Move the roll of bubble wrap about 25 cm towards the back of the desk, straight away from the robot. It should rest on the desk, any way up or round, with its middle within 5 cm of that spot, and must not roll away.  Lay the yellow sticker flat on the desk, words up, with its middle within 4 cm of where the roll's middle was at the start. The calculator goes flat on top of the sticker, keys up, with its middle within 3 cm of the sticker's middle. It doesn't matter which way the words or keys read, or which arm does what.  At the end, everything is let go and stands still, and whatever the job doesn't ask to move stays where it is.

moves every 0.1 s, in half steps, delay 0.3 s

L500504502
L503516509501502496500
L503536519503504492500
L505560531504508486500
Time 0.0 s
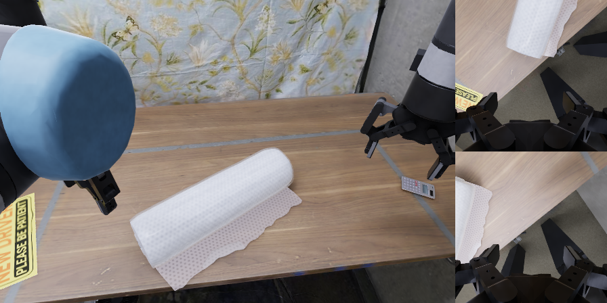C543 R568584331500600499583499445085 L444586315501600499582499443085

L506584539507512481500
L503606547510514475500
L499622548514518472500
L495634546519520470500
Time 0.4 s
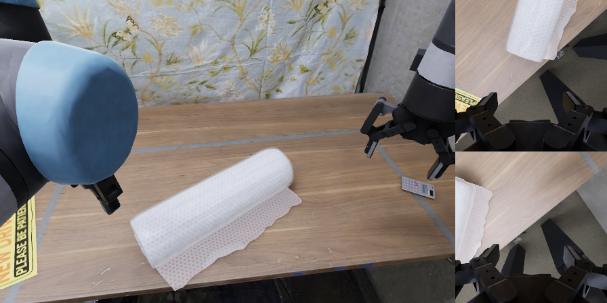C543 R568584331500600499583499445085 L445589317503600501582498442085

L488640539523522469500
L483642530527524470500
L479638517529524470500
L477628505532524473500
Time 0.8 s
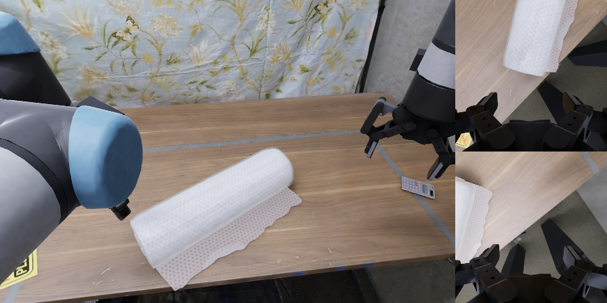C543 R568584331500600499583499445085 L445602324515599506577492436085

L475618492534524475500
L476604482534522479500
L479588477531520482500
L482572473528516486500
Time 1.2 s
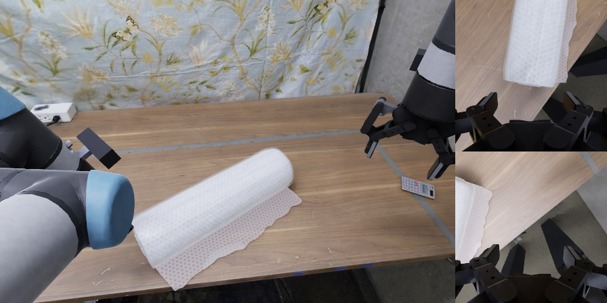C543 R568584331500600499583499445085 L443618327528595515569491428085

L486556472524514489500
L489540476517510493500
L495526481511506496500
L496516487507504497500
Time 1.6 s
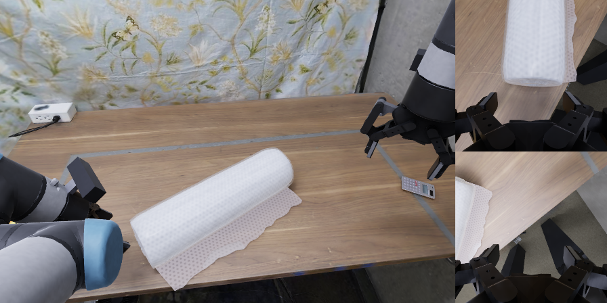C543 R568584331500600499583499445085 L440629325537589525562496422085

L499510492
L499506494
L501506494
L501504494
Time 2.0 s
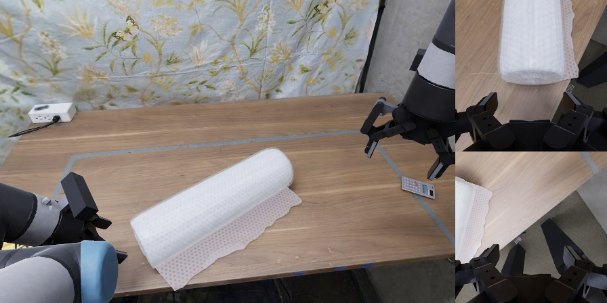C543 R568584331500600499583499445085 L439632323540587530559500420085

L501504494
L501504496
L501504496
L501504496
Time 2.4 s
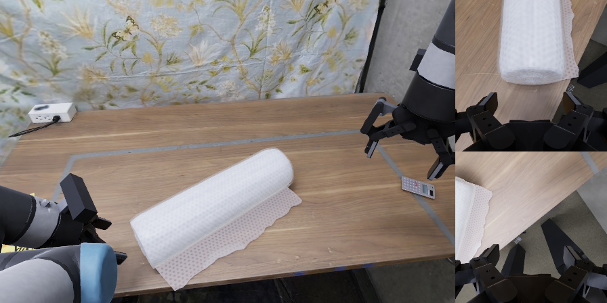C543 R568584331500600499583499445085 L439633323540587530559500419085

L501504496
L501504496
L501504496
L501504496
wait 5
R499502506
R494506525497502504500
R489514557495506509500
R480524592489510517500
R470540631487514522500
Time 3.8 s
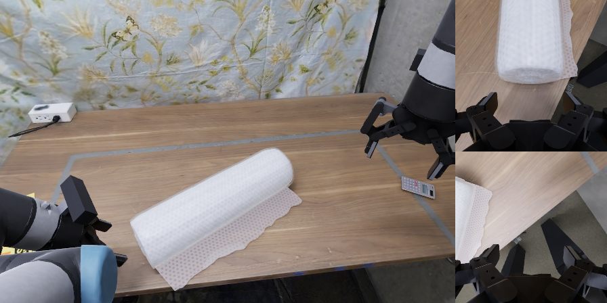C543 R568584331500600499583499445085 L439633323540587530559500419085

R461560664482520526500
R451586689477522529500
R440612707475526531500
R431642714471528532500
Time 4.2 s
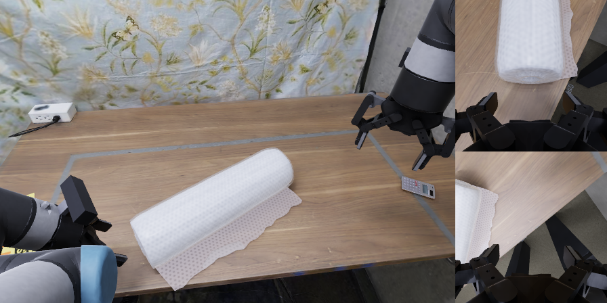C543 R566587340495600495581502442085 L439633323540587530559500419085

R445618666478522525500
R437638660474522524500
R432654654474522524500
R425674650470524524500
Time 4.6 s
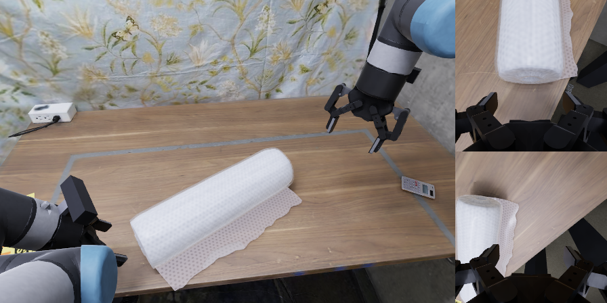C543 R559599364481597487574505433085 L439633323540587530559500419085

R422688642470524522500
R425684624471524520500
R433662597475520516500
R449626569482514511500
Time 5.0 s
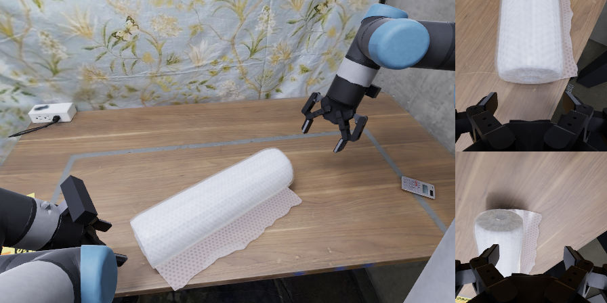C543 R552616382470593478567505426085 L439633323540587530559500419085

R465584543489510506500
R478550525493506503500
R488526514
R493512509
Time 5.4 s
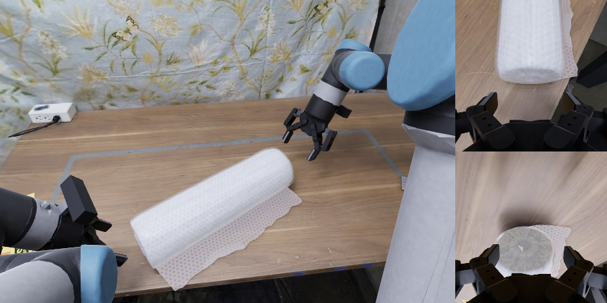C543 R544636395461588472560501420085 L439633323540587530559500419085

R497506506
R497502504
hold
hold
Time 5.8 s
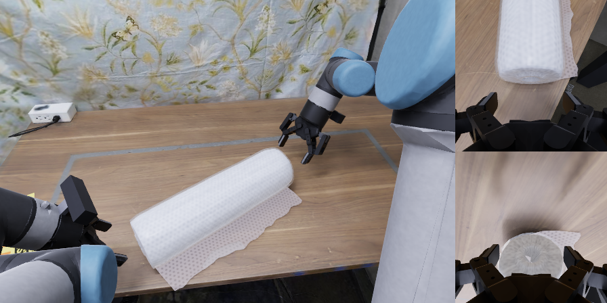C543 R542641397460587470559500419085 L439633323540587530559500419085

hold
R496508501500498500466 L500512500500500500466
R494514501500498500466 L502524500500500500466
R494516501500498500466 L502524500500500500466
R492518499 L506534501
R490520497500500500474 L508538503500498500479
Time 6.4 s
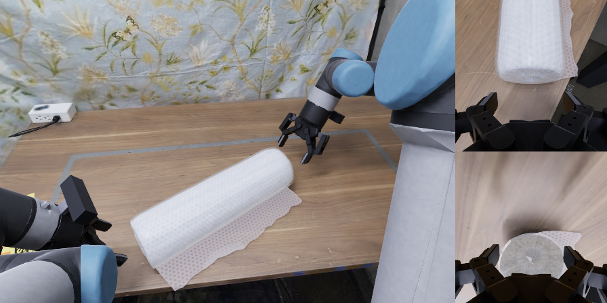C543 R542641397460587470559500419085 L439633323540587530559500419085

R491518495500500500488 L508534501500498500493
R487518490 L510538503
R484516487 L514540504
R486514488 L512534504
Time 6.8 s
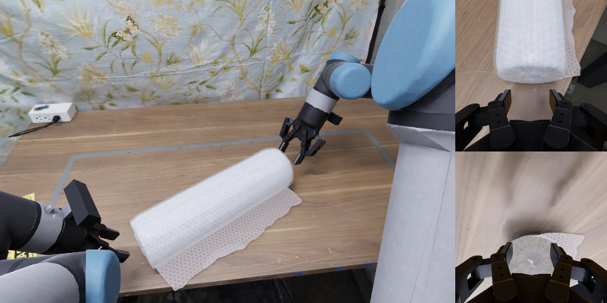C543 R541643398460587470559500419051 L440637323540586530559500419051

R484512485 L517534509
R482510483 L521534511
R484508485 L519528509
R482506485 L524524514
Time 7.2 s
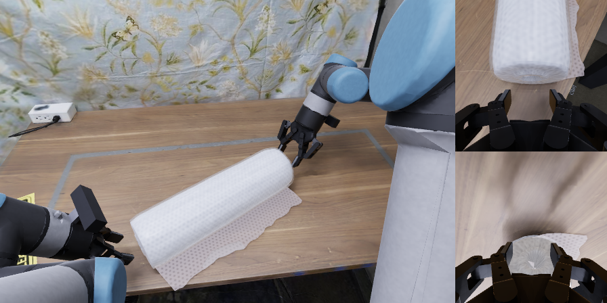C543 R539644397460587471559500419051 L441641324540586530560500420051

R482502485 L528518514
R482500485 L526514514
R482498485 L526510514
R482498483 L524508514
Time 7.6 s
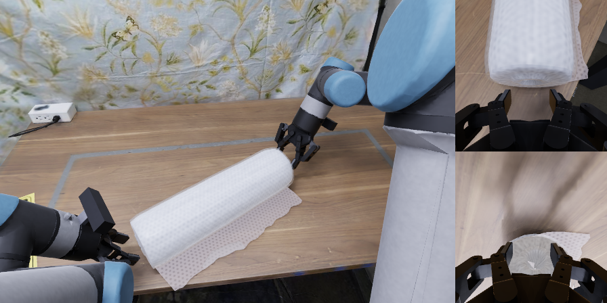C543 R537646395460587470559500419051 L443644325540586530560501420051

R484496485 L519504511
R488494488 L515502508
R491482493 L511488510
R492468497 L506474511
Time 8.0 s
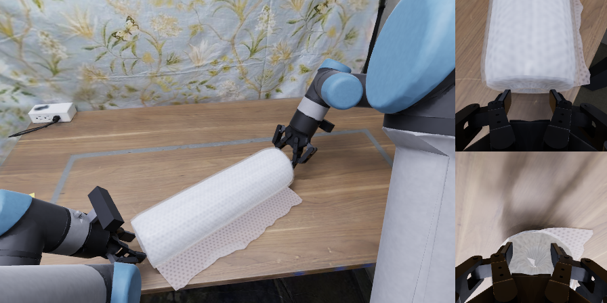C543 R535646394460587470559500419051 L446645327540587530560500420051

R495452503 L503456521500502500500
R495440509500502502500 L499440530500504500500
R495448507 L500448528
R493462503 L501460522
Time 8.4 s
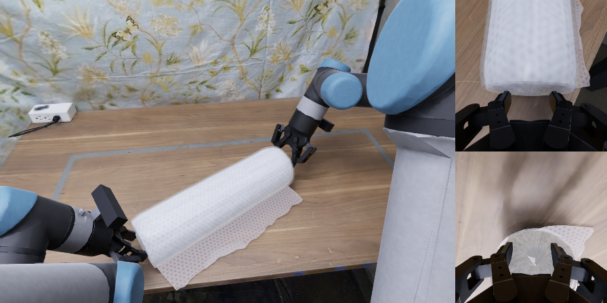C543 R535645394460587471559500419051 L447645328540587530560500420051

R494476499 L502472516
R495486495 L504482511
R495490493 L505488509
R495492493 L505490507
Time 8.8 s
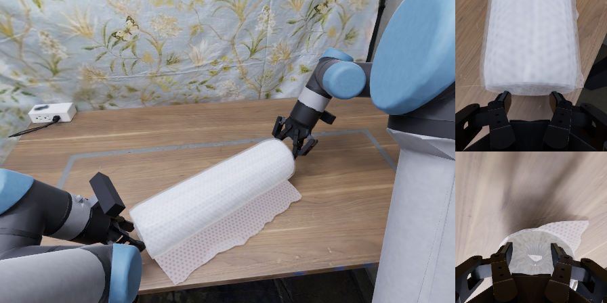C543 R535639395460587471558500419051 L446640330539587529559500419051

R495494493 L505492507
R495494493 L505492505
R495494493 L505492505
R497494495 L503492509
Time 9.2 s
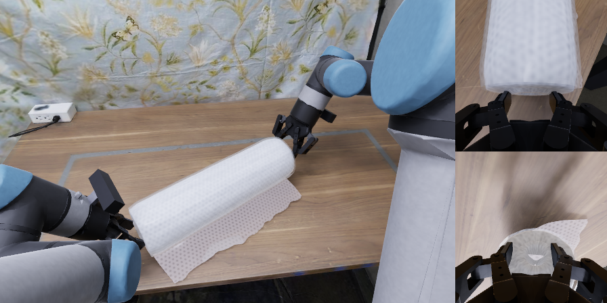C543 R535638396460587472558500419051 L446639331539587529559500419051

R498494500 L500490512
R499494506498502500500 L499490520502504498500
R499492510 L496490528
R500494516498504500500 L495492536502506498500
R499494518 L494492542500506498500
R499496520498506502500 L493492544500506498500
R499496520498506502500 L493494545500506498500
R499496522498506502500 L493494547500506498500
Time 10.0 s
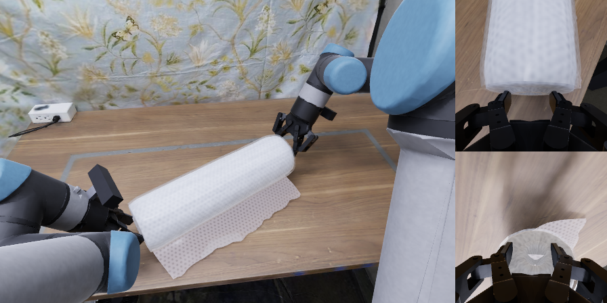C543 R535637397460587472557500418051 L445637334540587529558500419051

R499496522498506502500 L493494545500506498500
R499498522 L493496545500508498500
R499498522498506500500 L493496547500508498500
R499498522 L495496546500508498500
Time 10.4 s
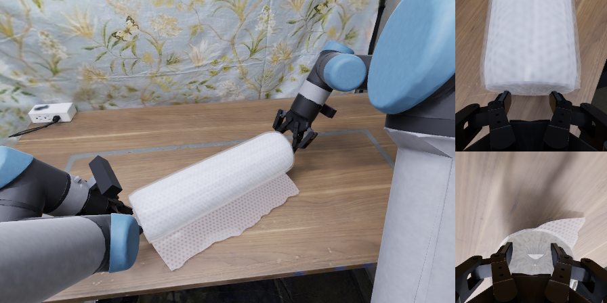C543 R535637400459587473556500417051 L444637339541587528556500417051

R501498522498506500500 L495496548500506500500
R501498522500506502500 L495496548500506500500
R499500522500506502500 L493498545500506500500
R499500522500506502500 L493498547500506498500
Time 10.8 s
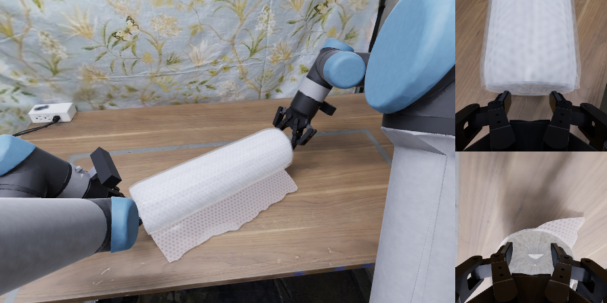C543 R535636403458587473554500416051 L442636344542587527554500416051

R499500522498506502500 L493498547500506498500
R499500522498506500500 L495498546500506498500
R499500522498506500500 L495498548500506498500
R498500524498506500500 L495498548502508498500
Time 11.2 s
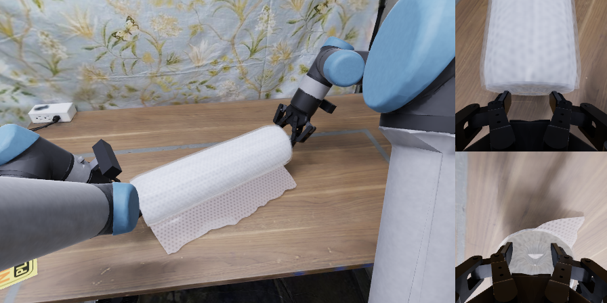C543 R535636406457587475552500414051 L441636350542587525552500415051

R499500522 L495498546502508498500
R499500522498506502500 L495498548500508500500
R499500522500506502500 L493500547500506500500
R499500522500506502500 L493500545500506500500
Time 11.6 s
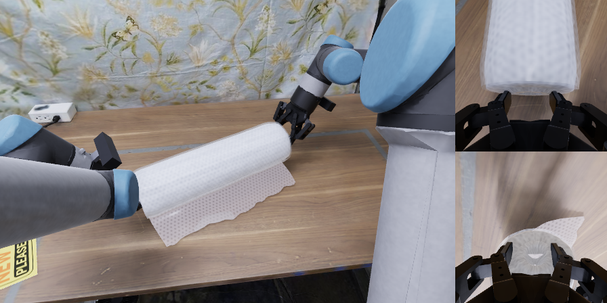C543 R535636410457587476549500413051 L440636355543587525550500413051

R499500522500506502500 L493500547500506498500
R498502524 L495500548500506498500
R498502524498506500500 L495500546500506498500
R498502524 L495500548500506498500
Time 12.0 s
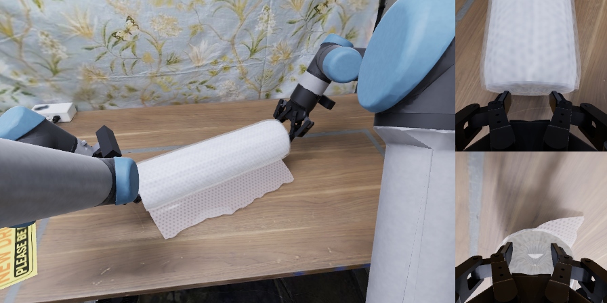C543 R535636413456587477547500412051 L439636360543587524548500412051

R498502524498506500500 L495500548500506500500
R497502522498506500500 L495502546500506500500
R497502522500506502500 L495502548500506500500
R497502522500506502500 L495502548500508500500
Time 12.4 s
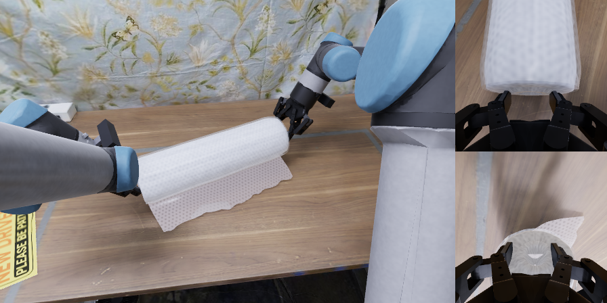C543 R535636416456587478545500411051 L438636366544587523546500411051

R497502522 L495502546500508498500
R496502524500506500500 L495502548500508498500
R498502524 L495502548500506498500
R498502524498506500500 L495502546500506498500
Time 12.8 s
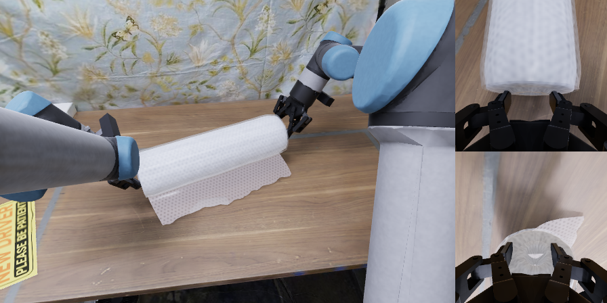C543 R535636419455587479543500410051 L436636371544587522544500410051

R496502524498506500500 L495504548500506498500
R496502524498506502500 L495504548500506498500
R497502522 L495504546500506500500
R496504524500506502500 L495504546500506500500
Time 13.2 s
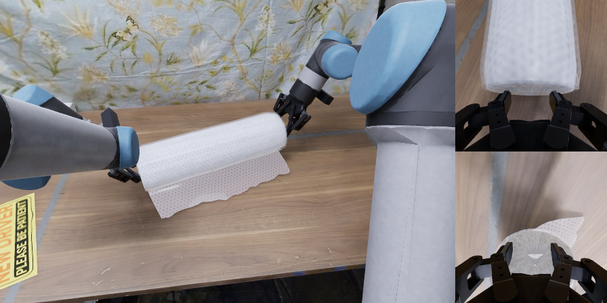C543 R536636422455587480541500409051 L435636377545587521541500409051

R496504524 L495506546500506500500
R497504522500506500500 L495506546500506500500
R496504524 L495506548500506498500
R496504524500506500500 L497506548500508498500
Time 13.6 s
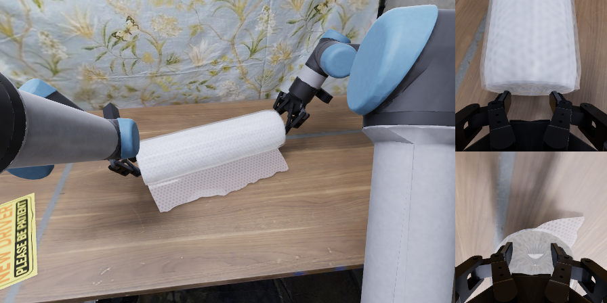C543 R535636425454587481539500408051 L434636382546587520539500408051

R496504524 L497506546500508498500
R496504524498506500500 L497506546498508498500
R496506524498506502500 L497506546498506500500
R496506524498506502500 L495508546498506500500
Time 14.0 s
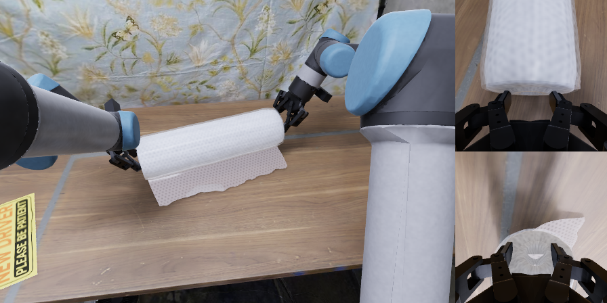C543 R535637428454587482537500407051 L433637388546587519537500407051

R494506523 L495508546
R494506523500506500500 L495508548500506500500
R497506522 L495508546500506500500
R497508522500506500500 L495510546500506498500
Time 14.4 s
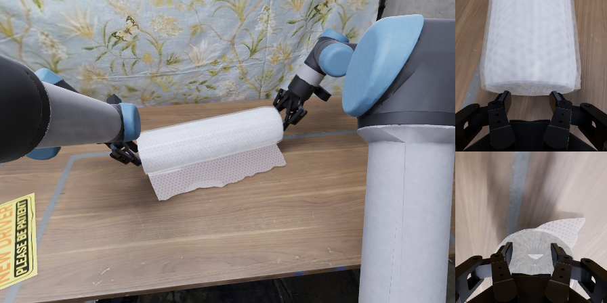C543 R535637431453587483534500406051 L432637393547587517535500406051

R494508523 L495510546500506498500
R494508523500506500500 L497512546500506498500
R494510523 L497512546500506500500
R494510523500506500500 L497514546500506500500
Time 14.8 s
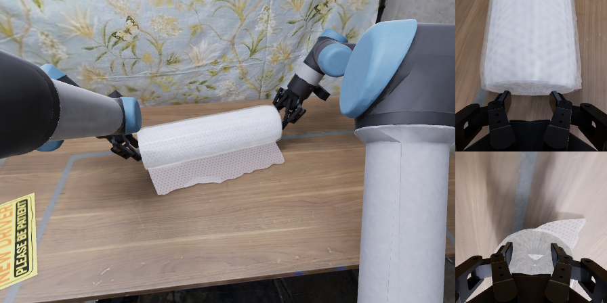C543 R535638434453587484532500405051 L431638399547587516533500406051

R494510523 L497514544500506500500
R494512523500506502500 L497516546500506500500
R494514523 L497518546500508500500
R495516521500506502500 L497518544500506498500
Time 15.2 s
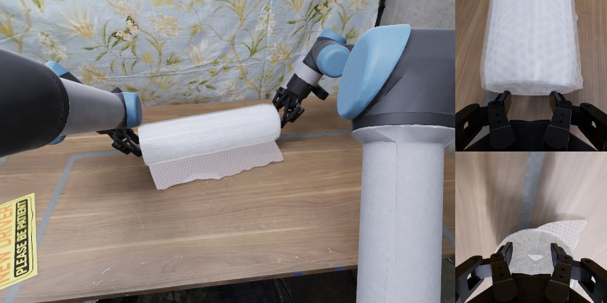C543 R535639437453587485530500405051 L430639404547587515531500405051

R495522519 L498524540498506498500
R495526519 L498530538
R495528517 L499532532498506498500
R496528512 L500532524
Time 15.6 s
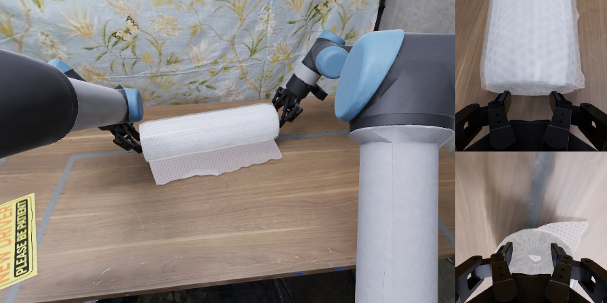C543 R535641440452587486528500404051 L429640410547587514528500404051

R497526508 L502530514
R505518505 L495522505
R513512506 L488516500
R525500508 L477502494
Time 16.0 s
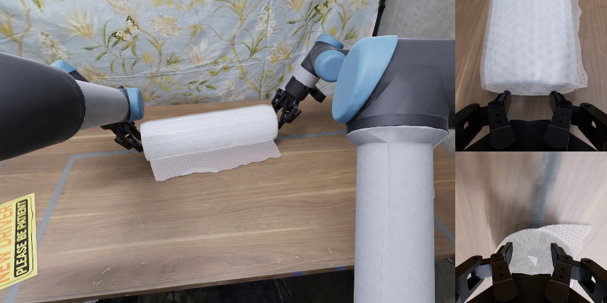C543 R535644442452587487526500404051 L429643414548587513526500404051

R537488510 L465492491
R541478496500502500526 L469482477500500500534
R541470480500502500526 L477474464500500500534
R547456457500502500526 L487458441500500500534
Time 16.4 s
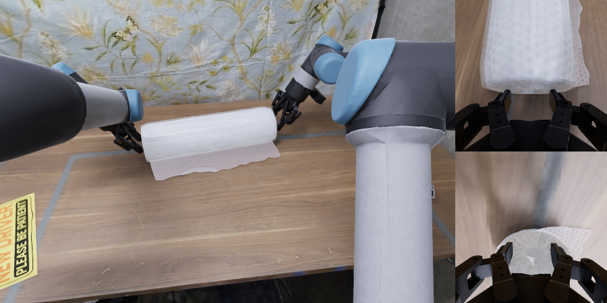C543 R536645443452587487526500404051 L427645414548587513526500403051

R550442435500502500526 L492446420500500500534
R543450442500500500517 L496454431500500500521
R531462456 L498464449500500500507
R520476473 L499478469
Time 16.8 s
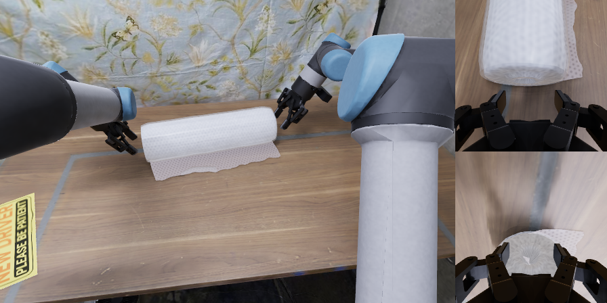C543 R540643441451586487526500403066 L424642410548587512526499403071

R512486486 L500488484
R507492491 L501494492
R507494495 L501496494
R505494495 L501498496
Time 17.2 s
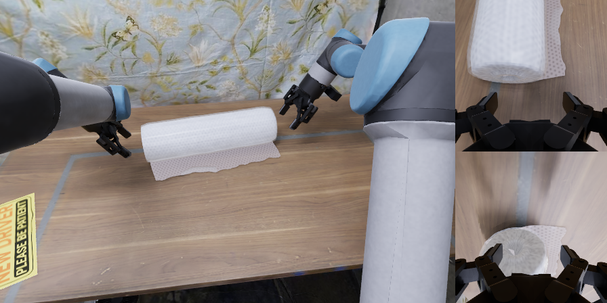C543 R544638436451586487526500403076 L424638404548587512526499403085

R505494497
R505494497
R505494497
R505494497
R505494497
R505496497
R504496499
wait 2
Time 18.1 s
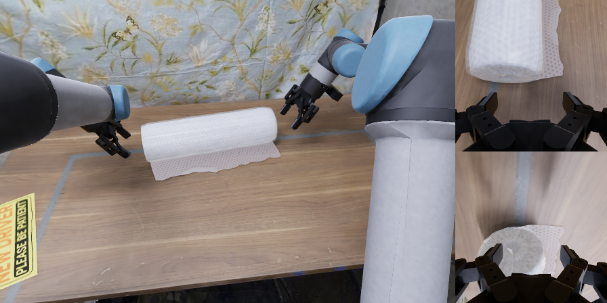C543 R544637435451586487526500403076 L424637403548587512526499403085

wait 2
L481504491502500502500
L432516465501502506500
L364534423502504512500
L293552370501508520500
L318546381501506518500
L282556336499510522500
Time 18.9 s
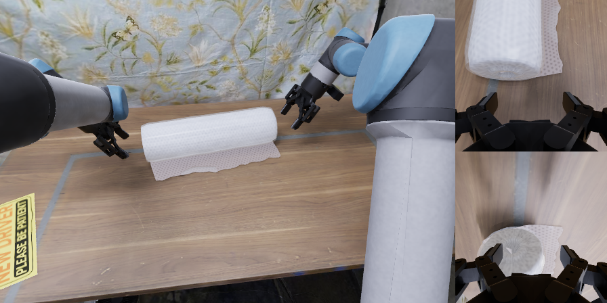C543 R545637435451586487526500403076 L421638401548587513526500403085

L340542370498508516500
L312550328495510517500
L297556289493512519500
L337546324494510515500
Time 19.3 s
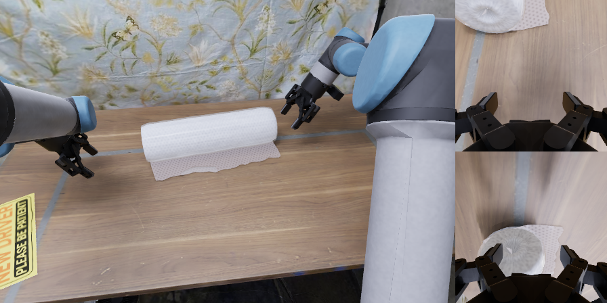C543 R545637435451586487526500403076 L398643387541590512523503403085

L338546301494512515500
L361540309492512511500
L389534336493510509500
L423524381495508505500
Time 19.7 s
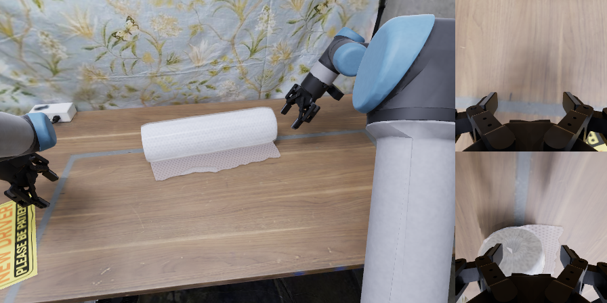C543 R545637435451586487526500403076 L375649365535593509518502402085

L455514424497506504500
L478508460
L489504480
L495502491
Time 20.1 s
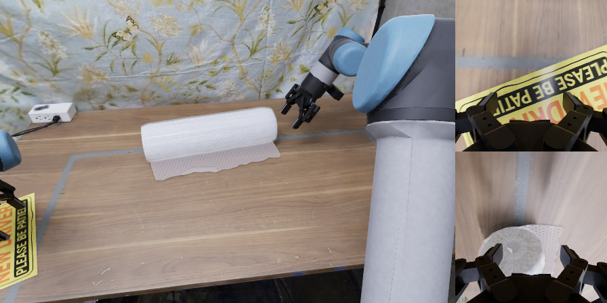C543 R545637435451586487526500403076 L361653346531595505514500401085

L499502496
hold
hold
hold
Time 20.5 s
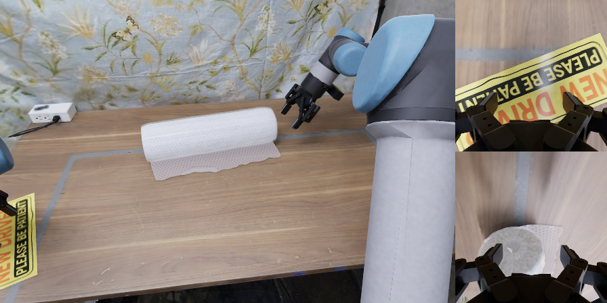C543 R545637435451586487526500403076 L359654342531595504513500401085

hold
L500508498
L502516498
L507522497
L509530495
L515532494
L519532495
L527528494
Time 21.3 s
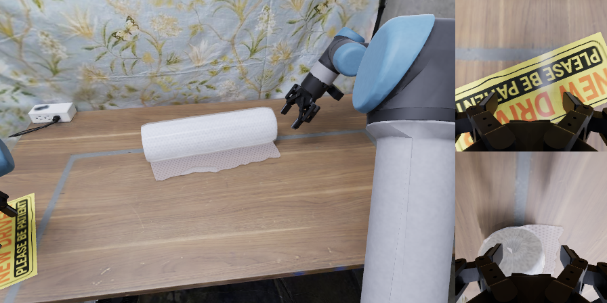C543 R545637435451586487526500403076 L360655342530595504513501401085

L533526493
L540522492
L546518491
L542512492
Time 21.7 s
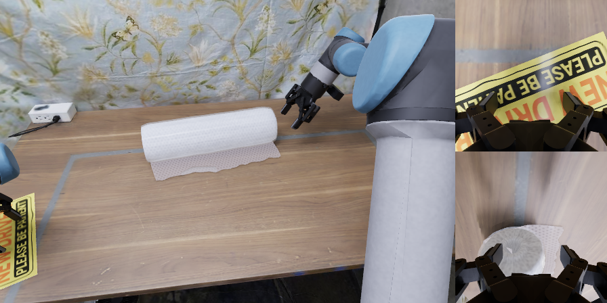C543 R545637435451586487526500403076 L361658341530595505513501401085

L544508492
L546508491
L550506491
L552506492
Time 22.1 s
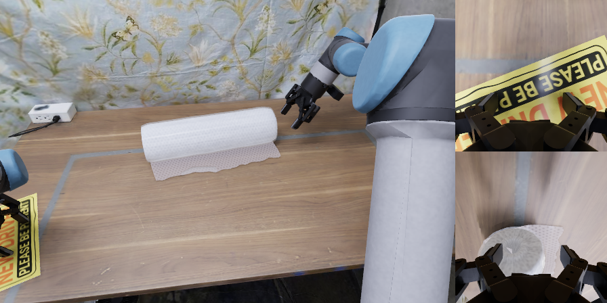C543 R545637435451586487526500403076 L366660340530595505513501401085

L554504490
L554504490
L554504490
L546504491
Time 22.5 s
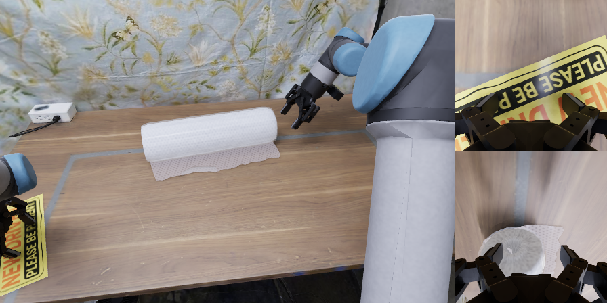C543 R545637435451586487526500403076 L371660339530595505513501401085

L546504493
L548504493
L550504493
L552502494
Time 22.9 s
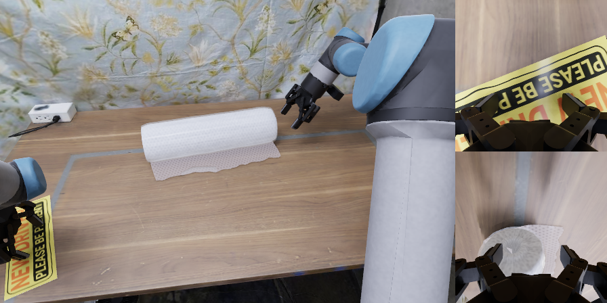C543 R545637435451586487526500403076 L377660338530595505513501401085

L554502494
L554502494
L554502494
L547502495
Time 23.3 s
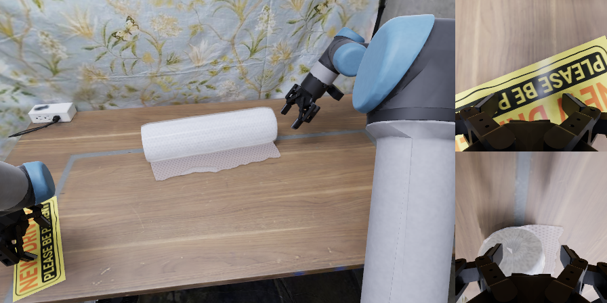C543 R545637435451586487526500403076 L382660338530595505513501401085

L547502495
L547502495
L549504495
L551504496
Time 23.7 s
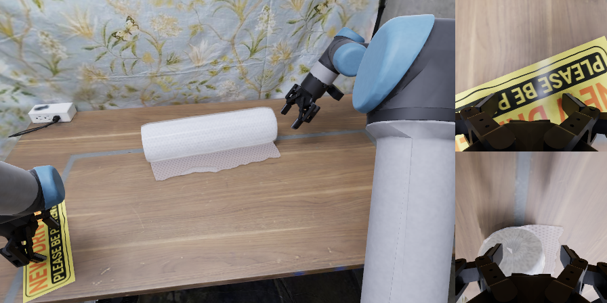C543 R545637435451586487526500403076 L388660337530595504513501401085

L553504496
L553502496
L553502496
L547502497
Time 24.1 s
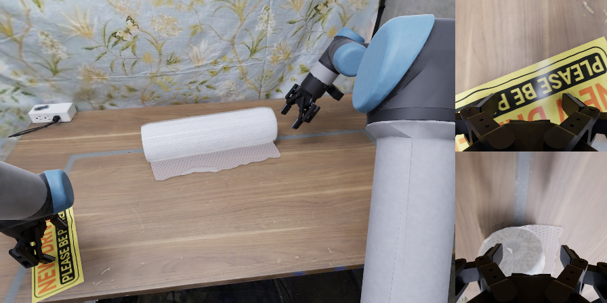C543 R545637435451586487526500403076 L393660336530595505513501401085

L547502497
L547502499
L549502499
L551502500
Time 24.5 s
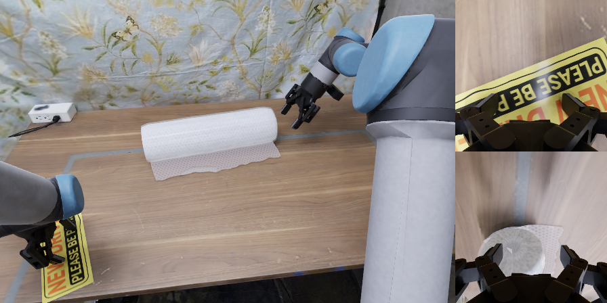C543 R545637435451586487526500403076 L399660336530595504513501401085

L553502498
L555502498
L555502498
L547502499
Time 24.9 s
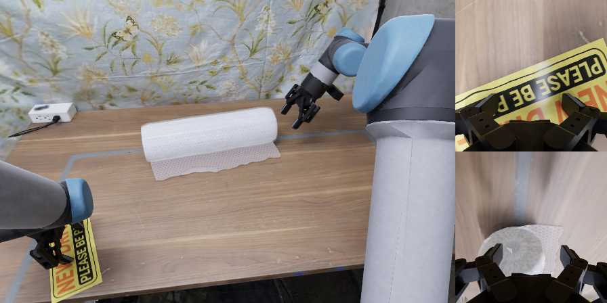C543 R545637435451586487526500403076 L404660336530595504513501401085

L547502499
L546502501
L550502502
L552502502
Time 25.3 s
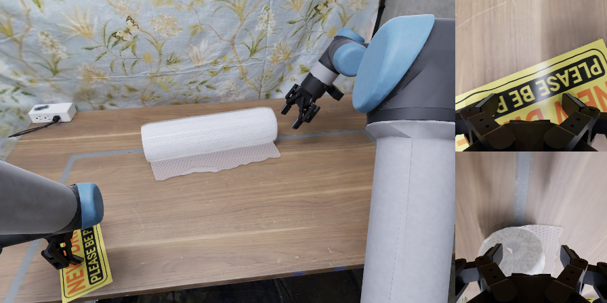C543 R545637435451586487526500403076 L410660336530595505513501401085

L552502502
L552502502
L552502502
L546502501
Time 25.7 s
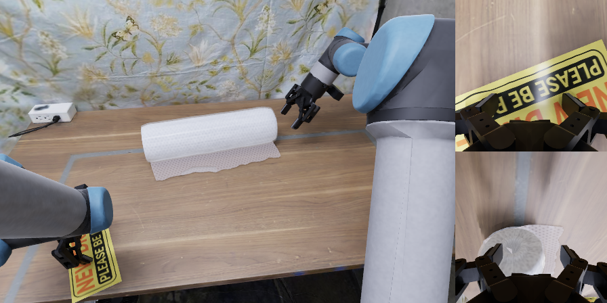C543 R545637435451586487526500403076 L415660336530595505513501401085

L546502501
L548502503
L550502504
L552502504
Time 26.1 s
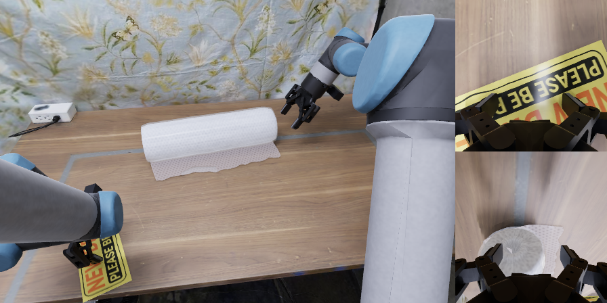C543 R545637435451586487526500403076 L421660336530595505513501401085

L552502504
L552502504
L552502504
L546502503
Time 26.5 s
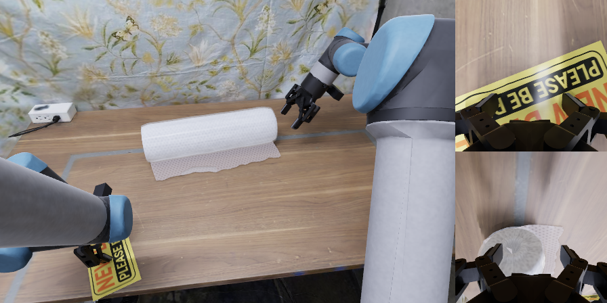C543 R545637435451586487526500403076 L426660337530595505513501401085

L546502505
L548502505
L550502506
L549502507
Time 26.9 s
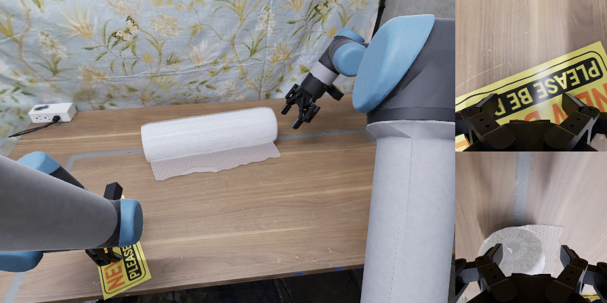C543 R545637435451586487526500403076 L432660338530595505513501401085

L551502508
L551502508
L551504508
L546504505
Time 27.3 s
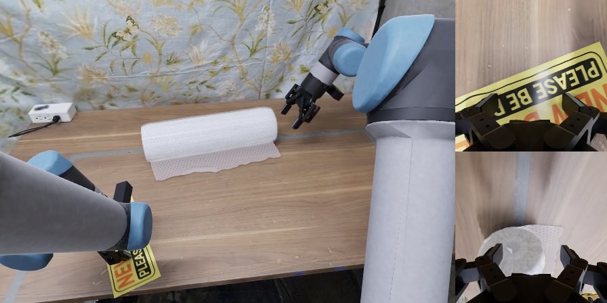C543 R545637435451586487526500403076 L438660338530595505513501401085

L544504507
L545504507
L547504507
L549504507
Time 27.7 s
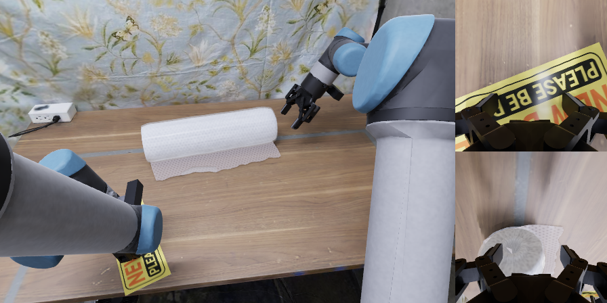C543 R545637435451586487526500403076 L443660340530595505513501401085

L549504507
L549506509
L549506509
L544506507
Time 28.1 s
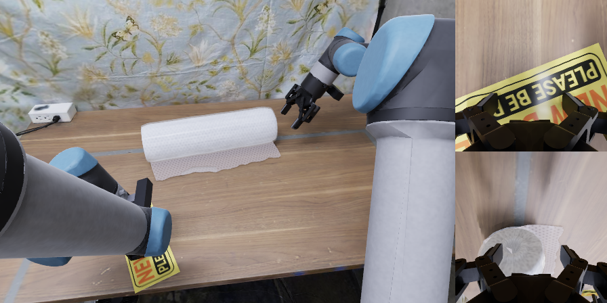C543 R545637435451586487526500403076 L449660341530595505513501401085

L543506509
L545506509
L547506511
L549506513
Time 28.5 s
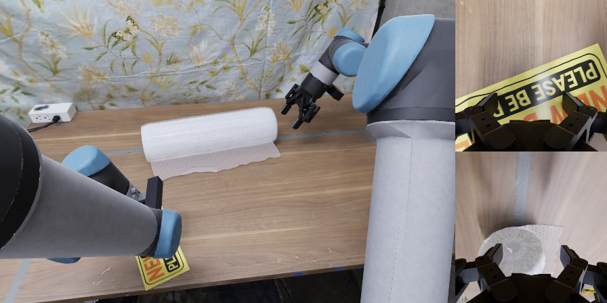C543 R545637435451586487526500403076 L454660342531595505513501401085

L549506513
L549506513
L551506514
L545506511
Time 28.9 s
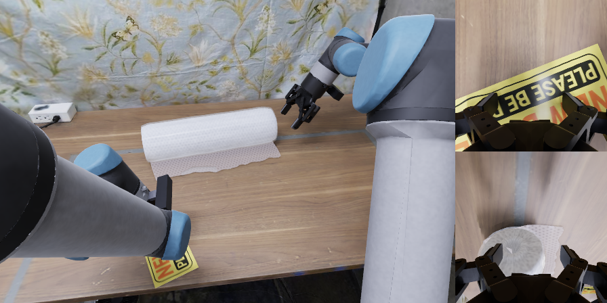C543 R545637435451586487526500403076 L459660343531595505513501401085

L545504513
L545504513
L544504515
L546506515
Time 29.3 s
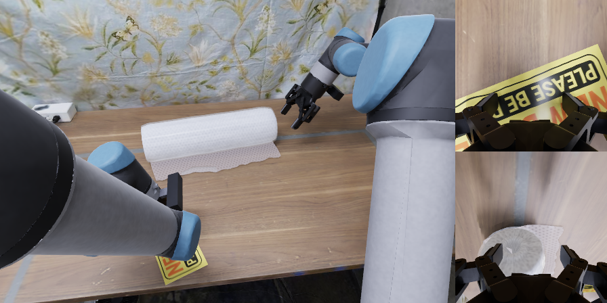C543 R545637435451586487526500403076 L465660345531595505513501401085

L548506517
L548506517
L550506518
L542506515
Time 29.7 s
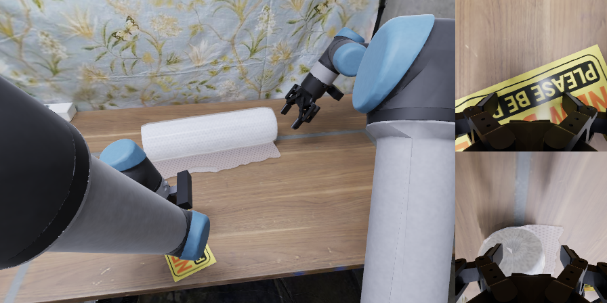C543 R545637435451586487526500403076 L470660347531595505513501401085

L542506515
L542506515
L544506517
L546506519
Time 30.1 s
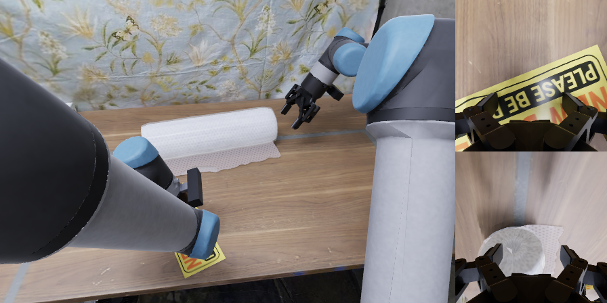C543 R545637435451586487526500403076 L475660349531595505513501401085

L548506519
L548506519
L550506520
L542506516
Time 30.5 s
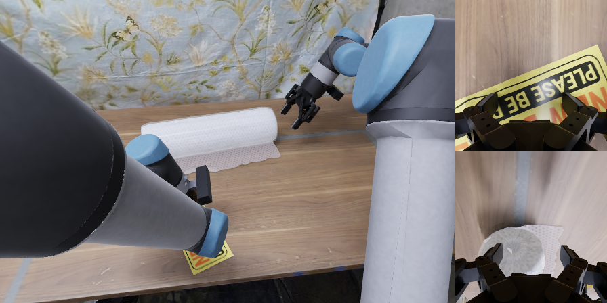C543 R545637435451586487526500403076 L480660351531595505513501401085

L542506516
L542506516
L544506519
L546506519
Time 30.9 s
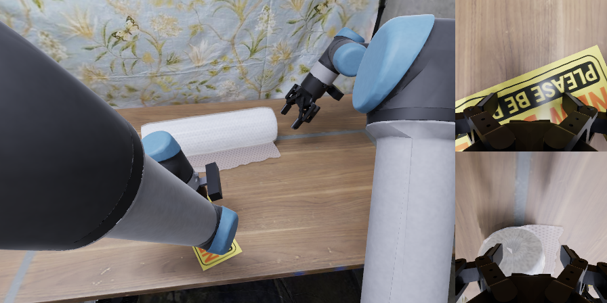C543 R545637435451586487526500403076 L486660353531595505513501401085

L546506519
L546506519
L546508519
L540508516
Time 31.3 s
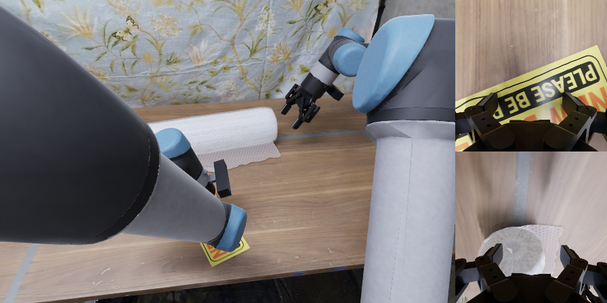C543 R545637435451586487526500403076 L491660356531595505513501401085

L530490513
L521472507
L506448503
L496428499
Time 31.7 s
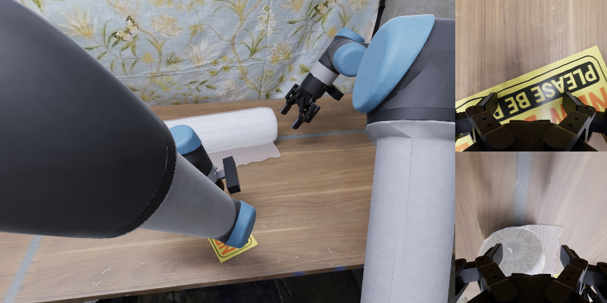C543 R545637435451586487526500403076 L496660358531595505513501401085

L492438499
L494454499
L496472499
L498486500
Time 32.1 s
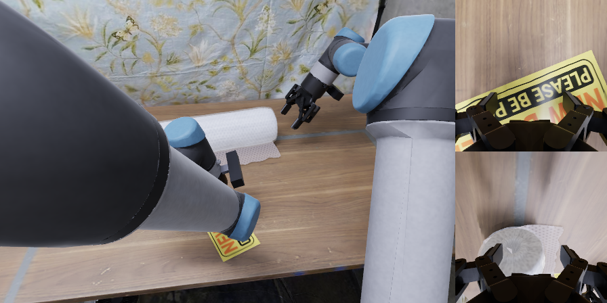C543 R545637435451586487526500403076 L497655359530595504513501401085

L500494502
hold
hold
hold
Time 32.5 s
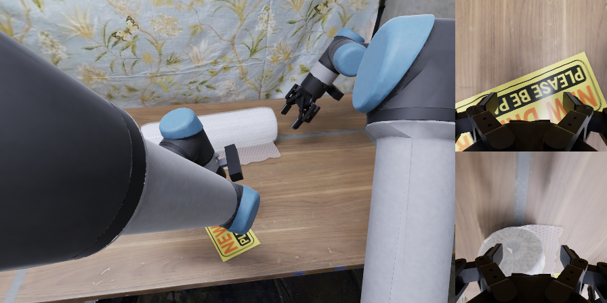C543 R545637435451586487526500403076 L496650358530595504513500401085

L475488502
L405460502
L315422490498500502500
L230386463
L265402462
L243390431
L315420442
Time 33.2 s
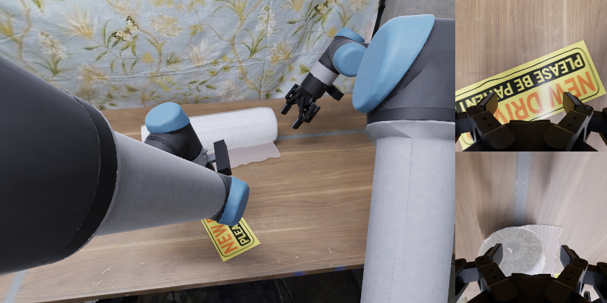C543 R545637435451586487526500403076 L486646359530595504513500401085

L315418423500498498500
L347430426
L390448441
L429468459
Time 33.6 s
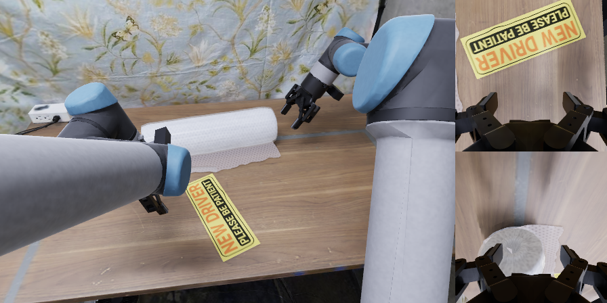C543 R545637435451586487526500403076 L457634353530595503513500401085

L463484474
L482494487
L493498493
L497500495
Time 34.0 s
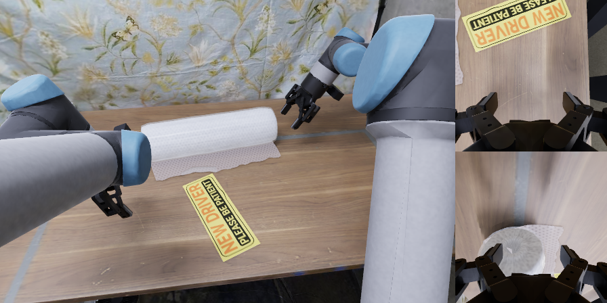C543 R545637435451586487526500403076 L442627346530595504513500401085

L499502496
hold
hold
hold
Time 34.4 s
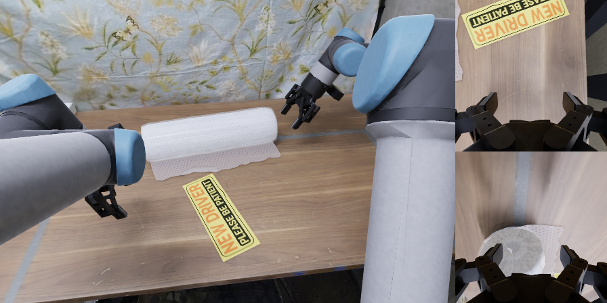C543 R545637435451586487526500403076 L440626345530595504513500401085

R517504496501504496500
R566516490500510490500
R637532476501522480500
R718546452501536470500
R695540457500532474500
R745548430501542466500
R783554395500552458500
R734542408499544465500
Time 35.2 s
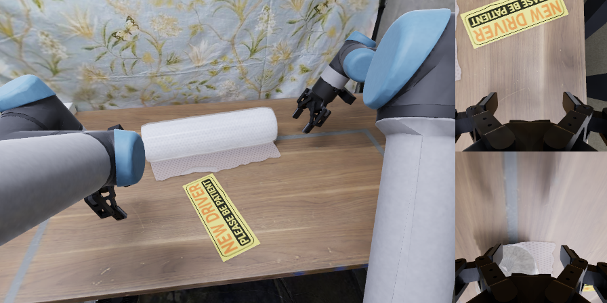C543 R558641432457590490519498402076 L440626344530595504513500401085

R764546372498552459500
R693532400499540469500
R719534365497548463500
R727534338496554459500
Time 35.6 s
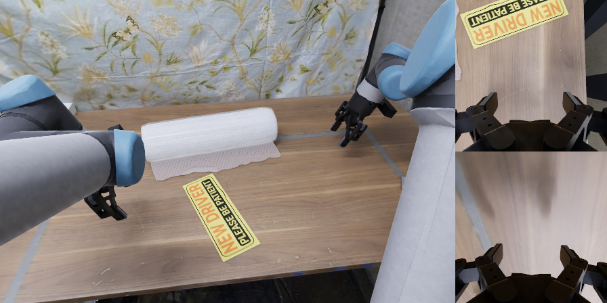C543 R588647423469595497500497400076 L440626344530595504513500401085

R682526364497544467500
R679524349497546467500
R653518355497542469500
R624512375496536475500
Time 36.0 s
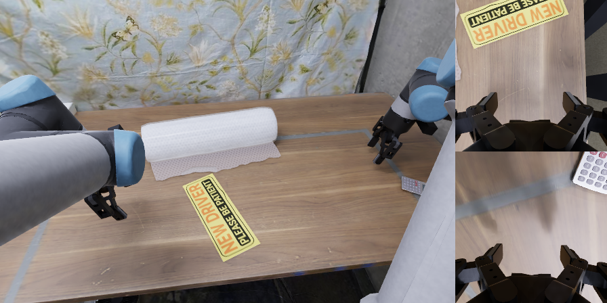C543 R614652407483599500480497402076 L440626344530595504513500401085

R586508410497526481500
R551502443498516488500
R527500470499508494500
R514498486
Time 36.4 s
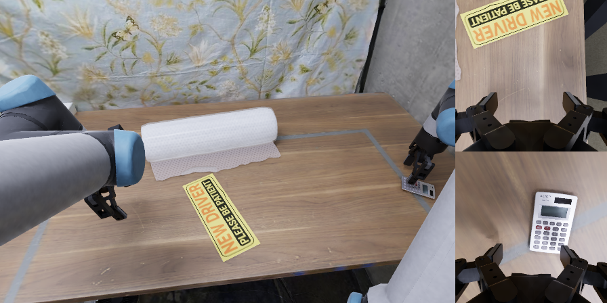C543 R633655391496600500463499407076 L440626344530595504513500401085

R507498493
R505496497
R504496499
R502496500
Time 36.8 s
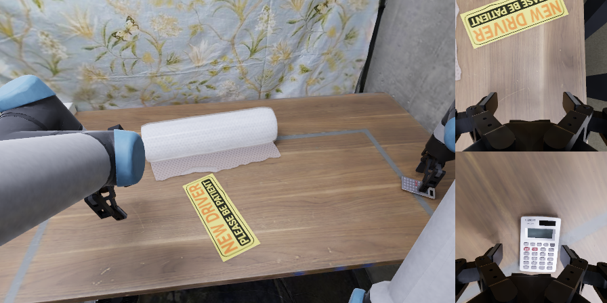C543 R638655386499600499459499409076 L440626344530595504513500401085

R502496500
hold
hold
hold
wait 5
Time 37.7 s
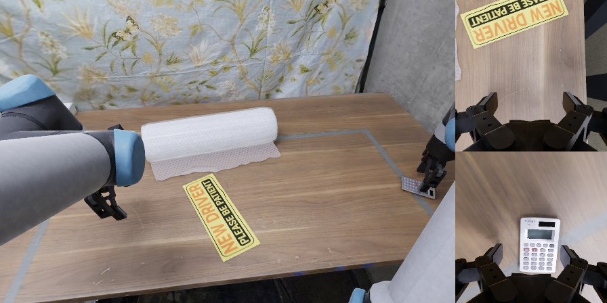C543 R638655385500600499459499409076 L440626344530595504513500401085

hold
R497506493
R494512487500502500500
R492516485
R491520482500504500500
R492518487
R495518491
R497512495500502500492
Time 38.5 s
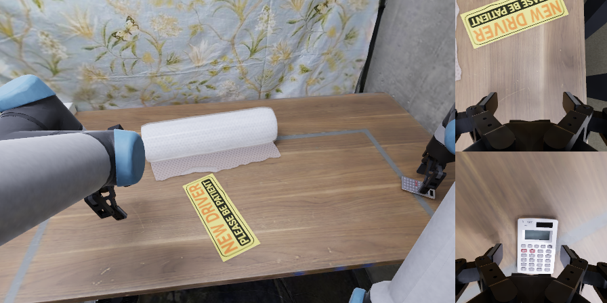C543 R638656384500600499458499409076 L440626344530595504513500401085

R498510498500502500492
R498508498500500500487
R498508498500500500487
R498506498500500500460
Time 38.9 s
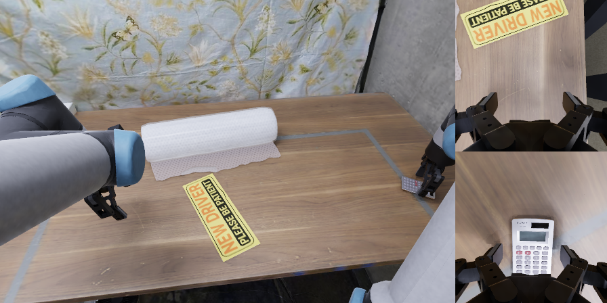C543 R637657383500600500457500410076 L440626344530595504513500401085

R498506498500500500460
R498504500500500502460
R500504500500500502460
R500496500500500502460
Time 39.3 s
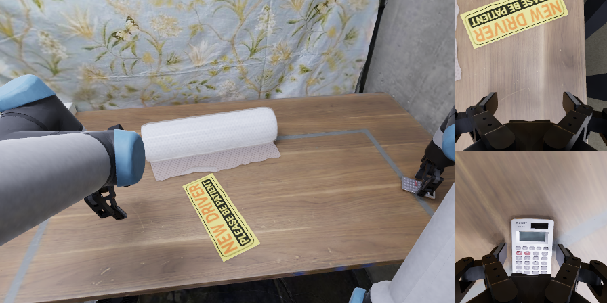C543 R637657383500600500457500410064 L440626344530595504513500401085

R498484500500500502460
R492462499500500500460
R484438500500500500460
R484444500
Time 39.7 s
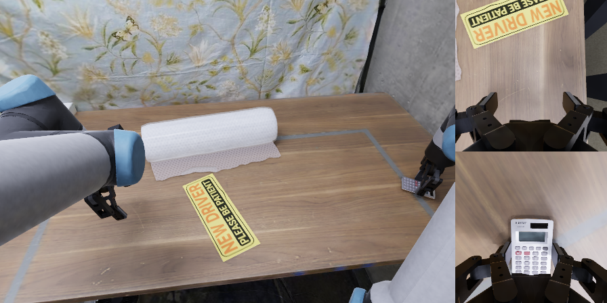C543 R637657383500600500457500410052 L440626344530595504513500401085

R486456500
R492474501
R496486501
R497492504
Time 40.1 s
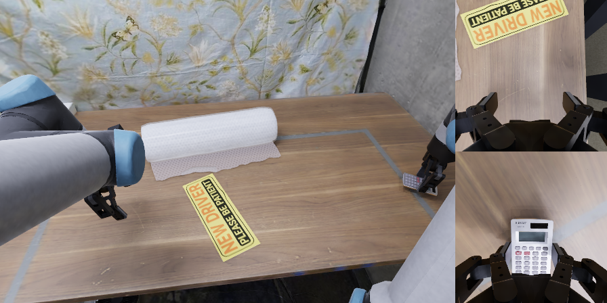C543 R636652382500600500456500410052 L440626344530595504513500401085

R497496504
R497496504
R497498504
R497498504
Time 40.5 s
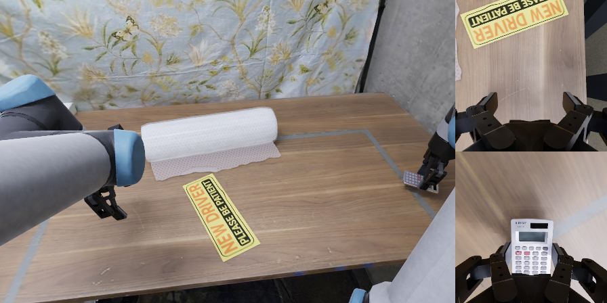C543 R635650382500600500456500410052 L440626344530595504513500401085

R497498504
R497498504
R497498504
R499498504
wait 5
R487502504
R451502517500494500490
R393504536500488500490
R322508554500480500490
R250510563500474500490
R284510550500478500490
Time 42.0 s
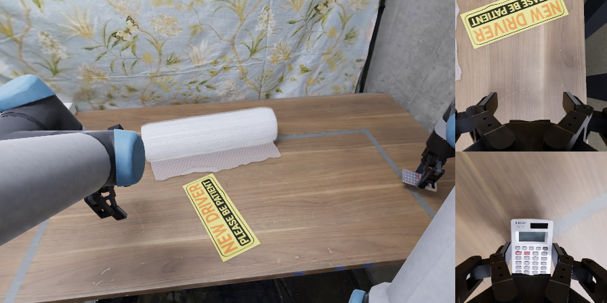C543 R633649383500600500457500410052 L440626344530595504513500401085

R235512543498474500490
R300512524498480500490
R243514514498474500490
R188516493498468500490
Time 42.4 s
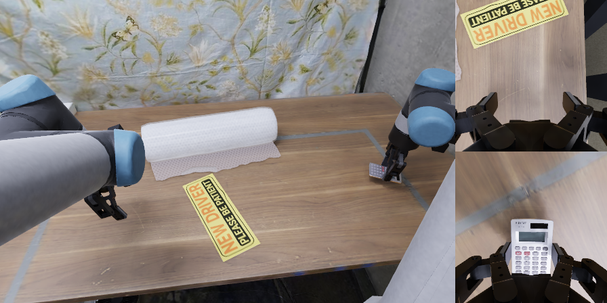C543 R609650391500600501465501406052 L440626344530595504513500401085

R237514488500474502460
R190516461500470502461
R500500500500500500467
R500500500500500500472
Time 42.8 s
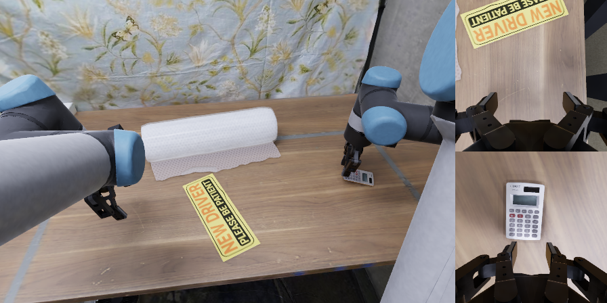C543 R579650394500600500476500403036 L440626344530595504513500401085

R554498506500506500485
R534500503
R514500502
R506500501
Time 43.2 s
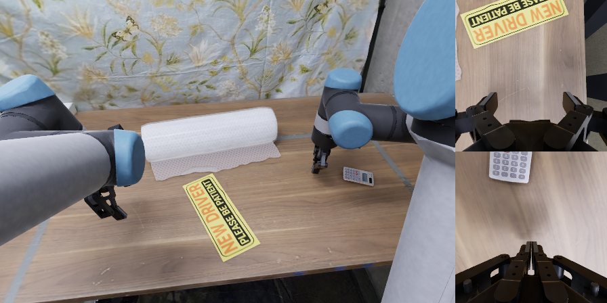C543 R563651393500600500481500402002 L440626344530595504513500401085

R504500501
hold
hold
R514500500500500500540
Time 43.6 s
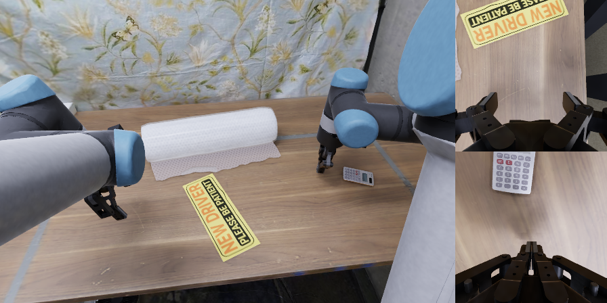C543 R566651393500600500480500402001 L440626344530595504513500401085

R526500500500502500540
R536500501500502500540
R542500500500504500540
R546500501500504500540
R549500499500504500540
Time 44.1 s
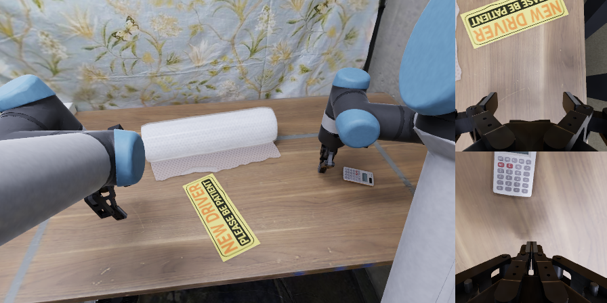C543 R567651393500600500480500402005 L440626344530595504513500401085

R545500499500504500540
R545502499500504500536
R545502499500504500532
R545504499500504500520
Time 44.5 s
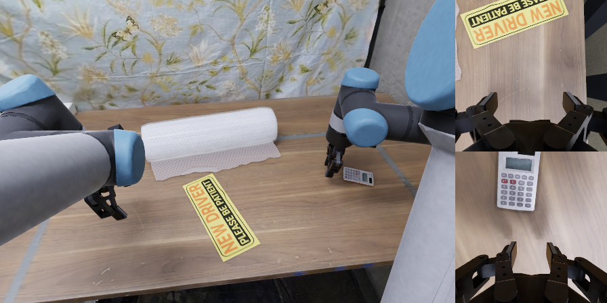C543 R573651394500600500478500402043 L440626344530595504513500401085

R547504499500504500507
R547506499
R549506499500504500500
R549508497
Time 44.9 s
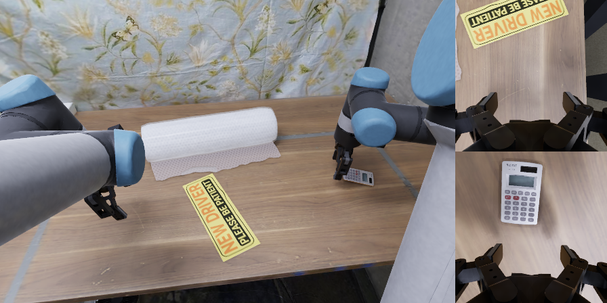C543 R578651394500600500476500403077 L440626344530595504513500401085

R543508498498504500500
R539510498
R537512497498504500500
R535512499
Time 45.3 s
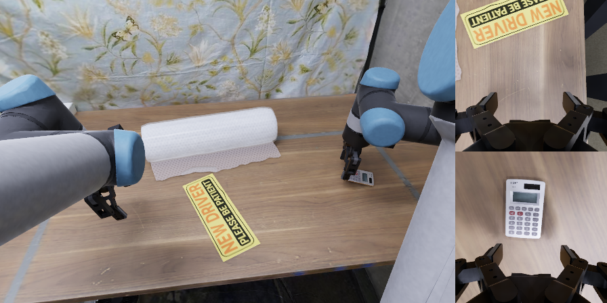C543 R584651394500600501475501403076 L440626344530595504513500401085

R533512499
R530512501500504500500
R526512500
R524510500
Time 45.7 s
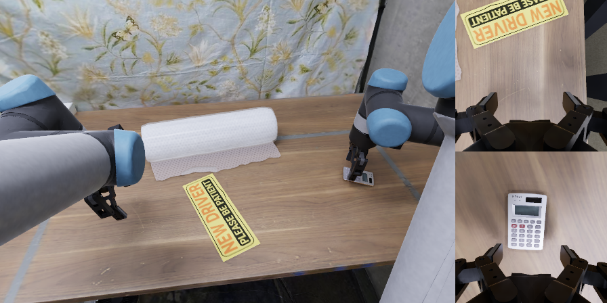C543 R588652394500600500473500404076 L440626344530595504513500401085

R522510499
R520510499
R518510499
R514510498
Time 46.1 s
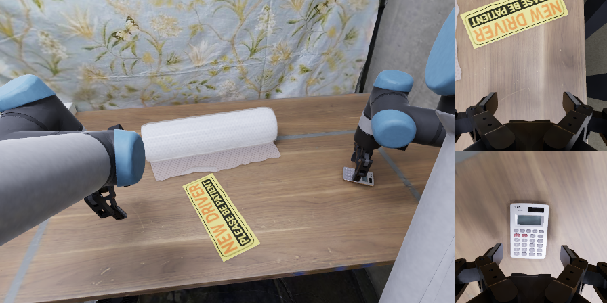C543 R592653394500600500472500404076 L440626344530595504513500401085

R514510500498502502500
R512508500
R510508500
R510508500
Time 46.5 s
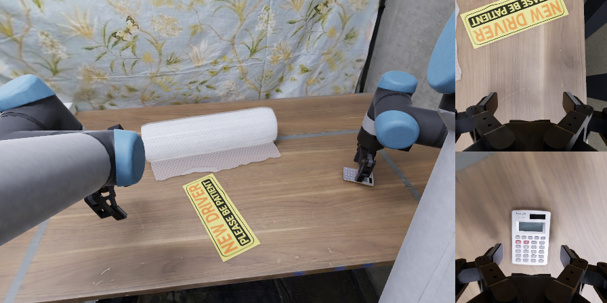C543 R594653394500600500471501404076 L440626344530595504513500401085

R508506499
R508506499
R506506499
R506508499
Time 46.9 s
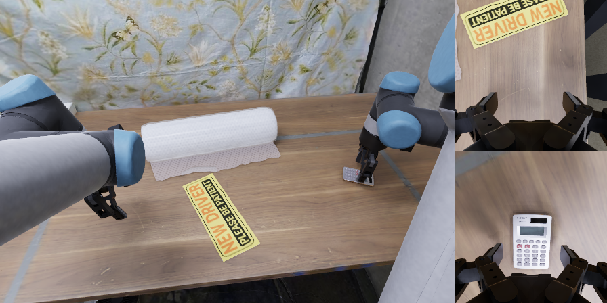C543 R596654394500600500471500404076 L440626344530595504513500401085

R506508499
R506508499
R506508499500502500500
R506508501
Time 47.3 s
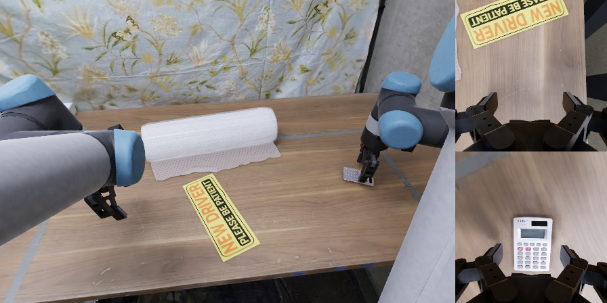C543 R597654394500600500471500404076 L440626344530595504513500401085

R506508501
R506508499
R504508499
R502506498
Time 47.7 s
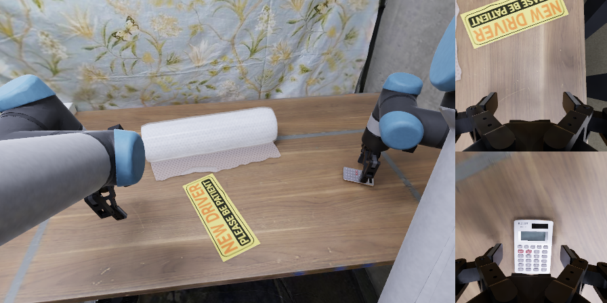C543 R598654394500600500470500405076 L440626344530595504513500401085

R502506498
R500506498
R500506498
R498504498
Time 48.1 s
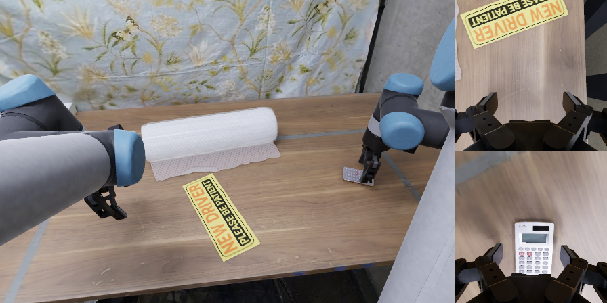C543 R598655394500600500470500405076 L440626344530595504513500401085

R498504498
R498504498
R498504498
hold
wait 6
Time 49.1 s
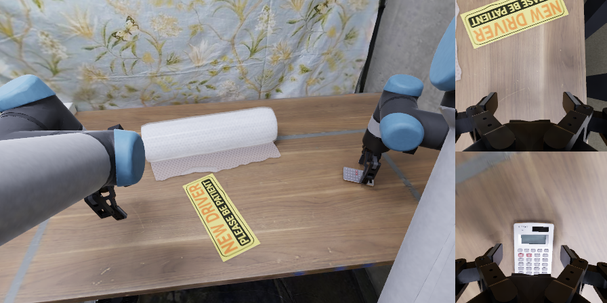C543 R598656394500600500470500405076 L440626344530595504513500401085

R496502501
R490506500
R488510500
R486514500
R488516498
R492514499
R494512499500498500492
R498508500500498500492
R498504500500498500487
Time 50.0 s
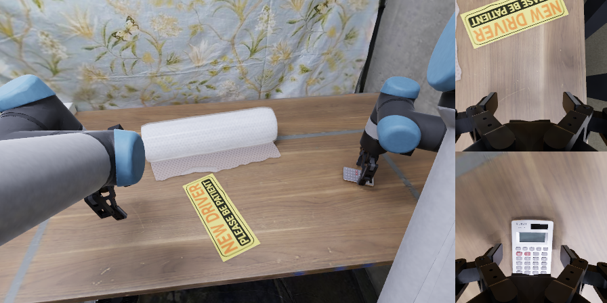C543 R597657394500600500470500405076 L440626344530595504513500401085

R498502500500500500487
R498500500500500500460
R498500500500500500460
R498500502500500500460
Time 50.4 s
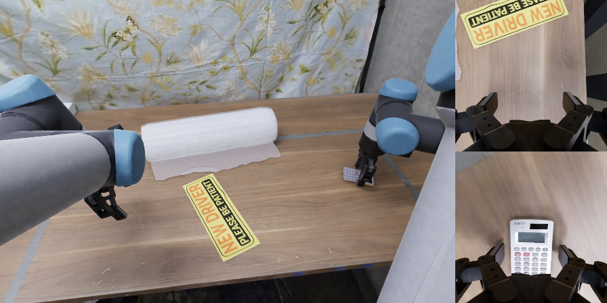C543 R597658393500600500470500405070 L440626344530595504513500401085

R500500502500500500460
R500500502500500500460
R500496500500500500460
R500496500500500500460
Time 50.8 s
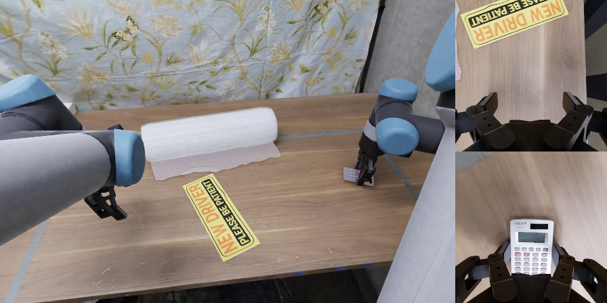C543 R596658393500600500470500405054 L440626344530595504513500401085

R500496500500500500460
R500496500
R500496500
hold
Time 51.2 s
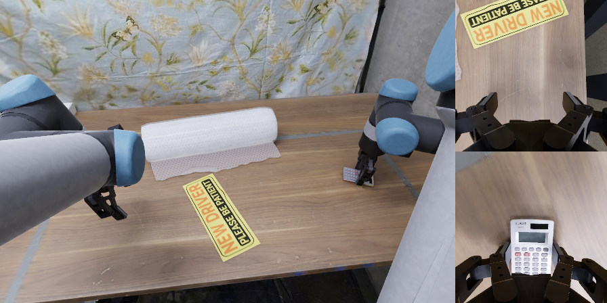C543 R596658393500600500470500405053 L440626344530595504513500401085

R500496500
R500496500
R500496500
R500488500
R500480500
R492456499
R484434498
R486438498
R488450500
R492466501
R495480503
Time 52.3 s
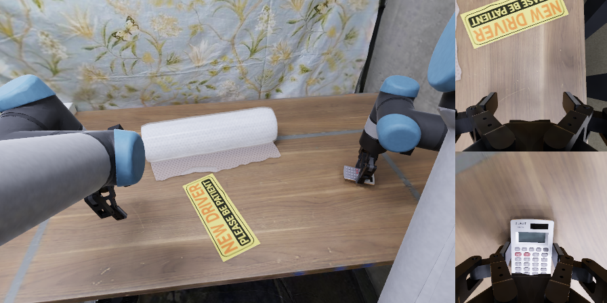C543 R596655393500600499470499404053 L440626344530595504513500401085

R497486504
R499490504
R499490504
R501490504
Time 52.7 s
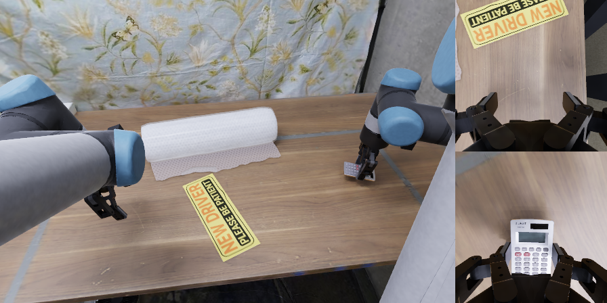C543 R594651392500600499470499404052 L440626344530595504513500401085

R501490504
R499492504
R500496502
hold
hold
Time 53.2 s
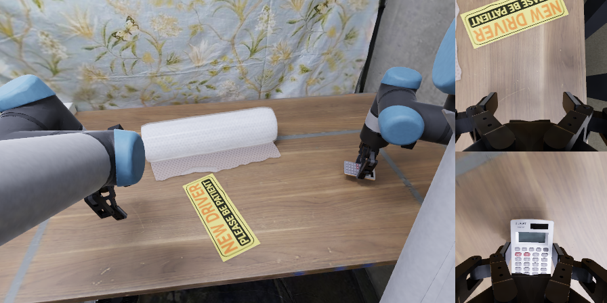C543 R594650393500600499470499404052 L440626344530595504513500401085

hold
R483498504
R434500506500494500490
R362504505500486500490
R278508499500478500490
R199512481500470500490
R244512477500474500490
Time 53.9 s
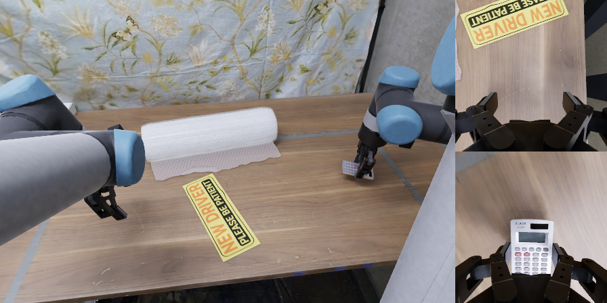C543 R592650393500600500471499404052 L440626344530595504513500401085

R204516449500470500490
R282516455500478500490
R240518424500472500490
R303516436500480500490
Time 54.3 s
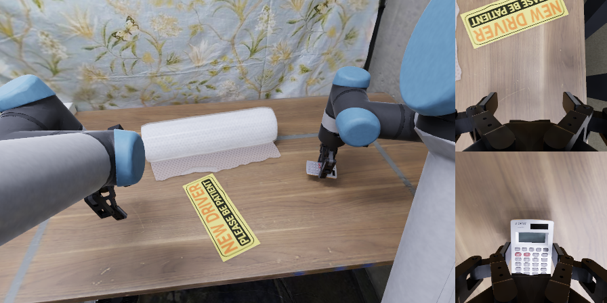C543 R562650393500600500481500402052 L440626344530595504513500401085

R262518403498474500490
R242520374498472500490
R290518391498476500490
R288518375498476500490
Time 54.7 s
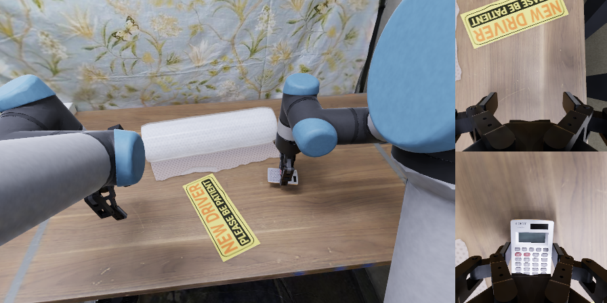C543 R534651386500600501491501400052 L440626344530595504513500401085

R315518375498478500490
R349516390498482500490
R395514419498486500490
R437512448498492500490
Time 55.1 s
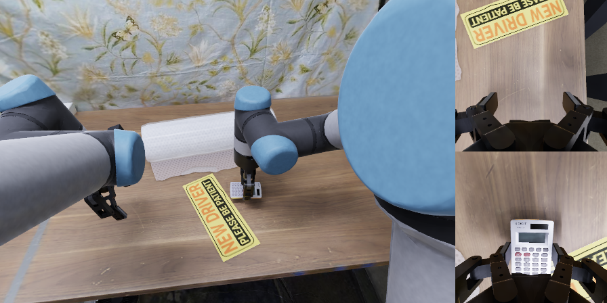C543 R506653373500600500502500400052 L440626344530595504513500401085

R468510471
R486508484
R495508491
R499508494
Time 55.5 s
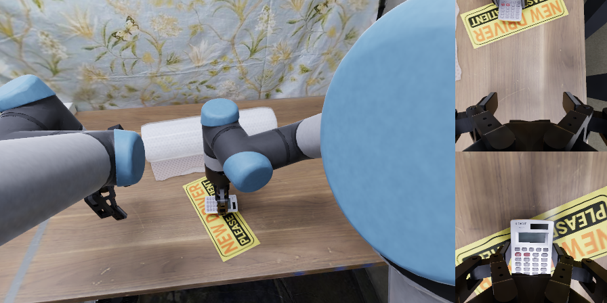C543 R491653363500600500508500400052 L440626344530595504513500401085

R501508496
R501508496
R501506496
R500506498
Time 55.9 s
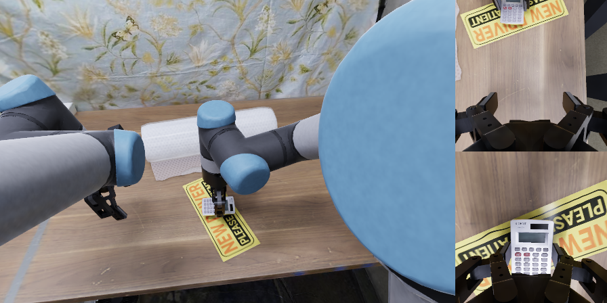C543 R490654362500600500509500400052 L440626344530595504513500401085

hold
hold
hold
hold
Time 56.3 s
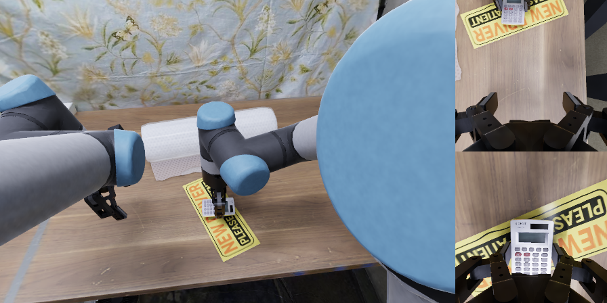C543 R490654361500600499509500400052 L440626344530595504513500401085

hold
R500506500
R500514500
R500518500
R500518500
R500514500500500500522
R500510500500500500522
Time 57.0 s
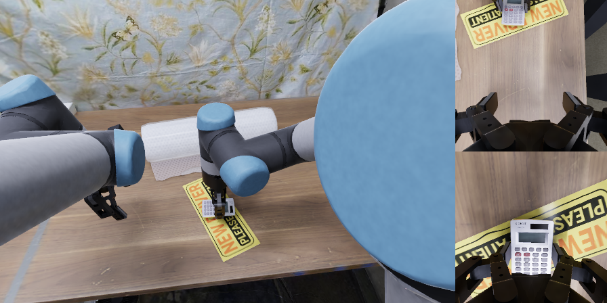C543 R490655361500600499509499400052 L440626344530595504513500401085

R500506498500500500522
R500502498500500500522
R500490498500500500522
R500476500500500500509
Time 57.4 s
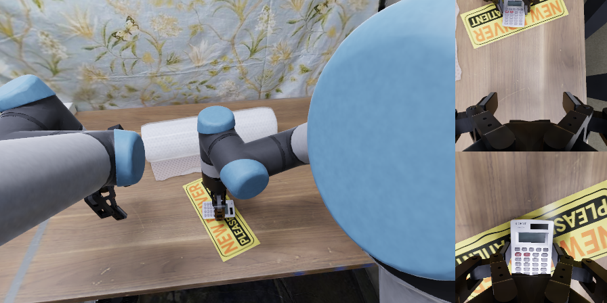C543 R490657361500600499509499400052 L440626344530595504513500401085

R506444499
R510412500
R525384498
R537366497
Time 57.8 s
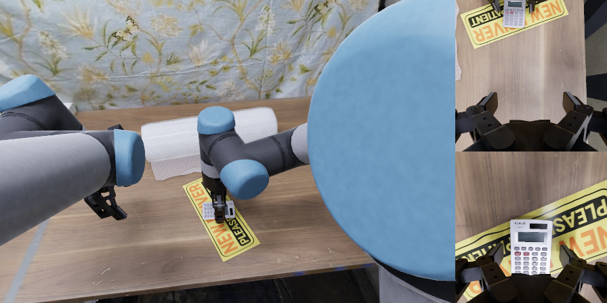C543 R490657361500600499509499400074 L440626344530595504513500401085

R549370495
R555380494
R545412495
R533440497
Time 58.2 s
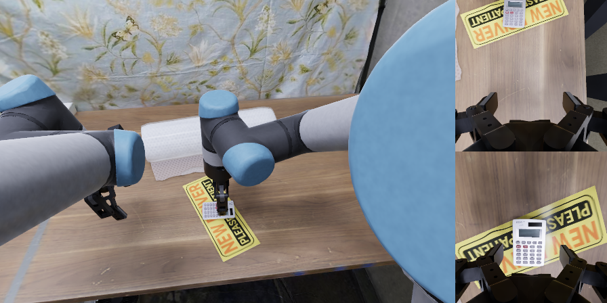C543 R493645360500600499509499400074 L440626344530595504513500401085

R520464499
R510480500
R506488501
R504492501
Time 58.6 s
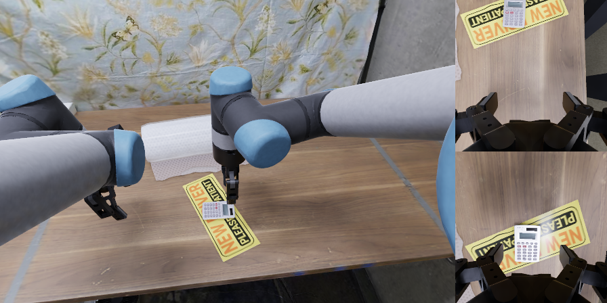C543 R498634360500600499509499400074 L440626344530595504513500401085

R504494501
R504494501
R504494501
R502496500
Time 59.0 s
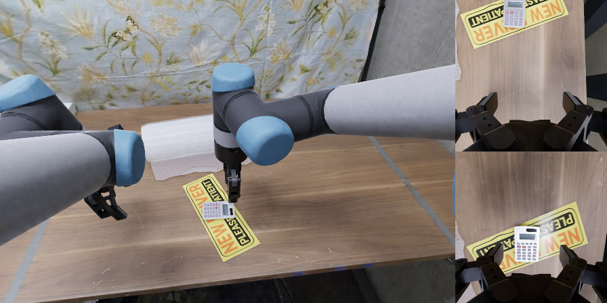C543 R498633360500600499509499400074 L440626344530595504513500401085

R502496500
hold
hold
hold
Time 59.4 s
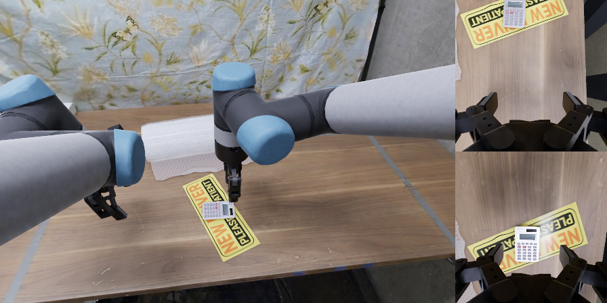C543 R499633360500600499509499400074 L440626344530595504513500401085

hold
hold
hold
hold
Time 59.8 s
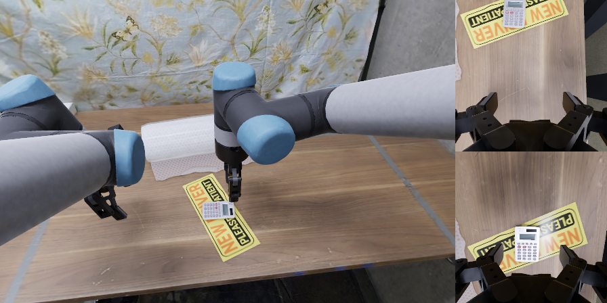C543 R499632360500600499509499400074 L440626344530595504513500401085

hold
hold
hold
hold
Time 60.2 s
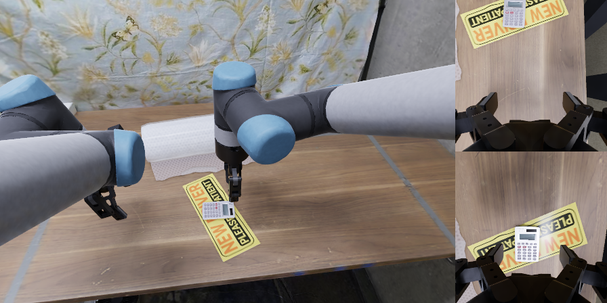C543 R499632360500600499509499400074 L440626344530595504513500401085

done
